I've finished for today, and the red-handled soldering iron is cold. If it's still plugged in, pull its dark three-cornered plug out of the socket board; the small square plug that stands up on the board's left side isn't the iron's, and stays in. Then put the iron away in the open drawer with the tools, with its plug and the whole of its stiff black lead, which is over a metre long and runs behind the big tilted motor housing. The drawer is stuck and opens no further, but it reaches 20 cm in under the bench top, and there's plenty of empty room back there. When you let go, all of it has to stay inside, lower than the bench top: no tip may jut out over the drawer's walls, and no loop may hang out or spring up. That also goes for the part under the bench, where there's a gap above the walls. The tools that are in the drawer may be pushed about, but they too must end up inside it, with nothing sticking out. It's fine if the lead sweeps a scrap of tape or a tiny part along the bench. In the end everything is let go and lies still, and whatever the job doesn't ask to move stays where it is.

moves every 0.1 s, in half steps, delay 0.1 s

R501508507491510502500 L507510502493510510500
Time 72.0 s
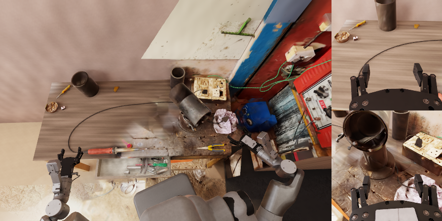C566 R585726321436525573575500566071e597734204 L387726301489527596599502510070e437751189

R502516514483522505500 L515520502485522519500
R498512510489514502500e502484482 L510518502488516514500
R497512508489514502500e505484485 L510520502485514514500
R501522513480522505500 L517524504482522519500
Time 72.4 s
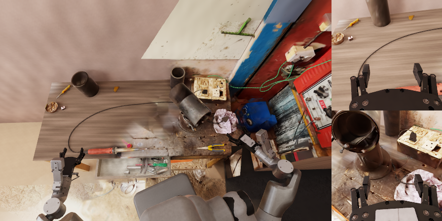C566 R586728324444530577582507556071e596734202 L390729301497534594599512499070e430748186

R497510508487514504500 L508516500488516514500
R495508510490514504500 L508520500488514514500
R501516516484520504500 L515524502484520521500
R495508510490512504500 L511518500488514514500
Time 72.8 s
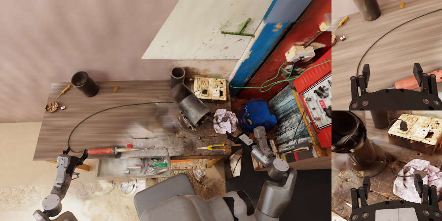C566 R587732326454538580589516543071e595735203 L393732302505544590596524484070e422744183

R495506513490514504494 L510516502488516514500
R501516516483522505494 L515522502482522519500
R494506511490514504500 L507514502488514514500
R495504513490514504500e499510514 L510514502489516515495
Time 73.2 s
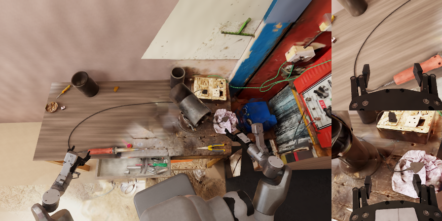C566 R586734328463545581593521531066e593738206 L395735302510552585590531471070e414738181

R499514517484522506500e496518528 L515522502484522521495
R495510510490512504500 L508514503488516514500e456460494
R492506512490512504500 L508514503488516514500e455454495
R501516516483522505500 L511524500484520521500
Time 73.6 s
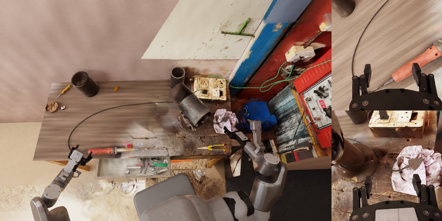C566 R587737331472551581595528516066e593740210 L398739302514560578582537456066e407731181

R495508510489512502500 L510516502488514514500
R497514508486514502500 L510514502488516514500
R501520513481522503500e533490527 L513520502484522521500e454444512
R497514511487514501500e535484517 L507512502489516515500e462448505
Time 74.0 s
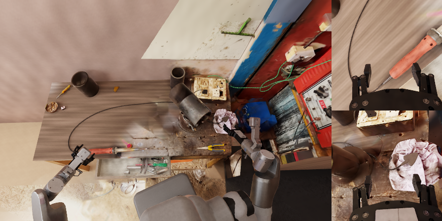C566 R587740334481560578595532499066e599739214 L401743303517571569569542441066e399722183

R497512511486514502495 L507514502489516515500
R501520513481520503495 L513522502484520521500
R498508515490514504500e547470519 L508514503488514514500
R497510514487514504500e566448518 L510510505488516514495e476462522
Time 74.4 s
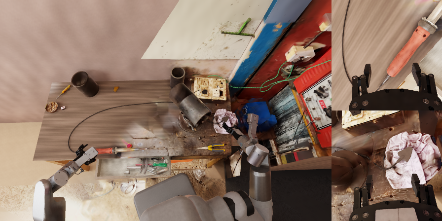C566 R587742336488565575593534486061e605736219 L403746303516577561558543431066e394715186

R501522510480518502500 L513518502485520519495e475458532
R500516508487512501500 L507512502489516515500
R498512510489512502500e540462529 L508510503490514512500
R501514513486518502500e551448537 L508514503487516515500
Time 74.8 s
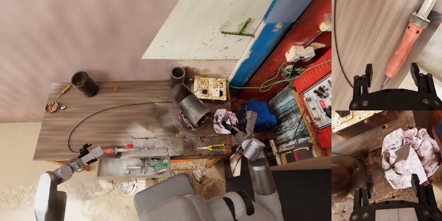C566 R587745338494573569589535471061e614729225 L404750303514584552545541421061e390710191

R502516509486514499500 L514512506490518512500e487474531
R500514508487512501495 L511510506492516512500e486470526
R501512510487514504495e535450538 L503510503489514515500
R500508511490512504500e540438537 L510512502490514512500
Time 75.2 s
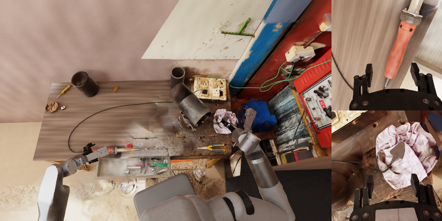C566 R587747340500579562584533458058e621721232 L407752303511590543531538413061e389707197

R504512507489510500500 L513508505493512510500e493480525
R503510506490510501500 L508508503493510510500e492474521
R501508507493510501500 L501506501494508511500
R501506507493508501500e522452526 L504506502494508508500
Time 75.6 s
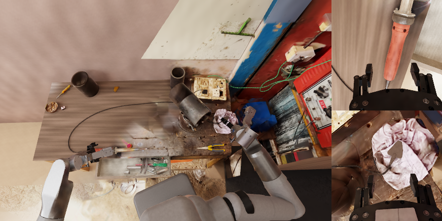C566 R588749341503583556580531449057e626713239 L408754304507592538522535409061e388705202

R500506506493508501500e523444525 L508508503493510507500
R504508504493506498500 L506506503494508505500e494476517
R501510504493506501500 L506506503495508507500e492468515
R503506503496506501500 L496502501498504507500
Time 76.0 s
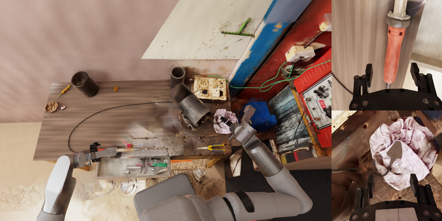C566 R588751342505585552577530444057e629706243 L410756304506594533514532406061e388703205

R501504504497506500500e508470517 L500502503497504506495
R501506504494506500500e509464522 L503506500494506505495
R503506503492506500500 L507506502494508505500e495474518
R504506504493508501500 L506506503495508507500e494468517
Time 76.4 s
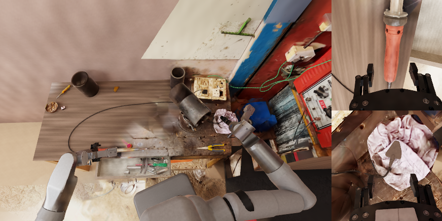C566 R588752343507588548574528439057e630701248 L411757304503596529509529405057e387700208

R503506506496508501500 L497502503495508510500
R500506506494506500500 L503504503495508507500
R500506506493506501500 L507506502494508505500
R501502504496506501500 L504504502496504504500e497474514
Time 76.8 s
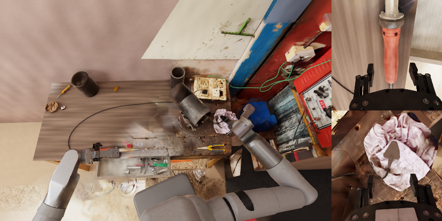C566 R588753344508589544571526435057e630699251 L411758304500597526503526404057e387696211

Le495474507
L493498501
L496500501
hold
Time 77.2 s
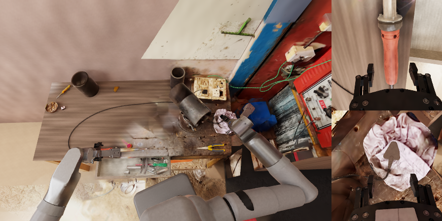C566 R588753344508590544570526434057e630698252 L412758304500597525502525403057e386694212

hold
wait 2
R503510506500500500495 L503510503
R505520512500500500495 L505520506
R508526514 L510526505
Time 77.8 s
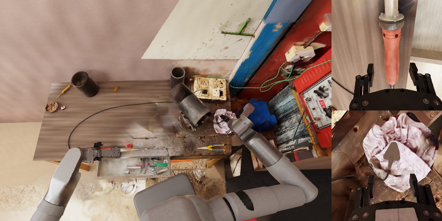C566 R588755345508590544570526433053e630697253 L412760305499597526502526403057e387694213

R507524510 L510524505e501486510
R507522510 L510522505500500500495e500482511
R505520512 L504516504501500501495
R505520512 L506518503
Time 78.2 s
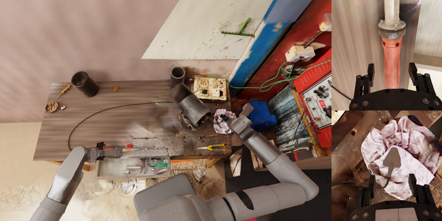C566 R589759348508590544570526433053e630696255 L413764306499596526502526404053e387693215

R505518509 L507518502
R504516507 L507518502e501490513
R503512506 L507512502e501484513
R503512506500498500495 L503508503
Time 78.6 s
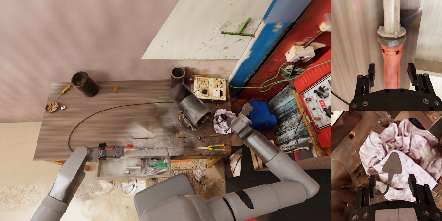C566 R590762350508590544570526433053e630694256 L415767307500596526502526404052e387692216

R503512506500498500495 L503510503
R503512503 L504512502497498500500
R501510504e497508503 L504512502
R501510504e497510503 L504510502
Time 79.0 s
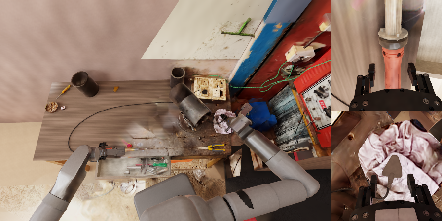C566 R590764350508590543570526434049e630694257 L415769308499597526503526403052e387691217

R503506506 L503510500e500486506
R503506506 L504510502e500484506
R501508504 L501506501
R500508506 L503506503
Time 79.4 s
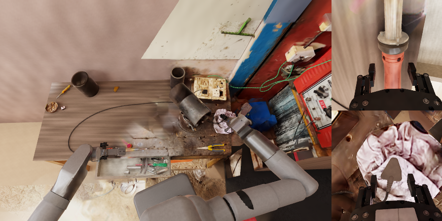C566 R591766351508590543570526434049e630695258 L415771308499597525503525403052e387690219

R501504504 L503504500
R500504503e497514500 L503506500
R498506504e497516500 L503510500
R498506504 L503512500
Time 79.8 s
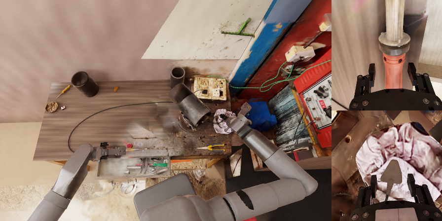C566 R591767352508590543570526434049e629695258 L415771308499597526503526403052e388690219

R500506506 L503512500e501490504
R500508506 L501510501e500488506
R501506504 L499506501
R501502501500500500460e497516497 L501502501500500500460
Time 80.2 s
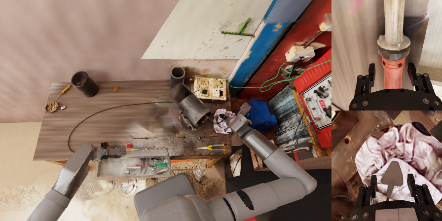C566 R591768353508590544570526434049e629695259 L415773309499597525503525403052e388689220

R500502500500500500460e497516497 L503502500501500499460
R497500500501500501463 L503500500501500499460
R499500501500500500466 L501500499500502500469
R497500500500500500466 L501500499500502500468
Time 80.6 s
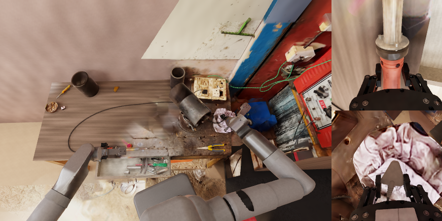C566 R591768353508590544570526434035e629697258 L416773309499597526503526403033e388689220

R499500501500500500466 L501500499500500500468
hold
hold
hold
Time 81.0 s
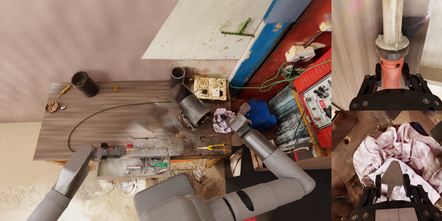C566 R591768353508590544570526434035e629696259 L416773308499597526503526403033e388689220

hold
R500490506503496497490 L500498500
R497480511504494496490
R495474515506492495490 L500496500
R495472515506492495490e497508500 L499494501
R496472517506492495490e499510499 L500492503
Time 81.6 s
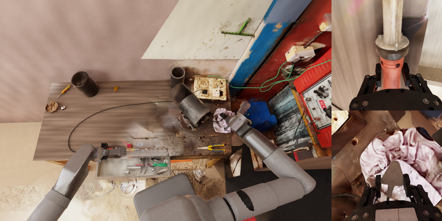C566 R591764355509588547575525438035e629696259 L416773308499597525503525403033e388689220

R495472515507492496490 L498490504
R497474514506492495490 L498490504
R497476514506492495490 L497490506
R498474515507492493490 L497490506
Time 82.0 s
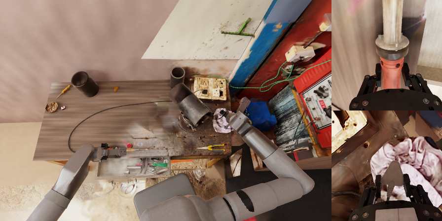C566 R590759359509585552579525444035e629697259 L416773308499597525503525403033e388688220

R495472515506492495490 L498488507e500484503
R494472517506490495490 L498488507e500482503
R495470518507490493490 L495488507
R496470517507492493490 L500490506
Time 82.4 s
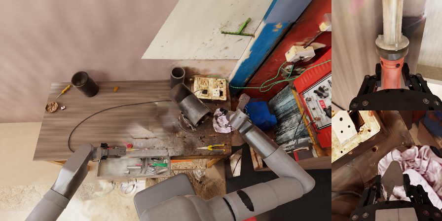C566 R589754361509583555583524450035e629696260 L416772308499597525503525403033e388687220

R495472515507492496490 L500490506
R495472515507492496490 L498490504
R495474515506492495490 L498490504
R496472517506492495490 L498490504
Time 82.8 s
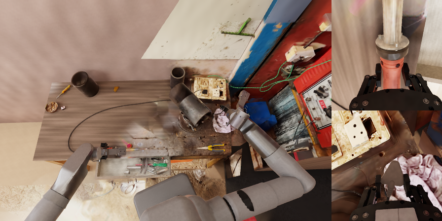C566 R588749364509580559586523455035e629695261 L416771308499597525503525403033e388687220

R498470518506492495490 L497490506
R498470518507492493490 L497488506
R496470517507492493490 L498488507
R495474515507492496490 L498488507e500484503
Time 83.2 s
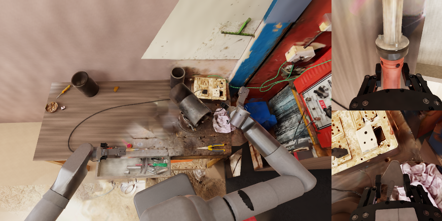C566 R587744367508577563590522461035e628693262 L416770308499597525503525403033e388686220

R495472515507492496490 L498488507e500484503
R495472515506492495490 L498488507
R496472517507492493490 L500490506
R496470517507492493490 L500490506
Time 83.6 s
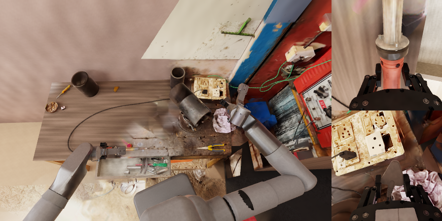C566 R586739370507574567593520468035e628692262 L416769308499597525503525403033e388684220

R495472515506492495490 L500490506
R495470518507492493490 L500488506
R498474515506492495490 L500490506
R494476514507492496490 L498488507
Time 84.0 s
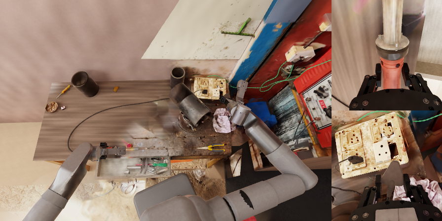C566 R585734373506571570595517475035e628691263 L416768308499597525503525403033e388684220

R492474515509494498490 L498488507
R488474514510492499490 L498486507501502499490
R488472516511490498490 L500486506e500482500
R488474514509492498490 L495486507e500482500
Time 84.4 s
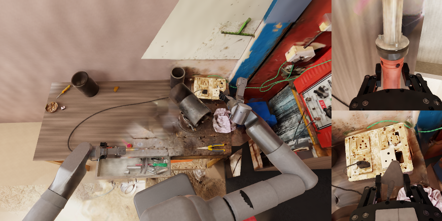C566 R583729377502566575597518482035e628691263 L416767308501597525503525403033e388683220

R488474514509492498490 L494486508
R493482510506494497490 L498490507
R493484510507496499490 L500490506501502499490
R488478514510494499490 L500488506
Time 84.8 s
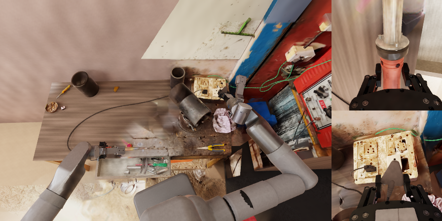C566 R581725379499562579598518487035e628691263 L416766308501597525502524403033e387681220

R484476512511492498490 L498486507503502500490
R484476512511490498490 L497486508
R482476513510490499490 L498486507501502499490
R487480512510494499490 L498486507
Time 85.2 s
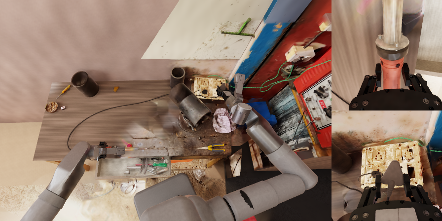C566 R577721381495557582598517494035e628691264 L417765308502597524501524403033e387681220

R487478512510494499490 L497484508503502500490
R483480511510492499490 L498484507e501482499
R484476512511492498490 L498484507501502499490e501482499
R484476512509492498490 L498486507
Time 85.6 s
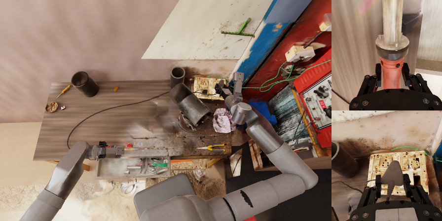C566 R574717384491550586599517500035e628690264 L417763308503597525500525403033e387680220

R482476513510490499490 L495486507503502500490
R487478515511492498490 L497488506
R490482512509494498490 L497486506501502499490
R487480512509492498490 L500486506
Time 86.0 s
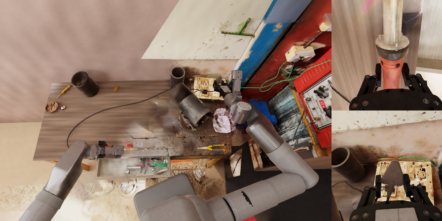C566 R571713386486545588598516508035e628689265 L417762308504597524498524403033e387679219

R485478514510492499490 L497484508
R485478514510492499490 L498484507503502500490
R485478514511492498490 L498484507e501482499
R487480512511494498490 L498486507501502499490e501482499
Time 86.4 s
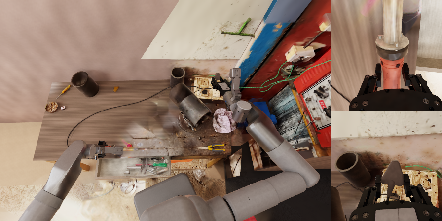C566 R567707389480537591598514516035e628687266 L417760308506597524497525403033e387677219

R485482511509492498490 L497486508
R485482511509492498490 L498486507501502499490
R488478514510492499490 L500486506
R485480514510492499490 L498486507503502500490
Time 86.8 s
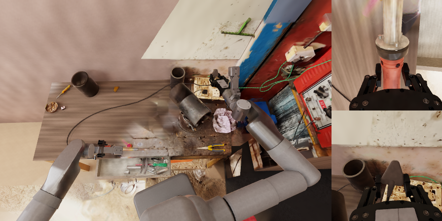C566 R564703391474531592597512523035e627684267 L417758308507597524496524403033e388676219

R487480515510492496490 L497484508
R487484512509492498490 L498484507501502499490
R487482512509494498490 L498484507
R487482512509494498490 L498484507504502499490e501482499
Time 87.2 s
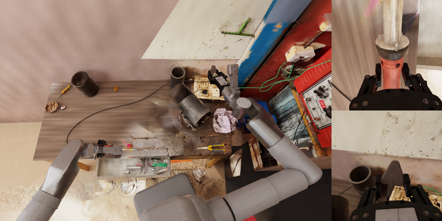C566 R561700394470526592595510528035e627682268 L417757308508597524495524403033e388675219

R484480512511492498490 L498482507e501480499
R485482514511492498490 L497484506
R485482514509492498490 L498486504501502499490
R487482512509492498490 L500486503
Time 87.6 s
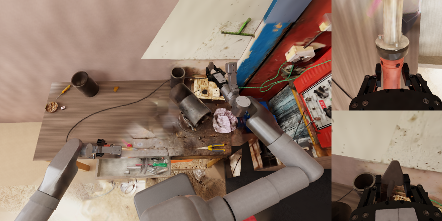C566 R557695396465519592594507535035e626678270 L418755309509596525494525403033e388673219

R487482509509492498490 L500484506
R486482508509492498490 L501482507501502499490
R484478506510494499490 L503482506
R484478506510494499490 L501482507
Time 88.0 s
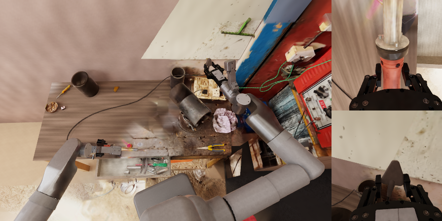C566 R554691398460513591592504540035e625675272 L418753308510597524493525403033e388672218

R481478506510492499490 L501480507503502500490e503480500
R484478506510492499490 L503482506e503478500
R484478501508494500490 L501482504501502499490
R485478495507496502490 L503484503
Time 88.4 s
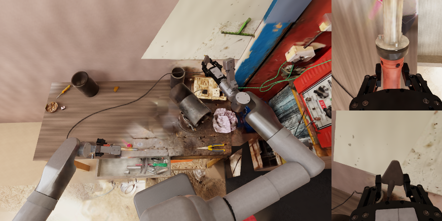C566 R551686399455507589589501545035e624673273 L419751308512596524492525403033e388670218

R482476492507494502490 L501484504
R479474492506494503490 L501484504501500499490
R480472494507496505490 L503482506
R479472492508496503490 L503482506500502497490e504482502
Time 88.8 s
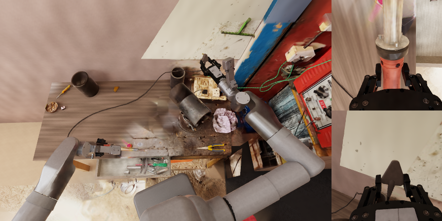C566 R547681397452501588588501548035e623672274 L420749308513596523492524403033e388669218

R481478491507494505490 L503482506e504480502
R486484494506496503490 L497486506
R489486494504498502490 L500488506
R488484492504498502490 L503488503501500499490
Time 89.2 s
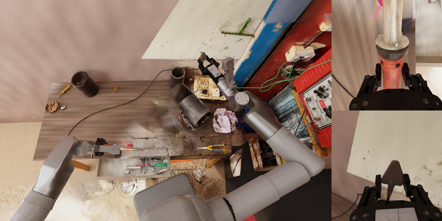C566 R545678396450498586586501551035e623672274 L420747308514596523491524403033e389667218

R488480492504496502490 L504488502
R489480494504496502490 L503486503501500499490
R489482494504498502490 L501486504e506480503
R489486494503498503490 L500486506501500499490e506478503
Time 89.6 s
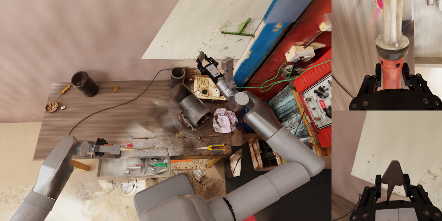C566 R542675395448495585585501552035e623672274 L421746307516596522492523403033e389666218

R490486493503498503490 L500488506
R492488494 L500490506
R493488495504498502490 L501490504
R494488497 L500490503500502500490
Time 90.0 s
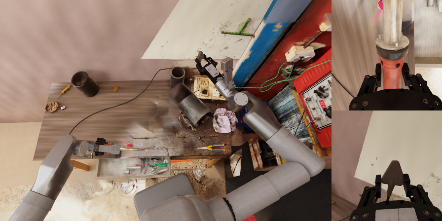C566 R541673393447493584584502553035e623671274 L421745307516596522492523403033e389664218

R494492497 L501492504
R494492497503498500490 L500492506
R494490497 L500490506e507482502
R494490497503498503490 L501490504e507480502
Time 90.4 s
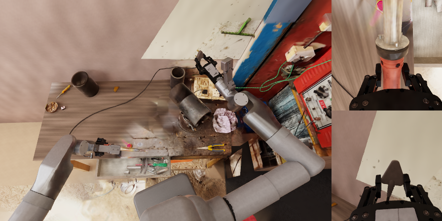C566 R540672393446491584584501554035e623671274 L422745307517596521491523403033e390663218

R494490497 L500488506
R493492495 L501492504501500499490
R492492497503500500490 L501492504
R494490497 L500492503
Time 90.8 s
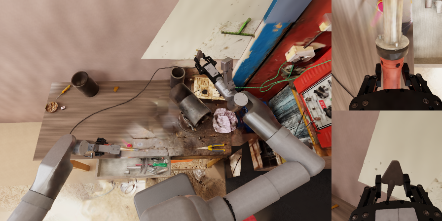C566 R539670392445489583584502555035e623671274 L422744307517596521491523403033e390661218

R494494497503498500490 L498490504
R494494497 L500490506e507484502
R499496499 L500492506e506484503
L497492506
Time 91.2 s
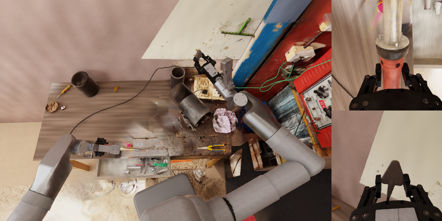C566 R538670392445489583583501556035e623671274 L422744307517596521491523403033e391660218

L498494504
L500494506
L498496504
L500496503
hold
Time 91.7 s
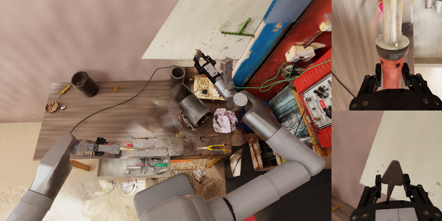C566 R538669392445488582583501556035e623671274 L422743307517596522491523403033e391660219

hold
hold
hold
R493490495503498503490 L501498499499500499490
R485480492504496504490 L504494499
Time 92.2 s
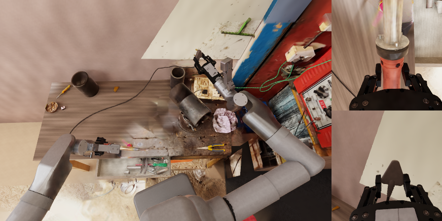C566 R538668391444487582583501556035e623671274 L422743307517596521491523403033e391659218

R481478491506496503490 L506490497499502499490
R481478488506494503490 L506488497
R481480488506494503490 L507488499500500497490
R481478488506494503490 L507488499499500496490
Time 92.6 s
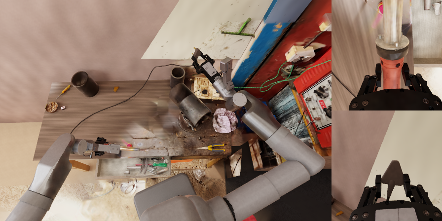C566 R535664389442482580581501559035e622670275 L423741307518596521491523403033e391659218

R479480489504494504490 L506488497
R482480489504496504490 L503488497
R484480488506496503490 L506488497499502499490e504486499
R485478487507494505490 L507490496e506486500
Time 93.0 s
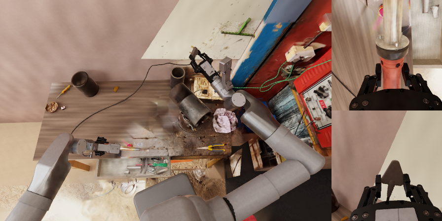C566 R531659387441478577579501561035e622669275 L425739306520596520491522403033e391658218

R486478485507494505490 L504490496499502499490
R486480485506494503490 L504490496
R486478485507494505490 L506492495499500496490
R486474485507494505490 L507490496
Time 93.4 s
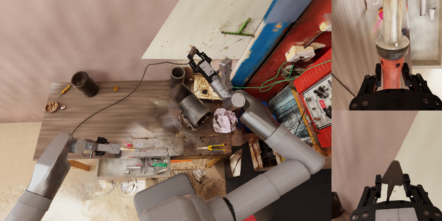C566 R529654384438472573577500564035e622669276 L426737305522596519490521403033e392657218

R486478485506494503490 L506490495497500497490
R495478483504498504490 L509490495
R504478480 L507490496
R508480479503500503490 L507490496500500497490
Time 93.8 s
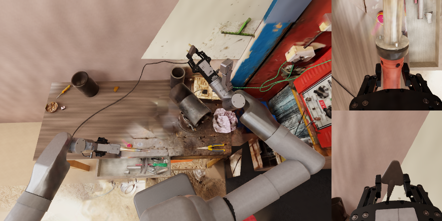C566 R528651381438469572576500566035e622670275 L427736305522596518490520403033e392656217

R511478479 L507492496
R509478478504500502490 L506492495500498497490e503488494
R509476478 L507492493e505486493
R509478481 L505492493499498499490
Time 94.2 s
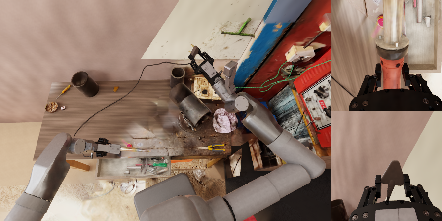C566 R530647377438467571576499565035e625674272 L428734304524595518492521403033e392655217

R512480481503500503490 L507494493
R516480479 L506496495
R516484479503502503490 L506496495500498497490
R516478479 L506496495
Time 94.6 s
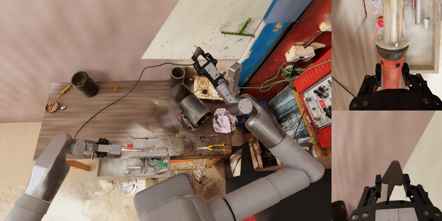C566 R532643373439465571576499565035e626679269 L430733303525595518493520402033e392654216

R515482478 L506494495500498497490
R516480479503500503490 L507494493
R515480478 L506494495499498499490
R514482479503500503490 L506494495
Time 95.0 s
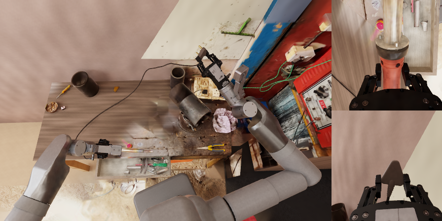C566 R535640369440464571576499564035e628686266 L431733301526595518494520402033e392654215

R515482478 L506494495500498497490
R515484478 L507496493
R515480478503500503490 L506496495499498499490
R515480478 L507496496499498499490
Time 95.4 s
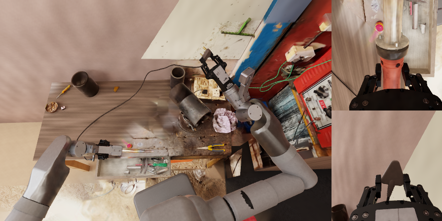C566 R539637365441462571577500564035e628692264 L432732300526595518496519402033e392654214

R515482478503500503490 L509496495
R515482478 L507496493500498497490
R514482479503500503490 L506494495
R514482479 L506494495500498497490
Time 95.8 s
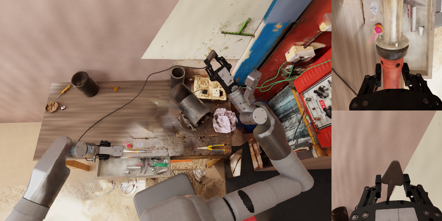C566 R542634361441460571577500564035e628697262 L433731299527595518497519402033e392654213

R514484479504500502490 L509496495
R515482478 L506496495497498497490
R515484478 L506496495
R515482478503500503490 L504494496
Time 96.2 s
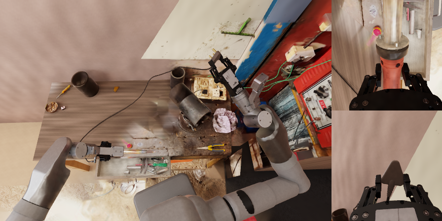C566 R545631357442459570577499563035e627701260 L434731298528594517498518402033e391654213

R515482478 L506494495500498497490
R514482479 L507496493
R515480478503500503490e500508489 L507496493
R514482479 L507496493
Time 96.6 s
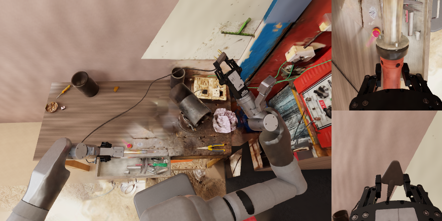C566 R548627353443457570578500563035e627704259 L435730297529594517499518402033e391654212

R512488481501500501490 L506496495500498497490
R514486479 L506496495
R515484478503500503490 L506494495500498497490
R515482478 L507494496
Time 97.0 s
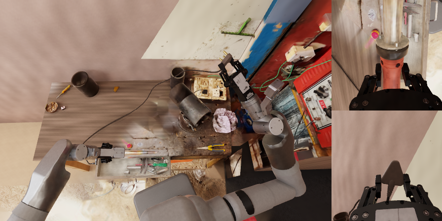C566 R551624349444456570578500563035e627706257 L437730296530594517500518402033e391654211

R514484479503500503490 L506496495500498497490
R515482478 L507496493
R514484479 L506496495497498497490e502492496
R514482479504500502490 L507494496
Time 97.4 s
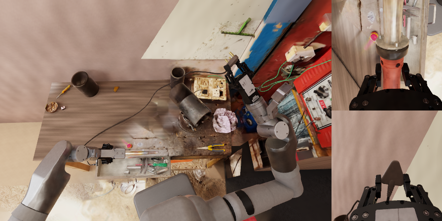C566 R554621345445454570578500562035e626708257 L438729295532593517502517401033e391654210

R514482479 L504496496
R514484479 L506496495500498497490
R514482477503498503490 L506498492
R514482477 L505498493
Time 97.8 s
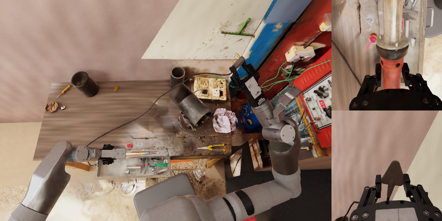C566 R557618341445452569578500562035e625710256 L439728294532593517503517401033e391653209

R515484478503500503490 L506496495499498499490
R515482478 L506496495
R514484479 L506496495500498497490
R515484481503500503490 L507496493
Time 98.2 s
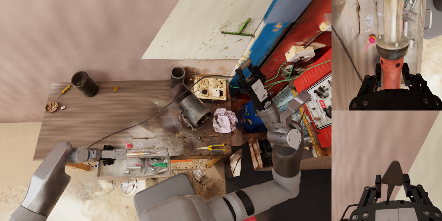C566 R560615337446451568578500562035e625712256 L440728293533593517504516401033e391654209

R516484479 L506496495
R515484481 L507496493500498497490
R515482478504502502490 L507496493
R516482479 L506494495500498497490
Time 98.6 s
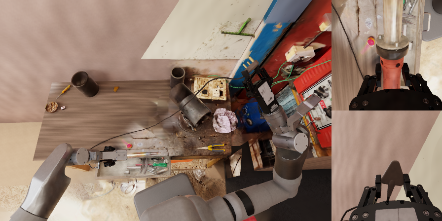C566 R563611332447449568579500561035e624713256 L442727292534593517505516401033e391654207

R516484479 L507494496
R516482479503500503490 L506496495499498499490
R518482481 L507496493497498497490
R515484481 L506496495
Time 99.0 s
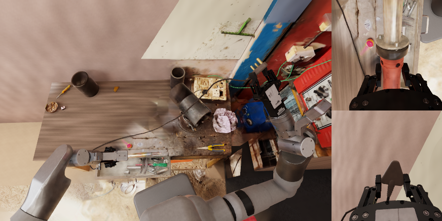C566 R566609329448448567579500561035e624713256 L443727291534592517506515401033e391654207

R516484479503500503490 L506496495
R516482479 L507496493500498497490
R515484481 L507494493
R518482481503502503490 L506494495500498497490
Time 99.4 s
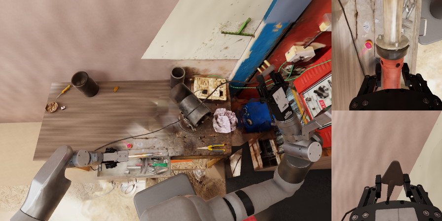C566 R569605324449446567579500561035e624714257 L444726290535592517508515401033e390654206

R516482479 L506496495
R515484478 L507496493500498497490
R516482479503500500490 L507496493
R515482481 L506496495499498499490
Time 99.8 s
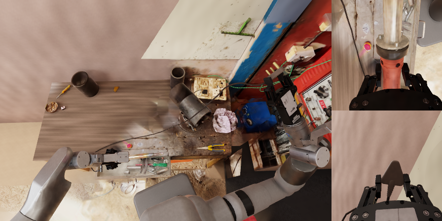C566 R572602321449445567580500560035e624713257 L445726288536592517509515402033e390654205

R515482481503500503490 L506496495
R515482481 L507494496499498496490
R515482481 L509494495
R515482478504500502490 L506496495
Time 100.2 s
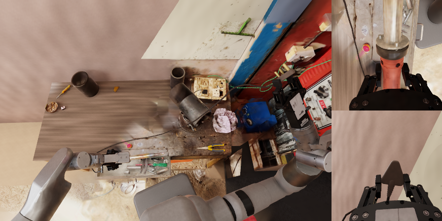C566 R575599316450443566580500560035e624712258 L446725288537591517510514402033e390655204

R515482478 L507496493
R516484479 L507496493500498497490
R516482479503500503490 L506496495
R515482481 L506496495
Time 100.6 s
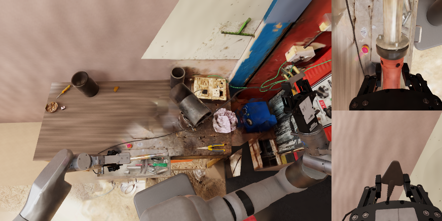C566 R578596313451442565580500560035e624712259 L447724286538591517511514402033e390655204

R508490488 L504496496
R509490489 L504496496499498499490
R510488488 L504496496
R511486485501500501490 L504498496
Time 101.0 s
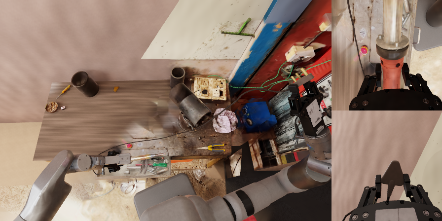C566 R580594310451441565580500560035e624711260 L448724286538591517512513402033e390655203

R509488486 L504498496500500497490
R509490489501500501490 L504496496
R507490490 L503496497
R506492492 L503498497499498499490
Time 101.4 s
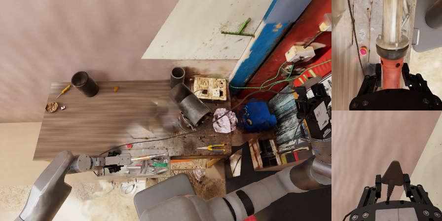C566 R582592308452440565580500560035e624710260 L449723285539591517512513402033e390655203

R506492492501500501490 L503498497
R506492492 L503498497
R505494493 L503498497
R505494493 L503498497
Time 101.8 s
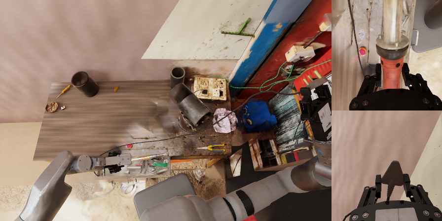C566 R583591306453440564581500559035e625709260 L449723285539591517513512402033e390655202

R505494493 L503496497
R505494493 L503496497
R505494493501500501490 L503498497500498497490
R505494493
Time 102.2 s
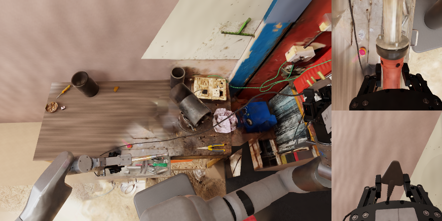C566 R584590305453440564581500559035e625708261 L450723284539590517513513402033e390655202

R503494494 L501498499
R503494494 L503498497
R505494493 L503498497
R505494493
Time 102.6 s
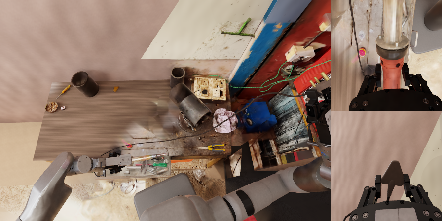C566 R585589304453439564581500559035e625708261 L450723284540590517514512402033e390655202

R503494494501500501490 L501498499
R501496499
hold
hold
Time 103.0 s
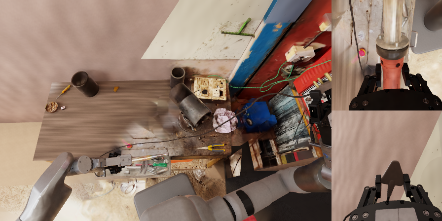C566 R585589303454439564581500559035e625708261 L450723284540590517514512402033e390656201

hold
R511498500 L500510494499500496490
R523496501500502500490 L498520491498502491490
R531494498 L496528490498502489490
R530494497501504499490 L495528488498500489490
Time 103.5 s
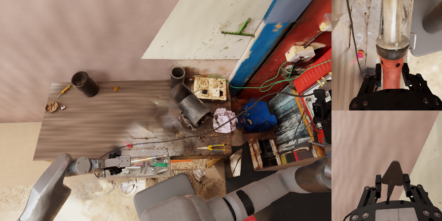C566 R589588304454439564581500558035e625707261 L450725283544588516513511402033e389658200

R531494498 L495528488496500490490
R530494500 L495528488496502490490
R523496501501502501490 L496522493498500491490
R521496499e505498487 L496522493498500491490
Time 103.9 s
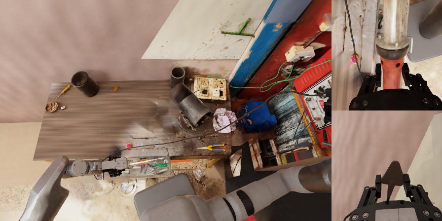C566 R594587304456438565583500556035e625707261 L449730281550585514514509401033e387662198

R526496498500502500490e506496486 L496524490498502491490
R534498504497504500490 L495528488498500491490
R530496503 L495528488496500490490e493532490
R528494501500504500490 L495528488498500489490e493532490
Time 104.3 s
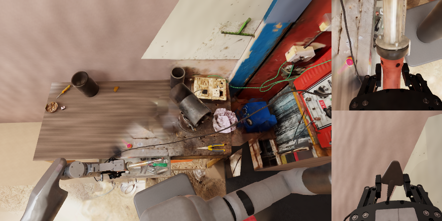C566 R600587304457439566584500555035e626706260 L449734279556582513513507401033e387665196

R530496500 L498528489498500489490
R521498499 L498522491498500491490
R523496501500502500490e505496485 L496524493498502491490
R527496500e506496483 L495526491496502490490
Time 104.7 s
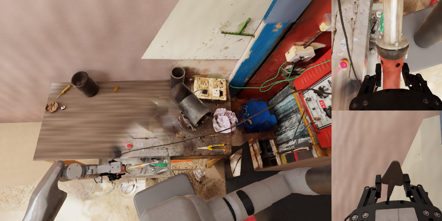C566 R606586303458438567585499553035e626705259 L448739277562578512512505401033e386670195

R531498504499504501490 L495532488496500490490
R530498503 L496530487498500489490e497524494
R527496500500504500490 L496530487496502487490
R525496501 L496526490496502490490
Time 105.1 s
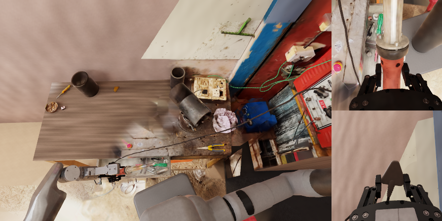C566 R611586304460438568586500551035e627704258 L448744275568573510511503401033e385672195

R517500501 L496528493497502494490
R513504502e505502479 L499532493500506497490
R513506502e505504476 L497534494499506499490
R514510506 L497532494499506499490
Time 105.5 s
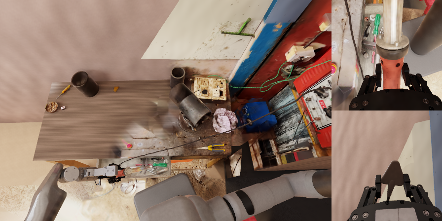C566 R614586304460438568586500551035e627704256 L447749274570571508509503400033e385674196

R513506505 L496528496e498516510
R501510501500498500490 L497528497501508504490e499514514
R493516501500496500490 L499530501502510509490
R487520504497496500490 L500530506504512510490
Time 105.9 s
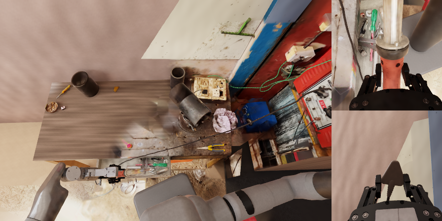C566 R614588304459438567586500552035e628706254 L446755274568573505504504400033e385675199

R486518502497496500490e500514473 L500528506504512510490
R486518502499494499490e501514469 L500530506504512510490
R484524506 L500532506504512510490
R483522505497496500490 L497532506504512510490
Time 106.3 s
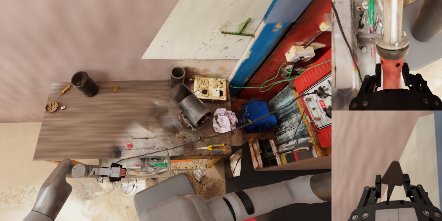C566 R611592304457439566584500554035e627709250 L445760276562578503495508400033e385675204

R481520503497496500490 L498530504502512509490
R483520502500496500490 L500530506502512509490
R483520502500494500490 L498530507504512510490
R483522502500494500490 L498532507504512510490
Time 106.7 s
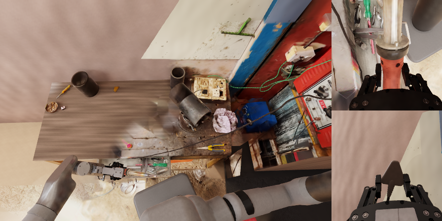C566 R608596305454440566582500557035e626712248 L444766278557582501486511402033e386675210

R483520502500496500490e495514477 L498530504504512510490e502512520
R482520501499494499490e497514476 L498530504504512510490e502514520
R481524503497494500490 L501530507504512510490
R481522503497494500490 L500530508504512510490
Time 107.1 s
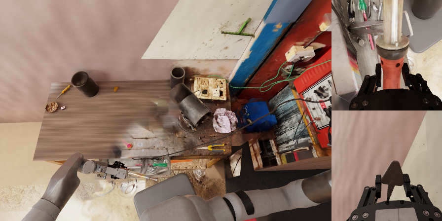C566 R604600305452440564580500560035e625715245 L443771280550587499477512403033e386676214

R481520503 L500526506504512510490
R482520501500496500490 L500526503504512510490
R484524501500494500490 L501526504504512510490
R484526501499494499490 L500526503504512510490
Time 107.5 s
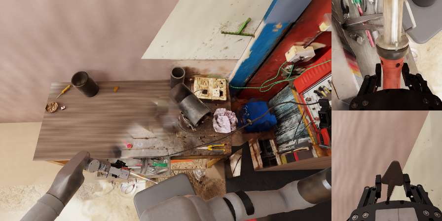C566 R600604305449441563578500563035e623718243 L443776281543590499468514406033e387677218

R487524501 L500524503504510510490
R486524499499496499490 L499522501500502508490
R486526499 L503520500498496510490
R487528501499496499490 L503518500498494510490
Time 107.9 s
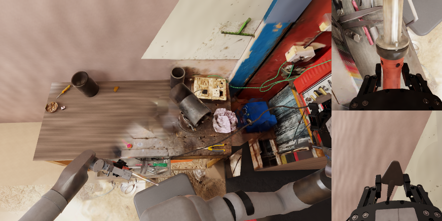C566 R598609305447442562576500565035e621722241 L442780283536593499466513407033e388677222

R487528501497496497490 L504518499497494508490e501512507
R493518501 L503514497497496506490e500512503
R493520501 L504510496498494504490
R492526500496498498490 L503510497498492507490
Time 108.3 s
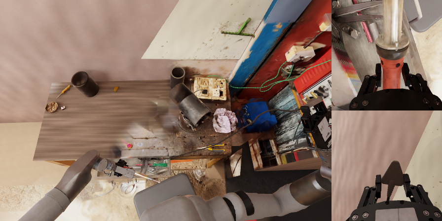C566 R596614305445443562575499566035e619725238 L442782283532595500470510405033e389678223

R490528498 L504512499497492508490
R490528498497496497490 L506512497497492508490
R492526500 L504510496498492507490
R493526501497498500490 L504510496498492507490
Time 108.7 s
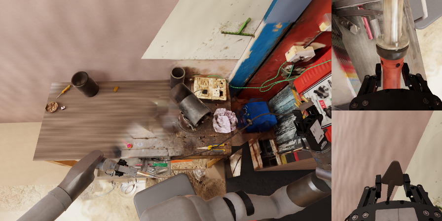C566 R594619305443445562574500567035e617728236 L442784284526597501476508403033e389678225

R492528500496498498490 L503512494497492508490
R492528500497496497490 L505510493497492508490
R492530500 L505510493497492508490
R492526500499498499490 L504510496498492507490
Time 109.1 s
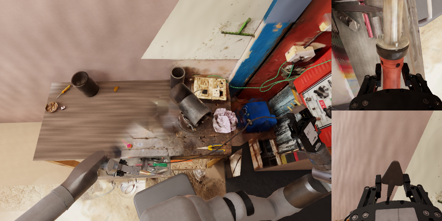C566 R592625305441447562573500569035e615731234 L442785284519598502483505402033e390679227

R492526500497498497490 L504510496498492507490
R492526500497496497490 L504510496497492506490
R492524500 L504508496497492506490
R493522501497498500490 L503508497498494507490
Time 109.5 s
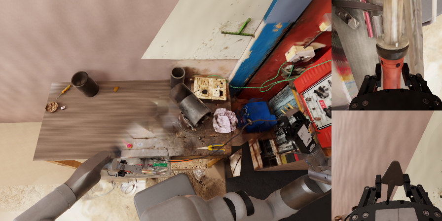C566 R591629305440449561572499570035e612733232 L442787283515599502489503401033e391679229

R494520500 L503508497498494507490
R494518500497498497490 L504508496497494506490
R494514500 L503506497
R496514501 L503506497498498504490
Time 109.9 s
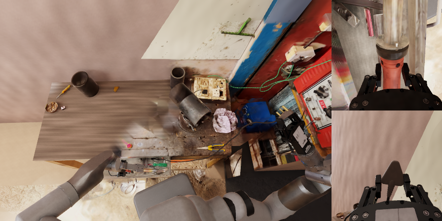C566 R590633305439450561571499571035e611734230 L443788283511599501493502400033e392680231

R497514500 L500506497498496504490
R496514498497498500490 L502506496498496504490
R496512498 L500506497
R494510500 L503504497499498501490
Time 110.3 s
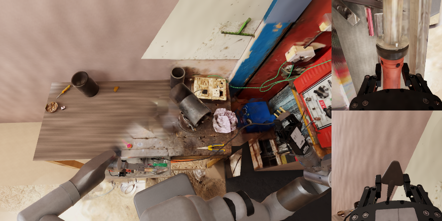C566 R589635304438451561571500571035e609735229 L442788283509600501496501400033e392680232

R496510501 L503504497499496501490
R496510501499498499490 L500504497498496504490
R497510500 L500506497
R497510500 L501504499500496503490
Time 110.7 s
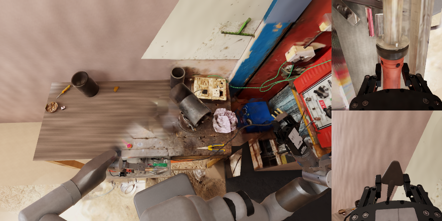C566 R588637304437452561570500571035e608736228 L443789283507600501497501400033e393680233

R497510500 L500504497
R496508498 L500504497497496503490
R497508500499498499490 L500504497
R497510500 L500504500498496504490
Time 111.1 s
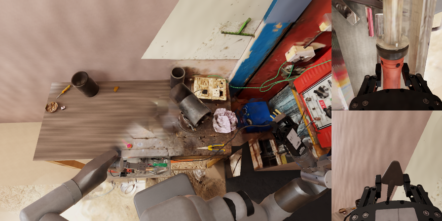C566 R588639304437452561570500572035e607737227 L443789283505600500500500400033e393681234

R499510501 L500504500
R497508500 L501504499
R497504500
R497502500
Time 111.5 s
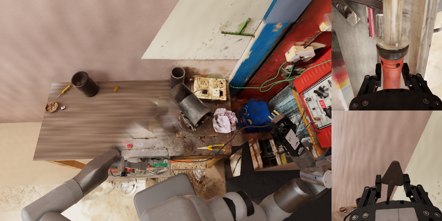C566 R588640304437453561570500572035e607737226 L443789283505600500501500400033e394681235

hold
hold
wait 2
L500500500501498501514
L500500500501498501511
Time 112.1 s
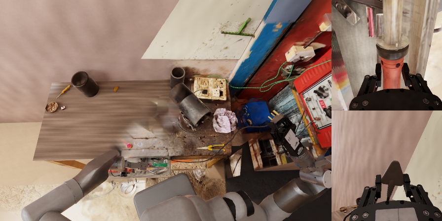C566 R588640304437453561570500572035e607737226 L442789283504600500502500400037e394681235

L501500499500500500510
hold
hold
hold
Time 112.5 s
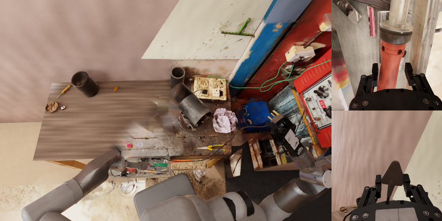C566 R587640304437453561570500572035e607737226 L443789283504600500502500400043e394681235

hold
L501464499
L504426499
L517406506502500496500
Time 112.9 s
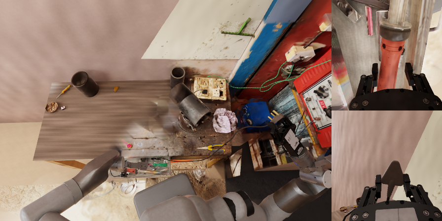C566 R587640304437453561570500572035e607737226 L443783282504600499502499400043e393678234

L529406511503500492500
L551412511503500486500
L569414513504502480500
L577416510504502478500e497500494
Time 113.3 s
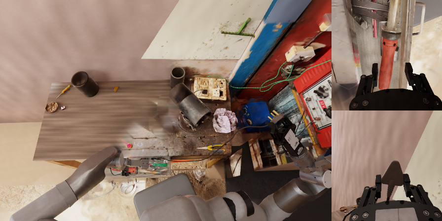C566 R587640304437453561570500572035e607737226 L453766283514599499502499400043e393672231

L579416512504500478500e499506499
L580418508502500476500
L582418509502502476500
L582418509504502478500
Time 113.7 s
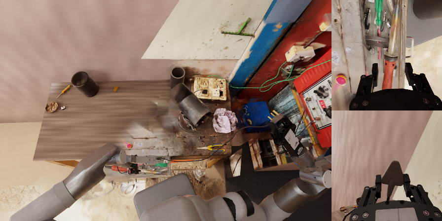C566 R587640304437453561570500572035e607737226 L470749284531595500502499400043e393672232

L580418510504500478500
L579418509504500478500
L579418509501500477500
L579418509501500477500
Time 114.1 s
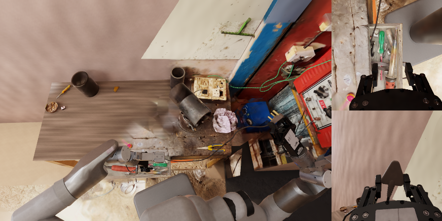C566 R587640304437453561570500572035e607737226 L486733285546589500502499400043e395671235

L580418510504500478500
L582418509504500478500
L580418508502502476500
L580418508502502476500
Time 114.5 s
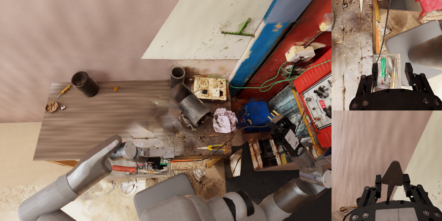C566 R587640304437453561570500572035e607737226 L505714286562579501502499400043e400672242

L580418508502500476500
L580418508501500477500
L580418508501500477500
L582418506502500476500
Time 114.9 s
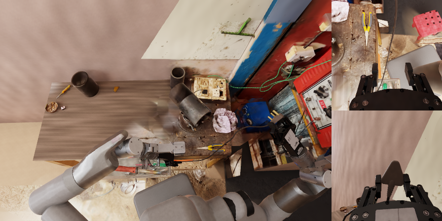C566 R587640304437453561570500572035e607737226 L521698287574568502503500400043e406673250

L580418505502502476500
L580418505501502477500
L580416505501500477500
L548450502501500486500e525488518
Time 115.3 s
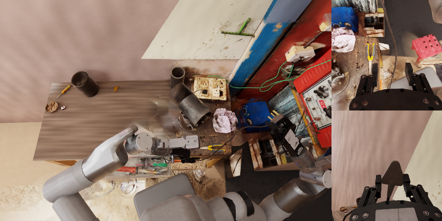C566 R587640304437453561570500572035e607737226 L535683288583556502502500400043e412673255

L516484499e504488502
L498500504
hold
hold
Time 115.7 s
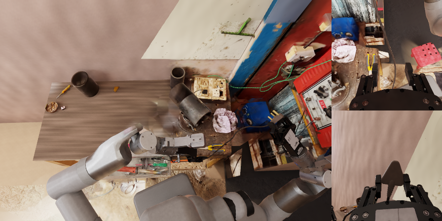C566 R587640304437453561570500572035e607737226 L537681288584554502502500400043e415674258

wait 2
L517496504492492491500
L534492507481484482500
L540496502475482479500
L540496502477482481500e511528509
L543500499484488485500e514510509
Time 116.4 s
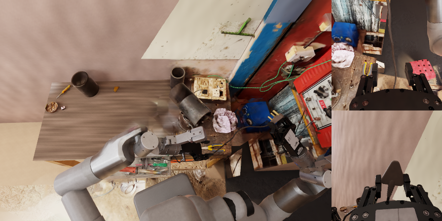C566 R587640304437453561570500572035e607737226 L544679290590543506515483403043e417679260

L538508500490492493500
L530508497492496494500
L523508498
L520510498
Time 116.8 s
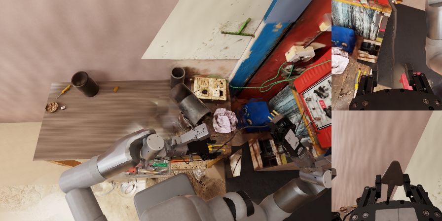C566 R587640304437453561570500572035e607737226 L551681290592539508518477404043e420681262

L518508499
L517506501
L514506501
L514506501
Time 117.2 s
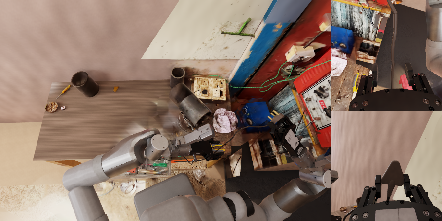C566 R587640304437453561570500572035e607737226 L553682291592539508518477404043e422681263

L514506501e507488505
L511506500e504486502
L503504500501500501460
L501500499501500501460
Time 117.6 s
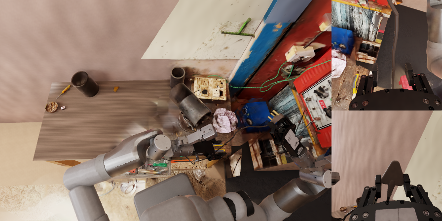C566 R587640304437453561570500572035e607737226 L555683291592539508518477404031e423680263

L501498499500502500470
L501500499500502500489
hold
hold
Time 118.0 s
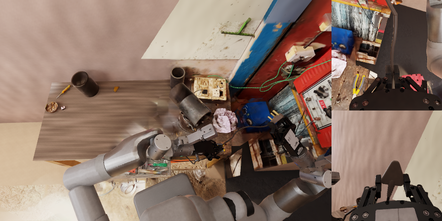C566 R587640304437453561570500572035e606737226 L555682291592539508518478404004e422680263

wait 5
R494512500499498499490 L494510500
R490522501 L486520499500500503498
R489528502499500499490 L483524499501502504498
R487528501497498497490 L483524499
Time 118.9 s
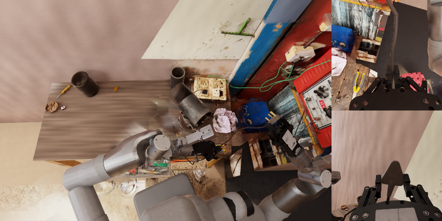C566 R585644304435454561569500573035e604738224 L553686291591541507517479404004e421681262

R486526499 L483526499503500503498
R487526501 L483526499
R487528501499500499490 L485524498501502501498
R487528501 L484524501500502503498
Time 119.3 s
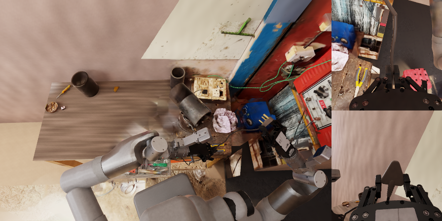C566 R583649304434455561568499573035e601740221 L550691290590542507517480403004e419682261

R487526501497498497490 L484524501501502504498
R487528501 L483524499
R487528501 L483526499503500503497
R487528501497500500490 L483526499
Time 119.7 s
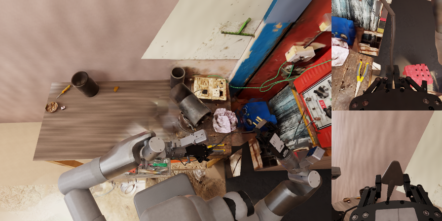C566 R581654304433457561568499574035e598741219 L547696291589545507516482403004e416684259

R487526501 L485524498501502501498
R487526501497498497490 L483524499501502504497
R487528501 L484524501
R487528501 L483524499503502503497e489516491
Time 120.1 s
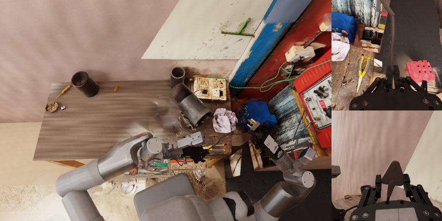C566 R578660304432459561567499574035e594743216 L544701290588547506516484403004e414685258

R486528499499498499490 L483524499
R486526499 L485522498500502503497
R487526501496498498490 L483524499
R487528501 L483524499503500503497
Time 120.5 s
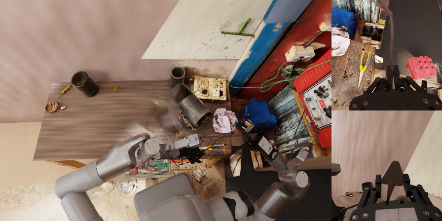C566 R575665304431460560566500575035e590743213 L541706290587548505514485402004e412688256

R487528501 L483526499
R487528501499500499490 L485524498503502503497
R486528499e493488471 L483526499
R487526501497498497490e496486469 L484524501500502503498
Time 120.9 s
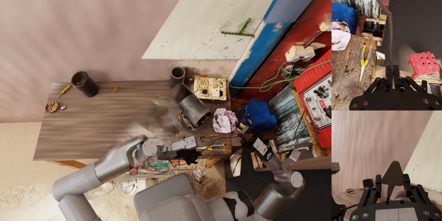C566 R573670304431461560566499575035e587743209 L538711290586550506514487402004e410688254

R487530501 L483524499501502504497
R487528501 L484524501
R487528501497498500490 L484524501503500503497e491514490
R486526499e501480469 L483524499
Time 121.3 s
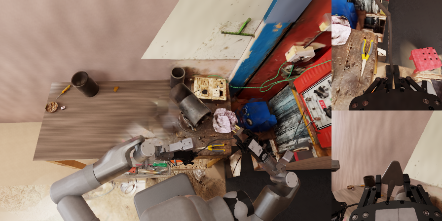C566 R570676304429463560565500576035e585741204 L535716290585552505513489401004e408689252

R489526500497498497490e504476463 L485522498501502501497
R487532501 L483524499
R487530501 L483526499501500504497
R487528501499500499490e501480472 L483524499
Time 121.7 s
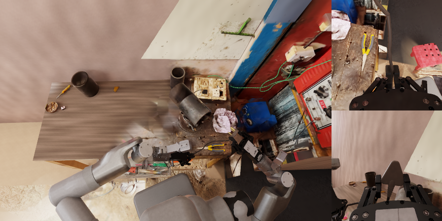C566 R568682304428465560564499577035e584738199 L532721290584554505513490401004e406691250

R486526499e511470468 L485524498501502504498
R486530502496498498490 L483524499
R487530501496498498490 L484524501501502501498
R489528500e509476478 L483524502503500503497
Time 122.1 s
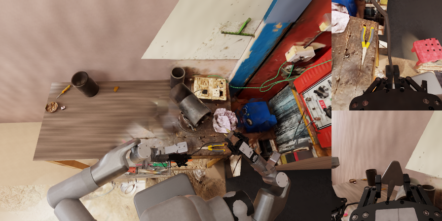C566 R565687304427466560564499577035e585735195 L529726290583556504511491401004e405692249

R487528501496498498490e517468474 L483526502
R486532502494498497490 L483524499503502503498e493514490
R487530501 L485526498
R489528500497498500490e515472481 L486522499501500501498
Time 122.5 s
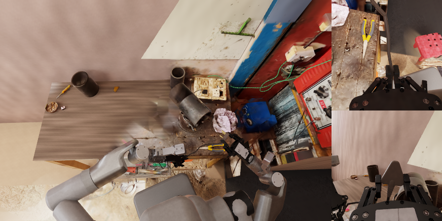C566 R562692304426468560563499578035e586730191 L526731290582557504510493401004e403693247

R490528501e526462478 L484524501500500503497
R487532501494498497490 L483524499501502504497
R487530501 L482524501
R487528501e517474489 L483524502503500503498
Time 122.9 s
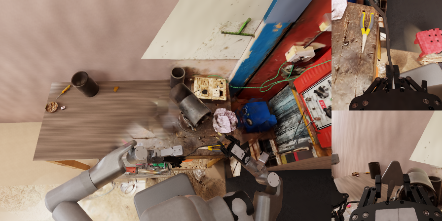C566 R559698304425469559562499578035e589725188 L522737290580559504509495401003e402694245

R487528501499498499490e526468490 L483526502
R487532501494498497490 L483526499500502503498
R487530501 L482526501501502504498
R489528502e519480497 L483524502
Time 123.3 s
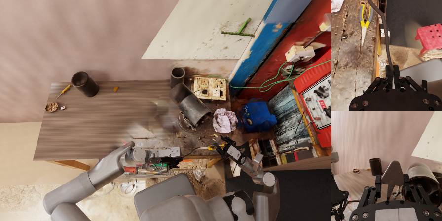C566 R557703304424471559562499579035e591722187 L519741289579561504508496400003e401695244

R489528502497498500490e526476498 L483524502503500503498
R486532499494496497490 L482526501
R487528501 L482524501501500501498
R490526501 L482524501501502504498
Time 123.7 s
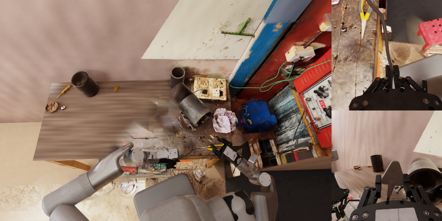C566 R554709304423473558561500580035e594720187 L516746289578562504507498400003e400695242

R490528501499500499490e518486502 L483524502
R487528501e524482502 L483524502503500503498e495514488
R486530499496498498490 L480524502e493516487
R489528500 L483522499500500503498
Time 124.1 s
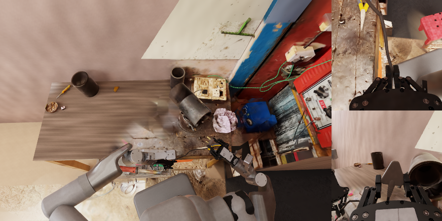C566 R552714304423474558560500580035e596719187 L513751289576564504506499400003e399696241

R490528501497498497490 L483522502503502506498
R490528501496498496490 L483522502503504506498
R489526500 L480520502503506506498
R489526500497498497490e513494505 L479520503504504507498
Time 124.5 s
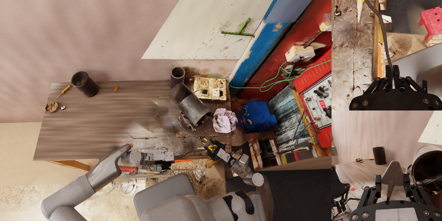C566 R549720303422477558559500581035e596719188 L510756289574567503503501400004e399697240

R489528500496498496490e514494506 L480520505504504507498
R487530498497498494490 L480520502504504507498
R489528500497498497490 L481520503504504507498
R491524502497498497490 L483516502503504506498
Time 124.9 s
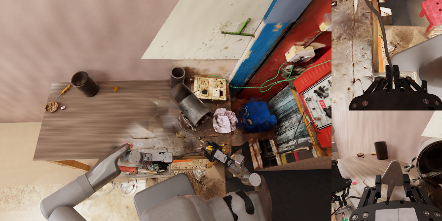C566 R547725303420480557558500582035e597719188 L506760289571571502499503400003e399696240

R490524501497498497490 L483516502504504507498
R489526500496498496490 L481518503504504507498
R490526498 L480518502504506507498e500504497
R490526498497498494490 L480518502504506507498
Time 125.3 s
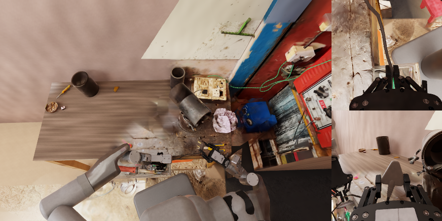C566 R545730302419484556556500583035e597720189 L503763289567574501495506400004e398695240

R490528501497498494490 L483518502504504507498
R490528501496498496490 L480520502504504507498
R490528501496498496490 L479520501502506509498
R492522500 L482516501501504507498
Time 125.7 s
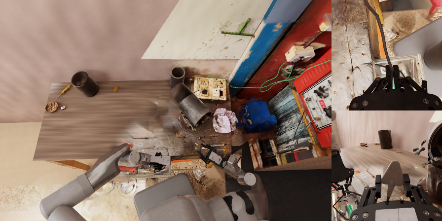C566 R542736302417488554555500584035e598720190 L500767290563577501491509401003e399695240

R493522501497500497490 L482516501504504507498
R492526500499500496490 L479520501504506507498
R490526501497498494490 L477520499502506509498
R490526501 L476522500504506510498
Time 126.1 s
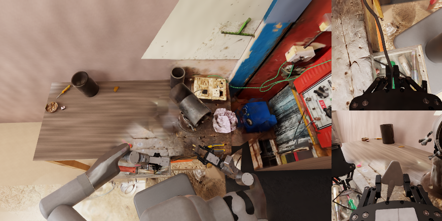C566 R540741301416492553553500584035e597721191 L497770290560580501487511401004e399694241

R490528501496500496490 L476522500504506510498
R493528501496500496490 L475522499501504510498
R493528501496500496490 L475522499501504510498
R494522503 L479518501502504509498
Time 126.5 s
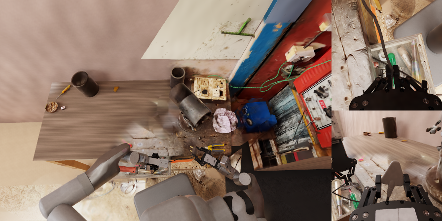C566 R538746301415496552552500585035e597722191 L493774290555584501482513402004e399693241

R493520501497500497490 L477516499503506506498
R489522500496500496490 L473514500503508506498
R486524499495500494490 L469516502502506509498
R486524499495500494490 L467516503502506509498
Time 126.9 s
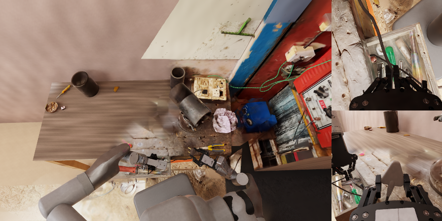C566 R535751300414500552552501586035e597723192 L490776290552586500476514404004e399692241

R486522499496500496490 L469516502502508509498
R485524498496500496490 L467516503504508507498
R487522501496500496490 L472514502503506506498e496506493
R486520499493500495490 L470512500503506506498e495506491
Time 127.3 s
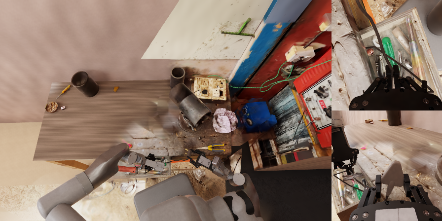C566 R531756299414505551551502586035e596724192 L484779290547588499468516406004e398691241

R483520499493502495490 L469510502501508504498
R480518496493502495490 L466510501501510504498
R480518496493502495490 L463510504503510506498
R480518496493502495490 L464508503503510506498
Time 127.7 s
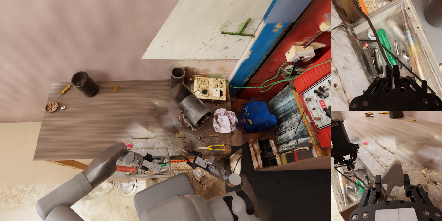C566 R527759298414510551551505586035e595724191 L480780290545589496460517410003e398691240

R480520496492502494490 L463508504503510506498
R487514498496502496490 L472506504503506506498
R487512498496500496490 L470506503503506506498
R483518496493502495490 L467508500503510506498
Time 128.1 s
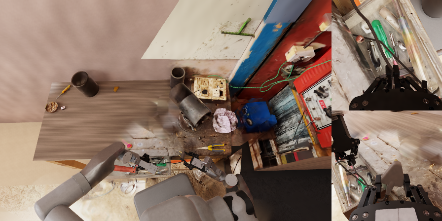C566 R524762297415514551552507585035e594724191 L476781290543590496455517413004e397690240

R479518498492502494490 L462508503503510506498
R479518498492502494490 L463508504503510506498
R479516498495500494490 L462508505503510506497
R480518496495500494490e505502506 L460508504503510506498e493504490
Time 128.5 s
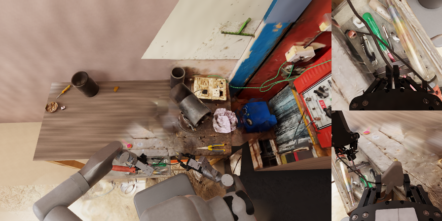C566 R519766296416520550552509585035e594725191 L471783290541591493447518417003e397690239

R489512500e508500506 L472504504501504504498e495506491
R487514498496500496490 L473504503501504504498
R482518498493502493490 L467506503503510506498
R478516496492502494490 L463506504504512507498
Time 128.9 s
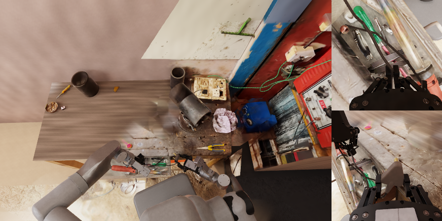C566 R515768295417525549553511584035e594725191 L466784290538592492441518421003e396690238

R478516496493502495490 L462506505505512509498
R478518496495500494490 L460504504507512507498
R486510499496500496490e508504509 L470504503504506504498
R487508501496502496490e508504509 L472502504503508506498
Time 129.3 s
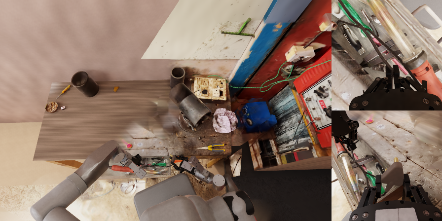C566 R511771294418529549554513583035e593727192 L461785290534594492434518427003e396689238

R482514498495500494490 L466504504505514509498
R475516496493500493490 L460504507507514510498
R476514498495500491490 L460504504507514510498
R486506499 L470502503504508507498
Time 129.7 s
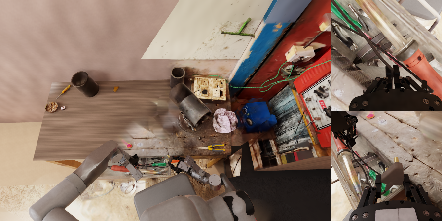C566 R506773293419535547554515583035e593728193 L456786291528596493425517436003e395688237

R486508499496502496490 L470502503505508506498
R480514499495502494490 L464504503507514507498
R476514498495500494490 L459504503507516510498
R477514499493500493490e502514514 L462502503507514510498
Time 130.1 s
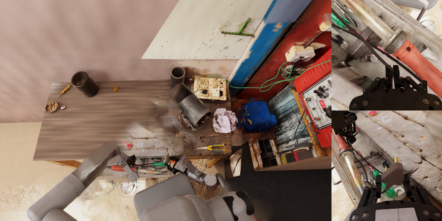C566 R502775292420538546554516582035e591730194 L452786291524597494419516444003e395687237

R479514501495502491490e501514516 L462502505508514512498
R477512499495500491490 L462504505508516512498
R476514498493500493490 L460504504507516510498
R479510501495500494490 L463504501507514510498
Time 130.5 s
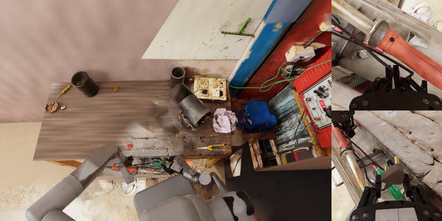C566 R497777291422545544556518581035e590733196 L446787291517598496412514455003e394686235

R479512501495500494490 L463504504511512512498
R477514502493502493490 L460504504516510512498
R477514502490502493490 L459506503516510512498
R483512502493500495490e500518524 L466504501512506510498
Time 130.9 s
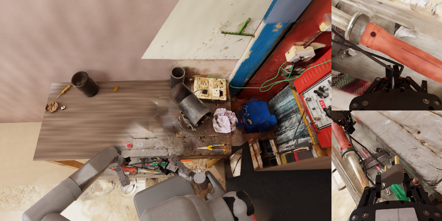C566 R491779291424550541557521580035e587737199 L441789292510599506407512466003e392685232

R483512502495500494490e502518526 L464504503512506510498
R480518499492500491490 L462506505515510513498
R476516500490500493490 L456508505516510515498
R483512502493500495490 L463504504512504510498e488508473
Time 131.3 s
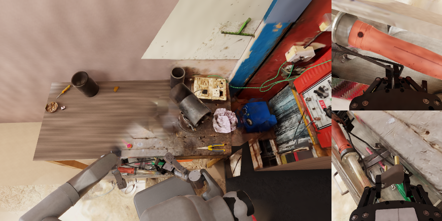C566 R487781291426555538557523579035e585740203 L437790293505599514404509474004e391685229

R486510502493500495490 L466504504511502509498e490510474
R487514501492500494490e496516525 L466506507512502510498
R486512502493500495490e497516527 L466506510514502509498
R487512501496498496490 L467506509511502509498
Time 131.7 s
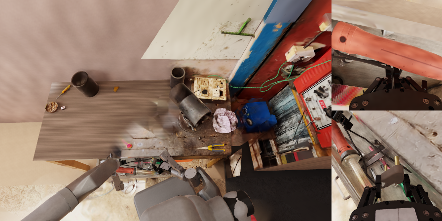C566 R484782291427558536558526577035e582743206 L433791294502597522403507479003e389687225

R489512500496500496490 L467506506511502509498
R492512500493500495490 L469506504510500507498
R492510500493500495490 L470506503507498507498
R493508501 L473506506507500507498
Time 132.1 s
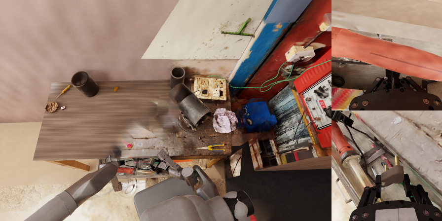C566 R482784291428561533558527577035e580745209 L430792295499596529402505481003e388688223

R496508501497500497490e506508519 L474506505505500506498
R496510501e509508522 L477506502505498506498
R496510501497500497490 L477506502505498506498
R496510498 L477506502504500504498
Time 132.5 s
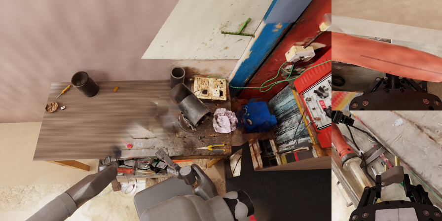C566 R480784292428561533559528576035e580747211 L429793296498594533402503483003e388688222

R497508500496500496490 L477504502504498504498
R496508498e502506517 L474504502505498506498
R496506501496500498490e505506517 L474506502505498506498
R497508500 L477506502504498504498
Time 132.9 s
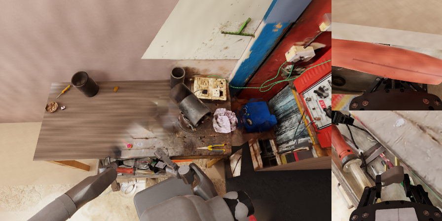C566 R479785292429563531559530575035e579748213 L427794296497593536401503484003e388689221

R497508500497500497490 L477506502505498506498
R497508500 L476504503505498506498
R497508500496500496490 L474506502504500504498
R499508499e505506517 L477504502503498506498
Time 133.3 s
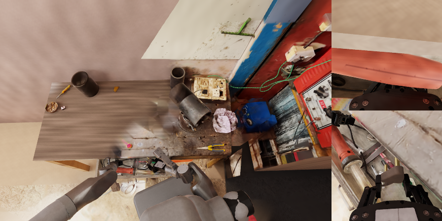C566 R478785292429564530559531575035e578749214 L427795297496592539401502486003e388689220

R500506500e508502514 L476502500501496504498
R503508500 L482502501
R503506500 L482500501
R503506500 L482500501
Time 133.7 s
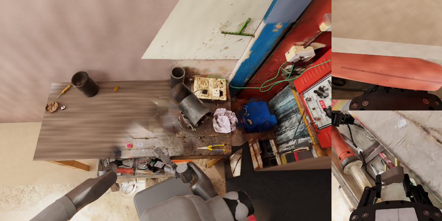C566 R477786292430564530559531574035e579749216 L426795297496592540401502485003e388689219

R503506497 L482500501
R504506499 L483500502
R503504500 L483500502
R503504500 L484500501
L484500501
L484500501
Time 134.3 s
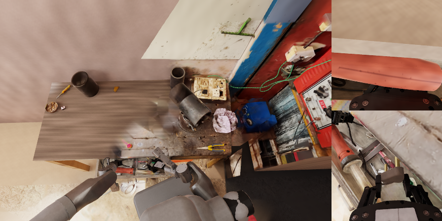C566 R477786292430565529559531574035e579749216 L425796297495592540401502485003e388689219

L484500501
L484500501
L484500501
L486500502
L486500502
L486500502
L486500502
L487500501501498504520
L487500501500498503520
L489500500500498503515
R497496497 L493498501
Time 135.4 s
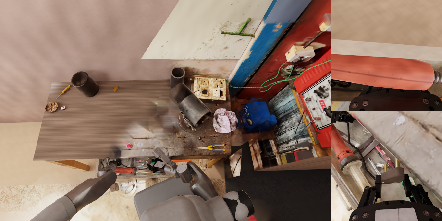C566 R478787292430565530560530574035e579749216 L424796297494591540401500484022e388689219

R497496497
R497498500
R496496498 L506500500
R496496498 L509464483
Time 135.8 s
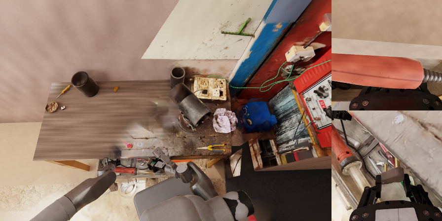C566 R478787292431566530560530574035e579749216 L423794296493591540401499483023e387688216

R496496498 L511430468
R496496498 L511414468500500497500
R497496500 L510416475497498497500
L505420490489488494500
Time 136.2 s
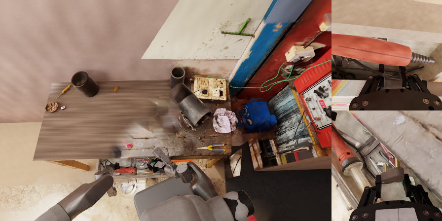C566 R478786292430565530560530574035e579749216 L425781288495594534402501481023e385683211

L497426500482478492500
R501504499 L493432507479478492500e502482514
R501504499 L493436507479478492500e505482520
R501504499 L495438507478476491500
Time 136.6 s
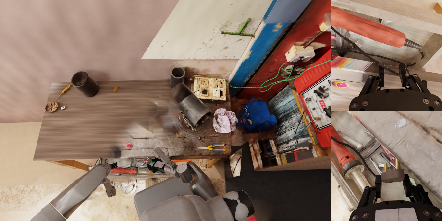C566 R477786292430565530560530574035e579749216 L424768286497599516407503464023e386678212

L498438504476478489500
L497438503476478489500
L499440501476478492500
L499442501476478492500e517446533
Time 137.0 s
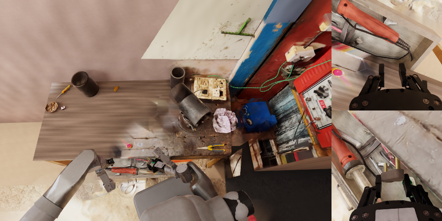C566 R478786292430565529560530574035e579749216 L424758285503600498414502450023e387673217

L499442501476476489500e523438533
L490464504486486497500
L493488507
hold
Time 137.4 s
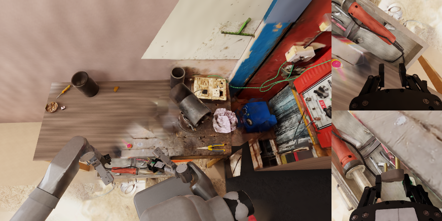C566 R478786292430565529560530574035e579749216 L424751285508599489420500441023e390666221

hold
hold
R500502500499498493490
R501506499499498484490
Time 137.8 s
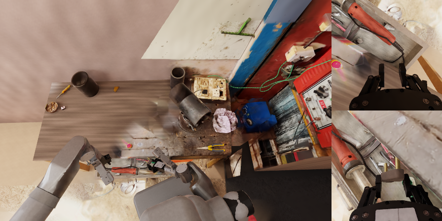C566 R478787291431567529560530574035e578750217 L424751285508599488419500441023e390666221

R500506500501496483490
R499504501501496483490
R501506504501498480490
R500506503501498480490e483512532
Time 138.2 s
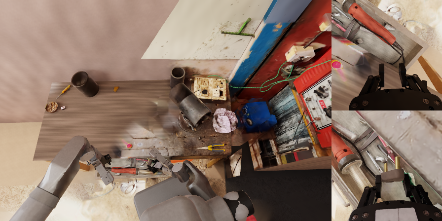C566 R478788291440576527562522576035e576751222 L424751285508599488419500441023e390666221

R501506501501496480490e521510573
R503510500501494480490
R511514503502494482490
R510512505502496487490e516500547
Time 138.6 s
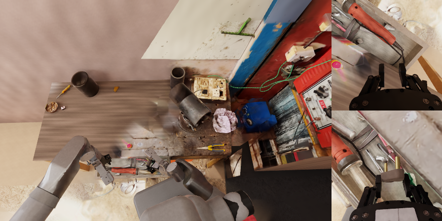C566 R477788291447581526562516577035e578753234 L424751285508599488419500441023e390666221

R510512505502498493490
R508510503
R508510503
R508510503
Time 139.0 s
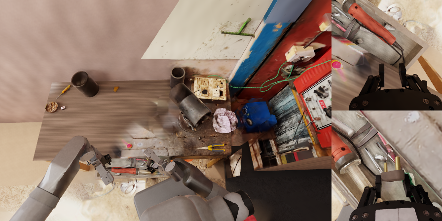C566 R477788291448581526562515577035e579753238 L424751285508599488419500441023e390666221

R508510503
R507508502
R507506502
R504504502
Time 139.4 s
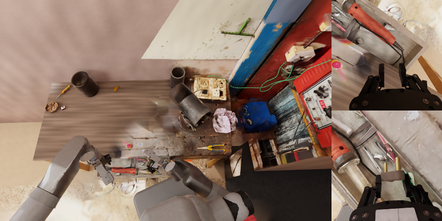C566 R478789291449582525562515577035e579753238 L424751285508599488419500441023e390666221

R504504502
R503502503
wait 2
R501500501500500500514
R501500501501500501511
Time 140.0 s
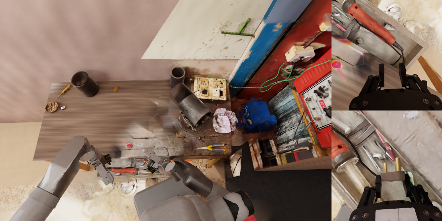C566 R478790291449582525562514577036e579753238 L424751285508599488419500441023e390666221

R500500500501500501509
R489490494
R490490495
R493494498
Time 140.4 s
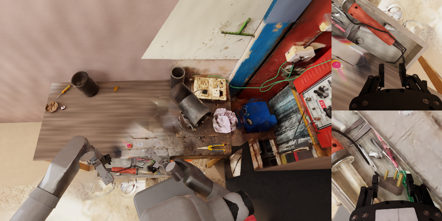C566 R479790291450582526562513577044e580753239 L424751285508599488419500441023e390666221

R503486497501500504500
R509476498502500509500
R516474496504500510500
R520476498505498509500e558478525
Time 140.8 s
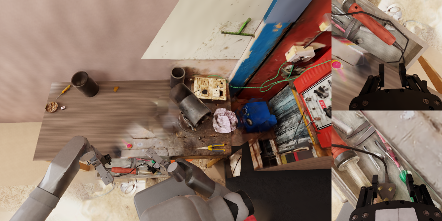C566 R480785290444578527561516578044e586750240 L424751285508599488419500441023e390666221

R519478497505498509500e561474531
R520478501507498507500
R510486499503500506500
R514490501503500506500
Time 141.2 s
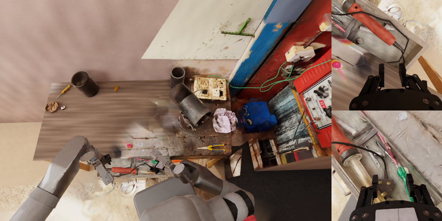C566 R483782290440575529560517579044e595746243 L424751285508599488419500441023e390666221

R521486502505500509500e552468521
R530486503507500507500e561460522
R530488500508498506500
R527486500507498507500
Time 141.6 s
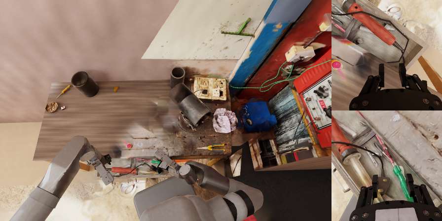C566 R487779291435569532558518579044e603741245 L424751285508599488419500441023e390666221

R528486501507500507500
R520492501
R518496499503498503500
R522490504504498507500
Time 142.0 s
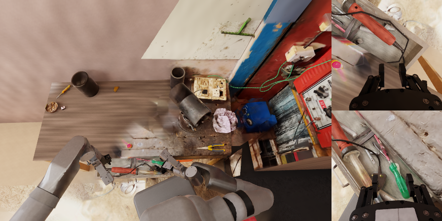C566 R491776291431564534557518580044e613733245 L424751285508599488419500441023e390666221

R531490504507500507500
R532492503507500507500
R528492501505500506500
R527494503504500504500
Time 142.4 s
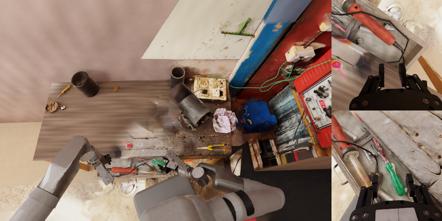C566 R496774292428558537556518581044e619725246 L424751285508599488419500441023e390666221

R524494500504498504500
R516498496
R513498496503500500500e514464530
R514492501503500503500
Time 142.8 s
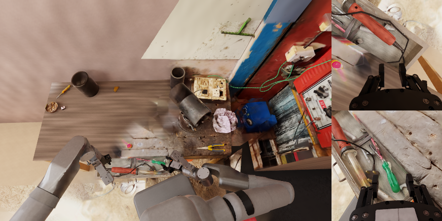C566 R499773292426555538555518581044e624716252 L424751285508599488419500441023e390666221

R517494501504500502500
R516494499
R513494499501500501500
R513494502503500500500
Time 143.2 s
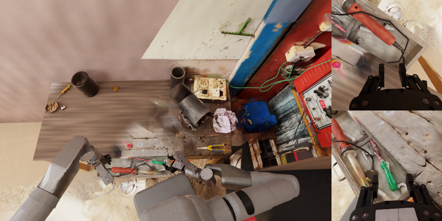C566 R502771292424552539554518582044e626708257 L424751285508599488419500441023e390666221

R511494500503500500500
R510494502501500501500
R510496502501500501500
R508496500
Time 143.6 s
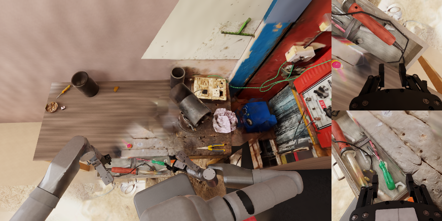C566 R504770293423550540554518582044e627705259 L424751285508599488419500441023e390666221

R509496498503500503500
R507496499
R510500499
R508498500501500501500
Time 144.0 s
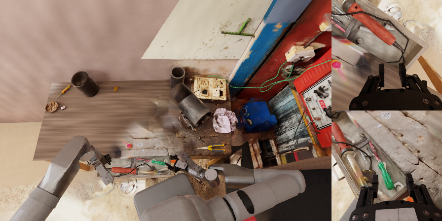C566 R505770293423549540554518582044e627702260 L424751285508599488419500441023e390666221

R508496500503498503500
R508498500
R510500502503500500500
R507498502
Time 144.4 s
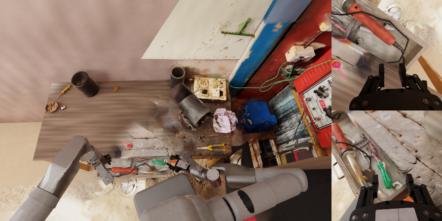C566 R507769293422547541553517583044e628699261 L424751285508599488419500441023e390666221

R506500500
hold
hold
hold
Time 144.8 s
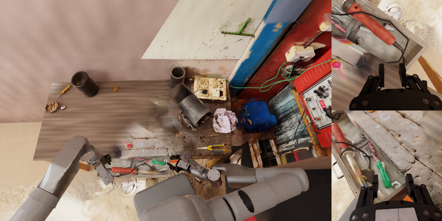C566 R507769293422547541553517583044e628698261 L424751285508599488419500441023e389666220

hold
L490528493508512503500
L481554485517522506500
L488546478508514503500
L490546477508514503500e495500477
L481558482515522508500e493506469
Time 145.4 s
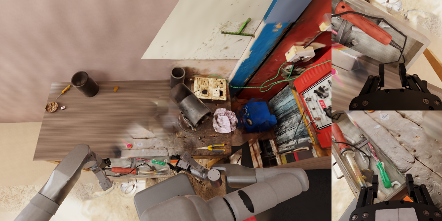C566 R507769293422547541554517583045e628698261 L421760284503600499412502452023e388669216

L484544477508516506500
L490546477508516503500
L481558482517522506500
L490548477508514503500
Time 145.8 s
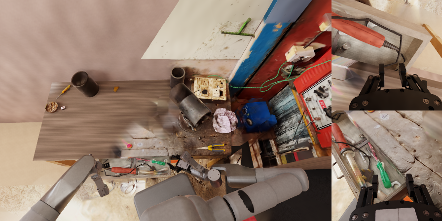C566 R507769293422547541554517583045e628698261 L416770281497599510406500467023e386672210

L494546476507514502500
L488550487513520505500
L492544477507514502500
L498534486
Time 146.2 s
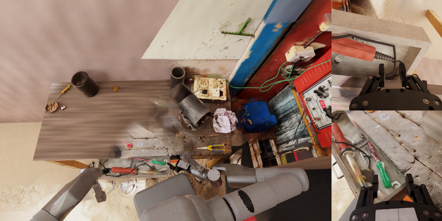C566 R507769293422547541554517583045e628698261 L414778278496598517403500477023e385676205

L499534496
L497526497
L499522499e498518504
L498522504e500518506
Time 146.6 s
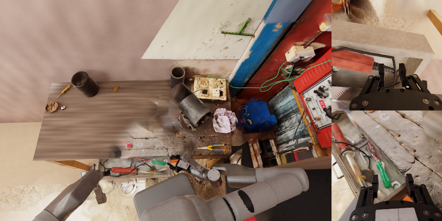C566 R507769293422547541554517583045e628698261 L414783278496598517402500478023e385679205

L499522501
L500512500
L500510500
L500512503
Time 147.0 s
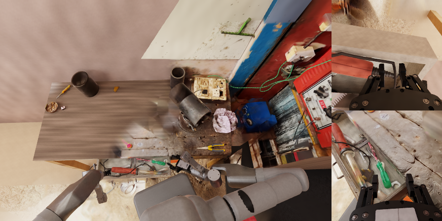C566 R507769293422547541554517583045e628698261 L414786279496598517403500478023e385681207

L500516503
L499516501
L499516499
L499510499500498500477
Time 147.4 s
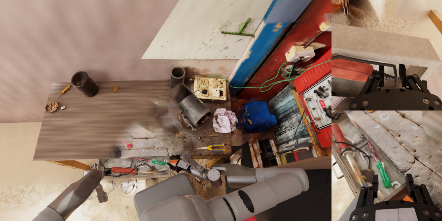C566 R507769293422547541554517583045e628698261 L413789279496598517403500478023e385681208

L500504497500498500477
L500502500500500500488
hold
hold
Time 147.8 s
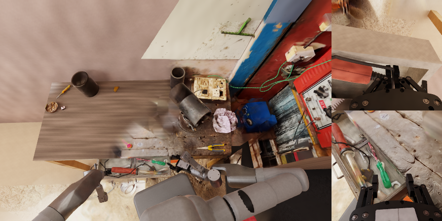C566 R507769293422547541554517583045e628698261 L413789279496598517403500477004e385681208

hold
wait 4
L499488501490500498497
L497476506482500498497
L495474527482502498497
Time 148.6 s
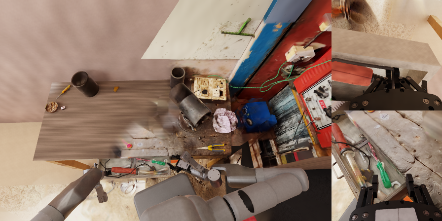C566 R507769293422547541554517583045e628698261 L414787279498600507403500477004e386680214

L493480537482502498497
L491488541480504502498
L491494546480504502498
L494506546491508505498
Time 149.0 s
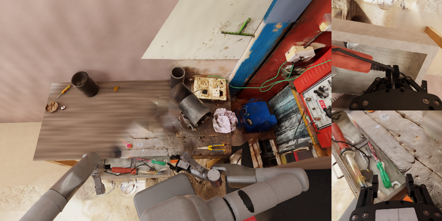C566 R507769293422547541554517583045e628698261 L413785285499600494402498480003e389679223

L494516541502510509498
L502524528510512507498
L502528528514512509498
L505532517511510506498
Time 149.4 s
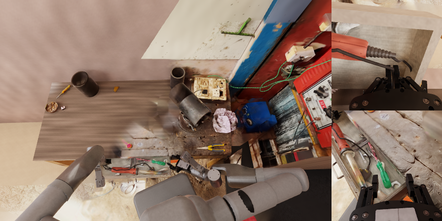C566 R507769293422547541554517583045e628698261 L411790292491600500401491487003e392681231

L508532509506506503498
L504520502
L503516500501502501498
L501518499
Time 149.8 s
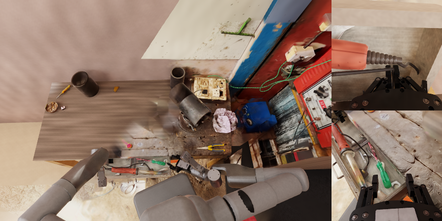C566 R507769293422547541554517583045e628698261 L412795294489599504401490490003e392684232

L503518494
L502514496
L502512493496500501498
L503510489492498500498
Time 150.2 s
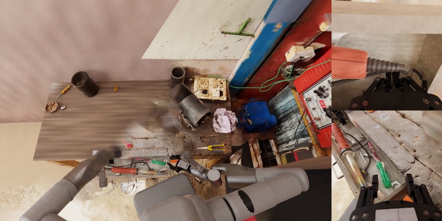C566 R507769293422547541554517583045e628698261 L412797293489599502401490490003e393685233

L502508487489496500498
L499506490492498500498
L500506492
L500504492
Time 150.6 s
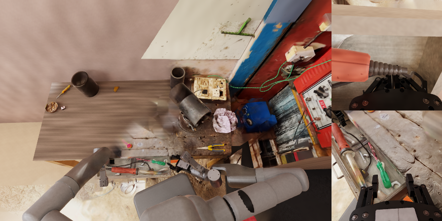C566 R507769293422547541554517583045e628698261 L412798292490599498401490489003e394685235

L499504493
L499504493
L499504493
L499504493
L500502494
L499502496
hold
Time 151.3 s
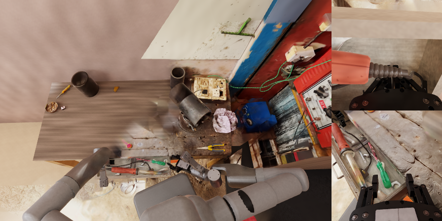C566 R507769293422547541554517583045e628698261 L412798291490599497401490490003e394685235

hold
hold
hold
hold
L500500500500500500516
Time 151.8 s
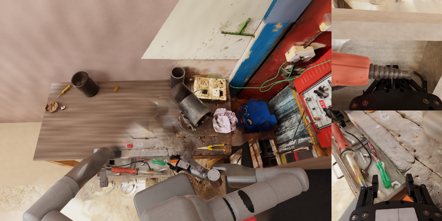C566 R507769293422547541554517583045e628698261 L413798291490599497401490490004e394685235

L500500500500500500516
L500500500500500500513
L493500501500498503505
L493498501
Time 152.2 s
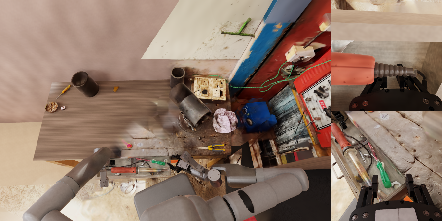C566 R507769293422547541554517583045e628698261 L413798291491599497401490490016e394685235

L494498503
L494498503
L494498503
L494498503
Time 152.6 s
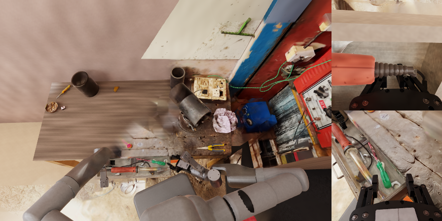C566 R507769293422547541554517583045e628698261 L413798291490599497401490489016e394685235

L494498503
L494498503
L494498503
L494498503
L494498503
L494498503
L494498503
L494498503
L494498503
L494498503
L494498503
L496490501
L496482501
L497476503
L503474503
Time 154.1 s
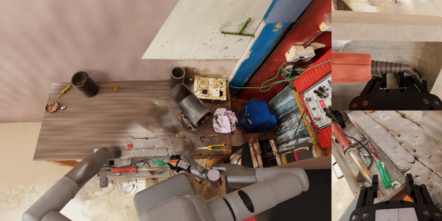C566 R507769293422547541554517583045e628698261 L411796290488599496401488489018e393684234

L507464507503498494500
L503458506505496493500
L500450506507496493500
L498448504506494495500
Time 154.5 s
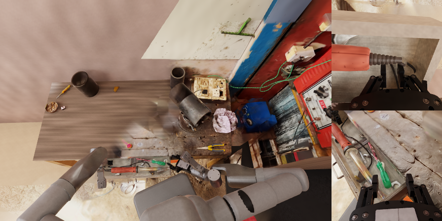C566 R507769293422547541554517583045e628698261 L412790289492600497401492487018e391680230

L504430504505488490500
L518416505508484485500
L524406505506478489500
L531406501499472493500
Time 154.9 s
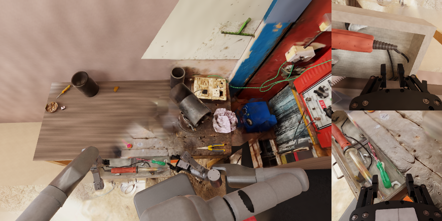C566 R507769293422547541554517583045e628698261 L413776287500600497403499474018e389674224

L538406503496470496500
L540406502496468496500e509452495
L541406500496468496500
L540406499494470497500
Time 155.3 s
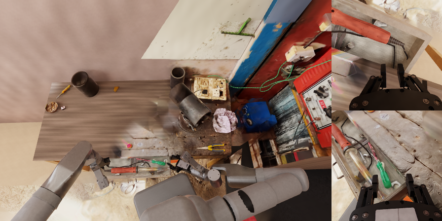C566 R507769293422547541554517583045e628698261 L421758285505599491413500451018e390666221

L525442504499484499500
L511478509e507478502
L507494505e504486502
L507494505
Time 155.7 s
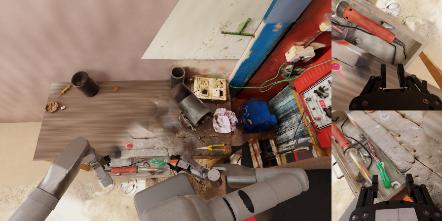C566 R507769293422547541554517583045e628698261 L423752284506599490416499445018e391661221

L508494506
L508494506
L507496505
L503496503
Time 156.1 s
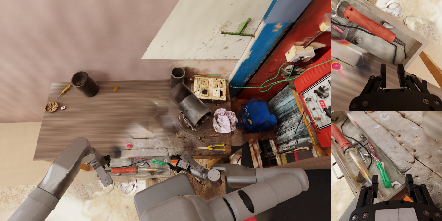C566 R507769293422547541554517583045e628698261 L424751285506599491416500445018e391660221

hold
hold
hold
hold
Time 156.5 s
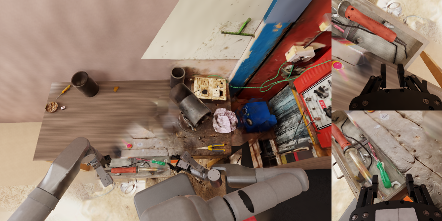C566 R507769293422547541554517583045e628698261 L424751285506599491416500445018e391660221

hold
hold
hold
hold
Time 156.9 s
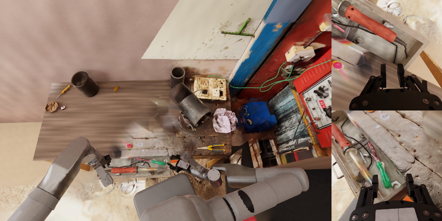C566 R507769293422547541554517583045e628698261 L424751285506599491416500445018e391660221

hold
hold
hold
hold
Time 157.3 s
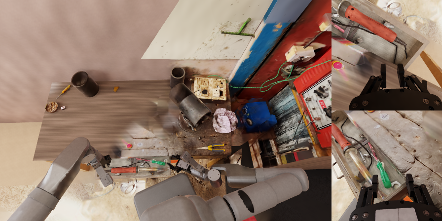C566 R507769293422547541554517583045e628698261 L424751285506599491416500445018e391660221

hold
hold
hold
hold
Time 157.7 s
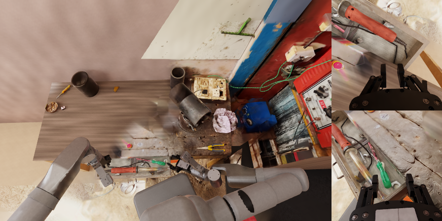C566 R507769293422547541554517583045e628698261 L424751285506599491416500445018e391660221

done
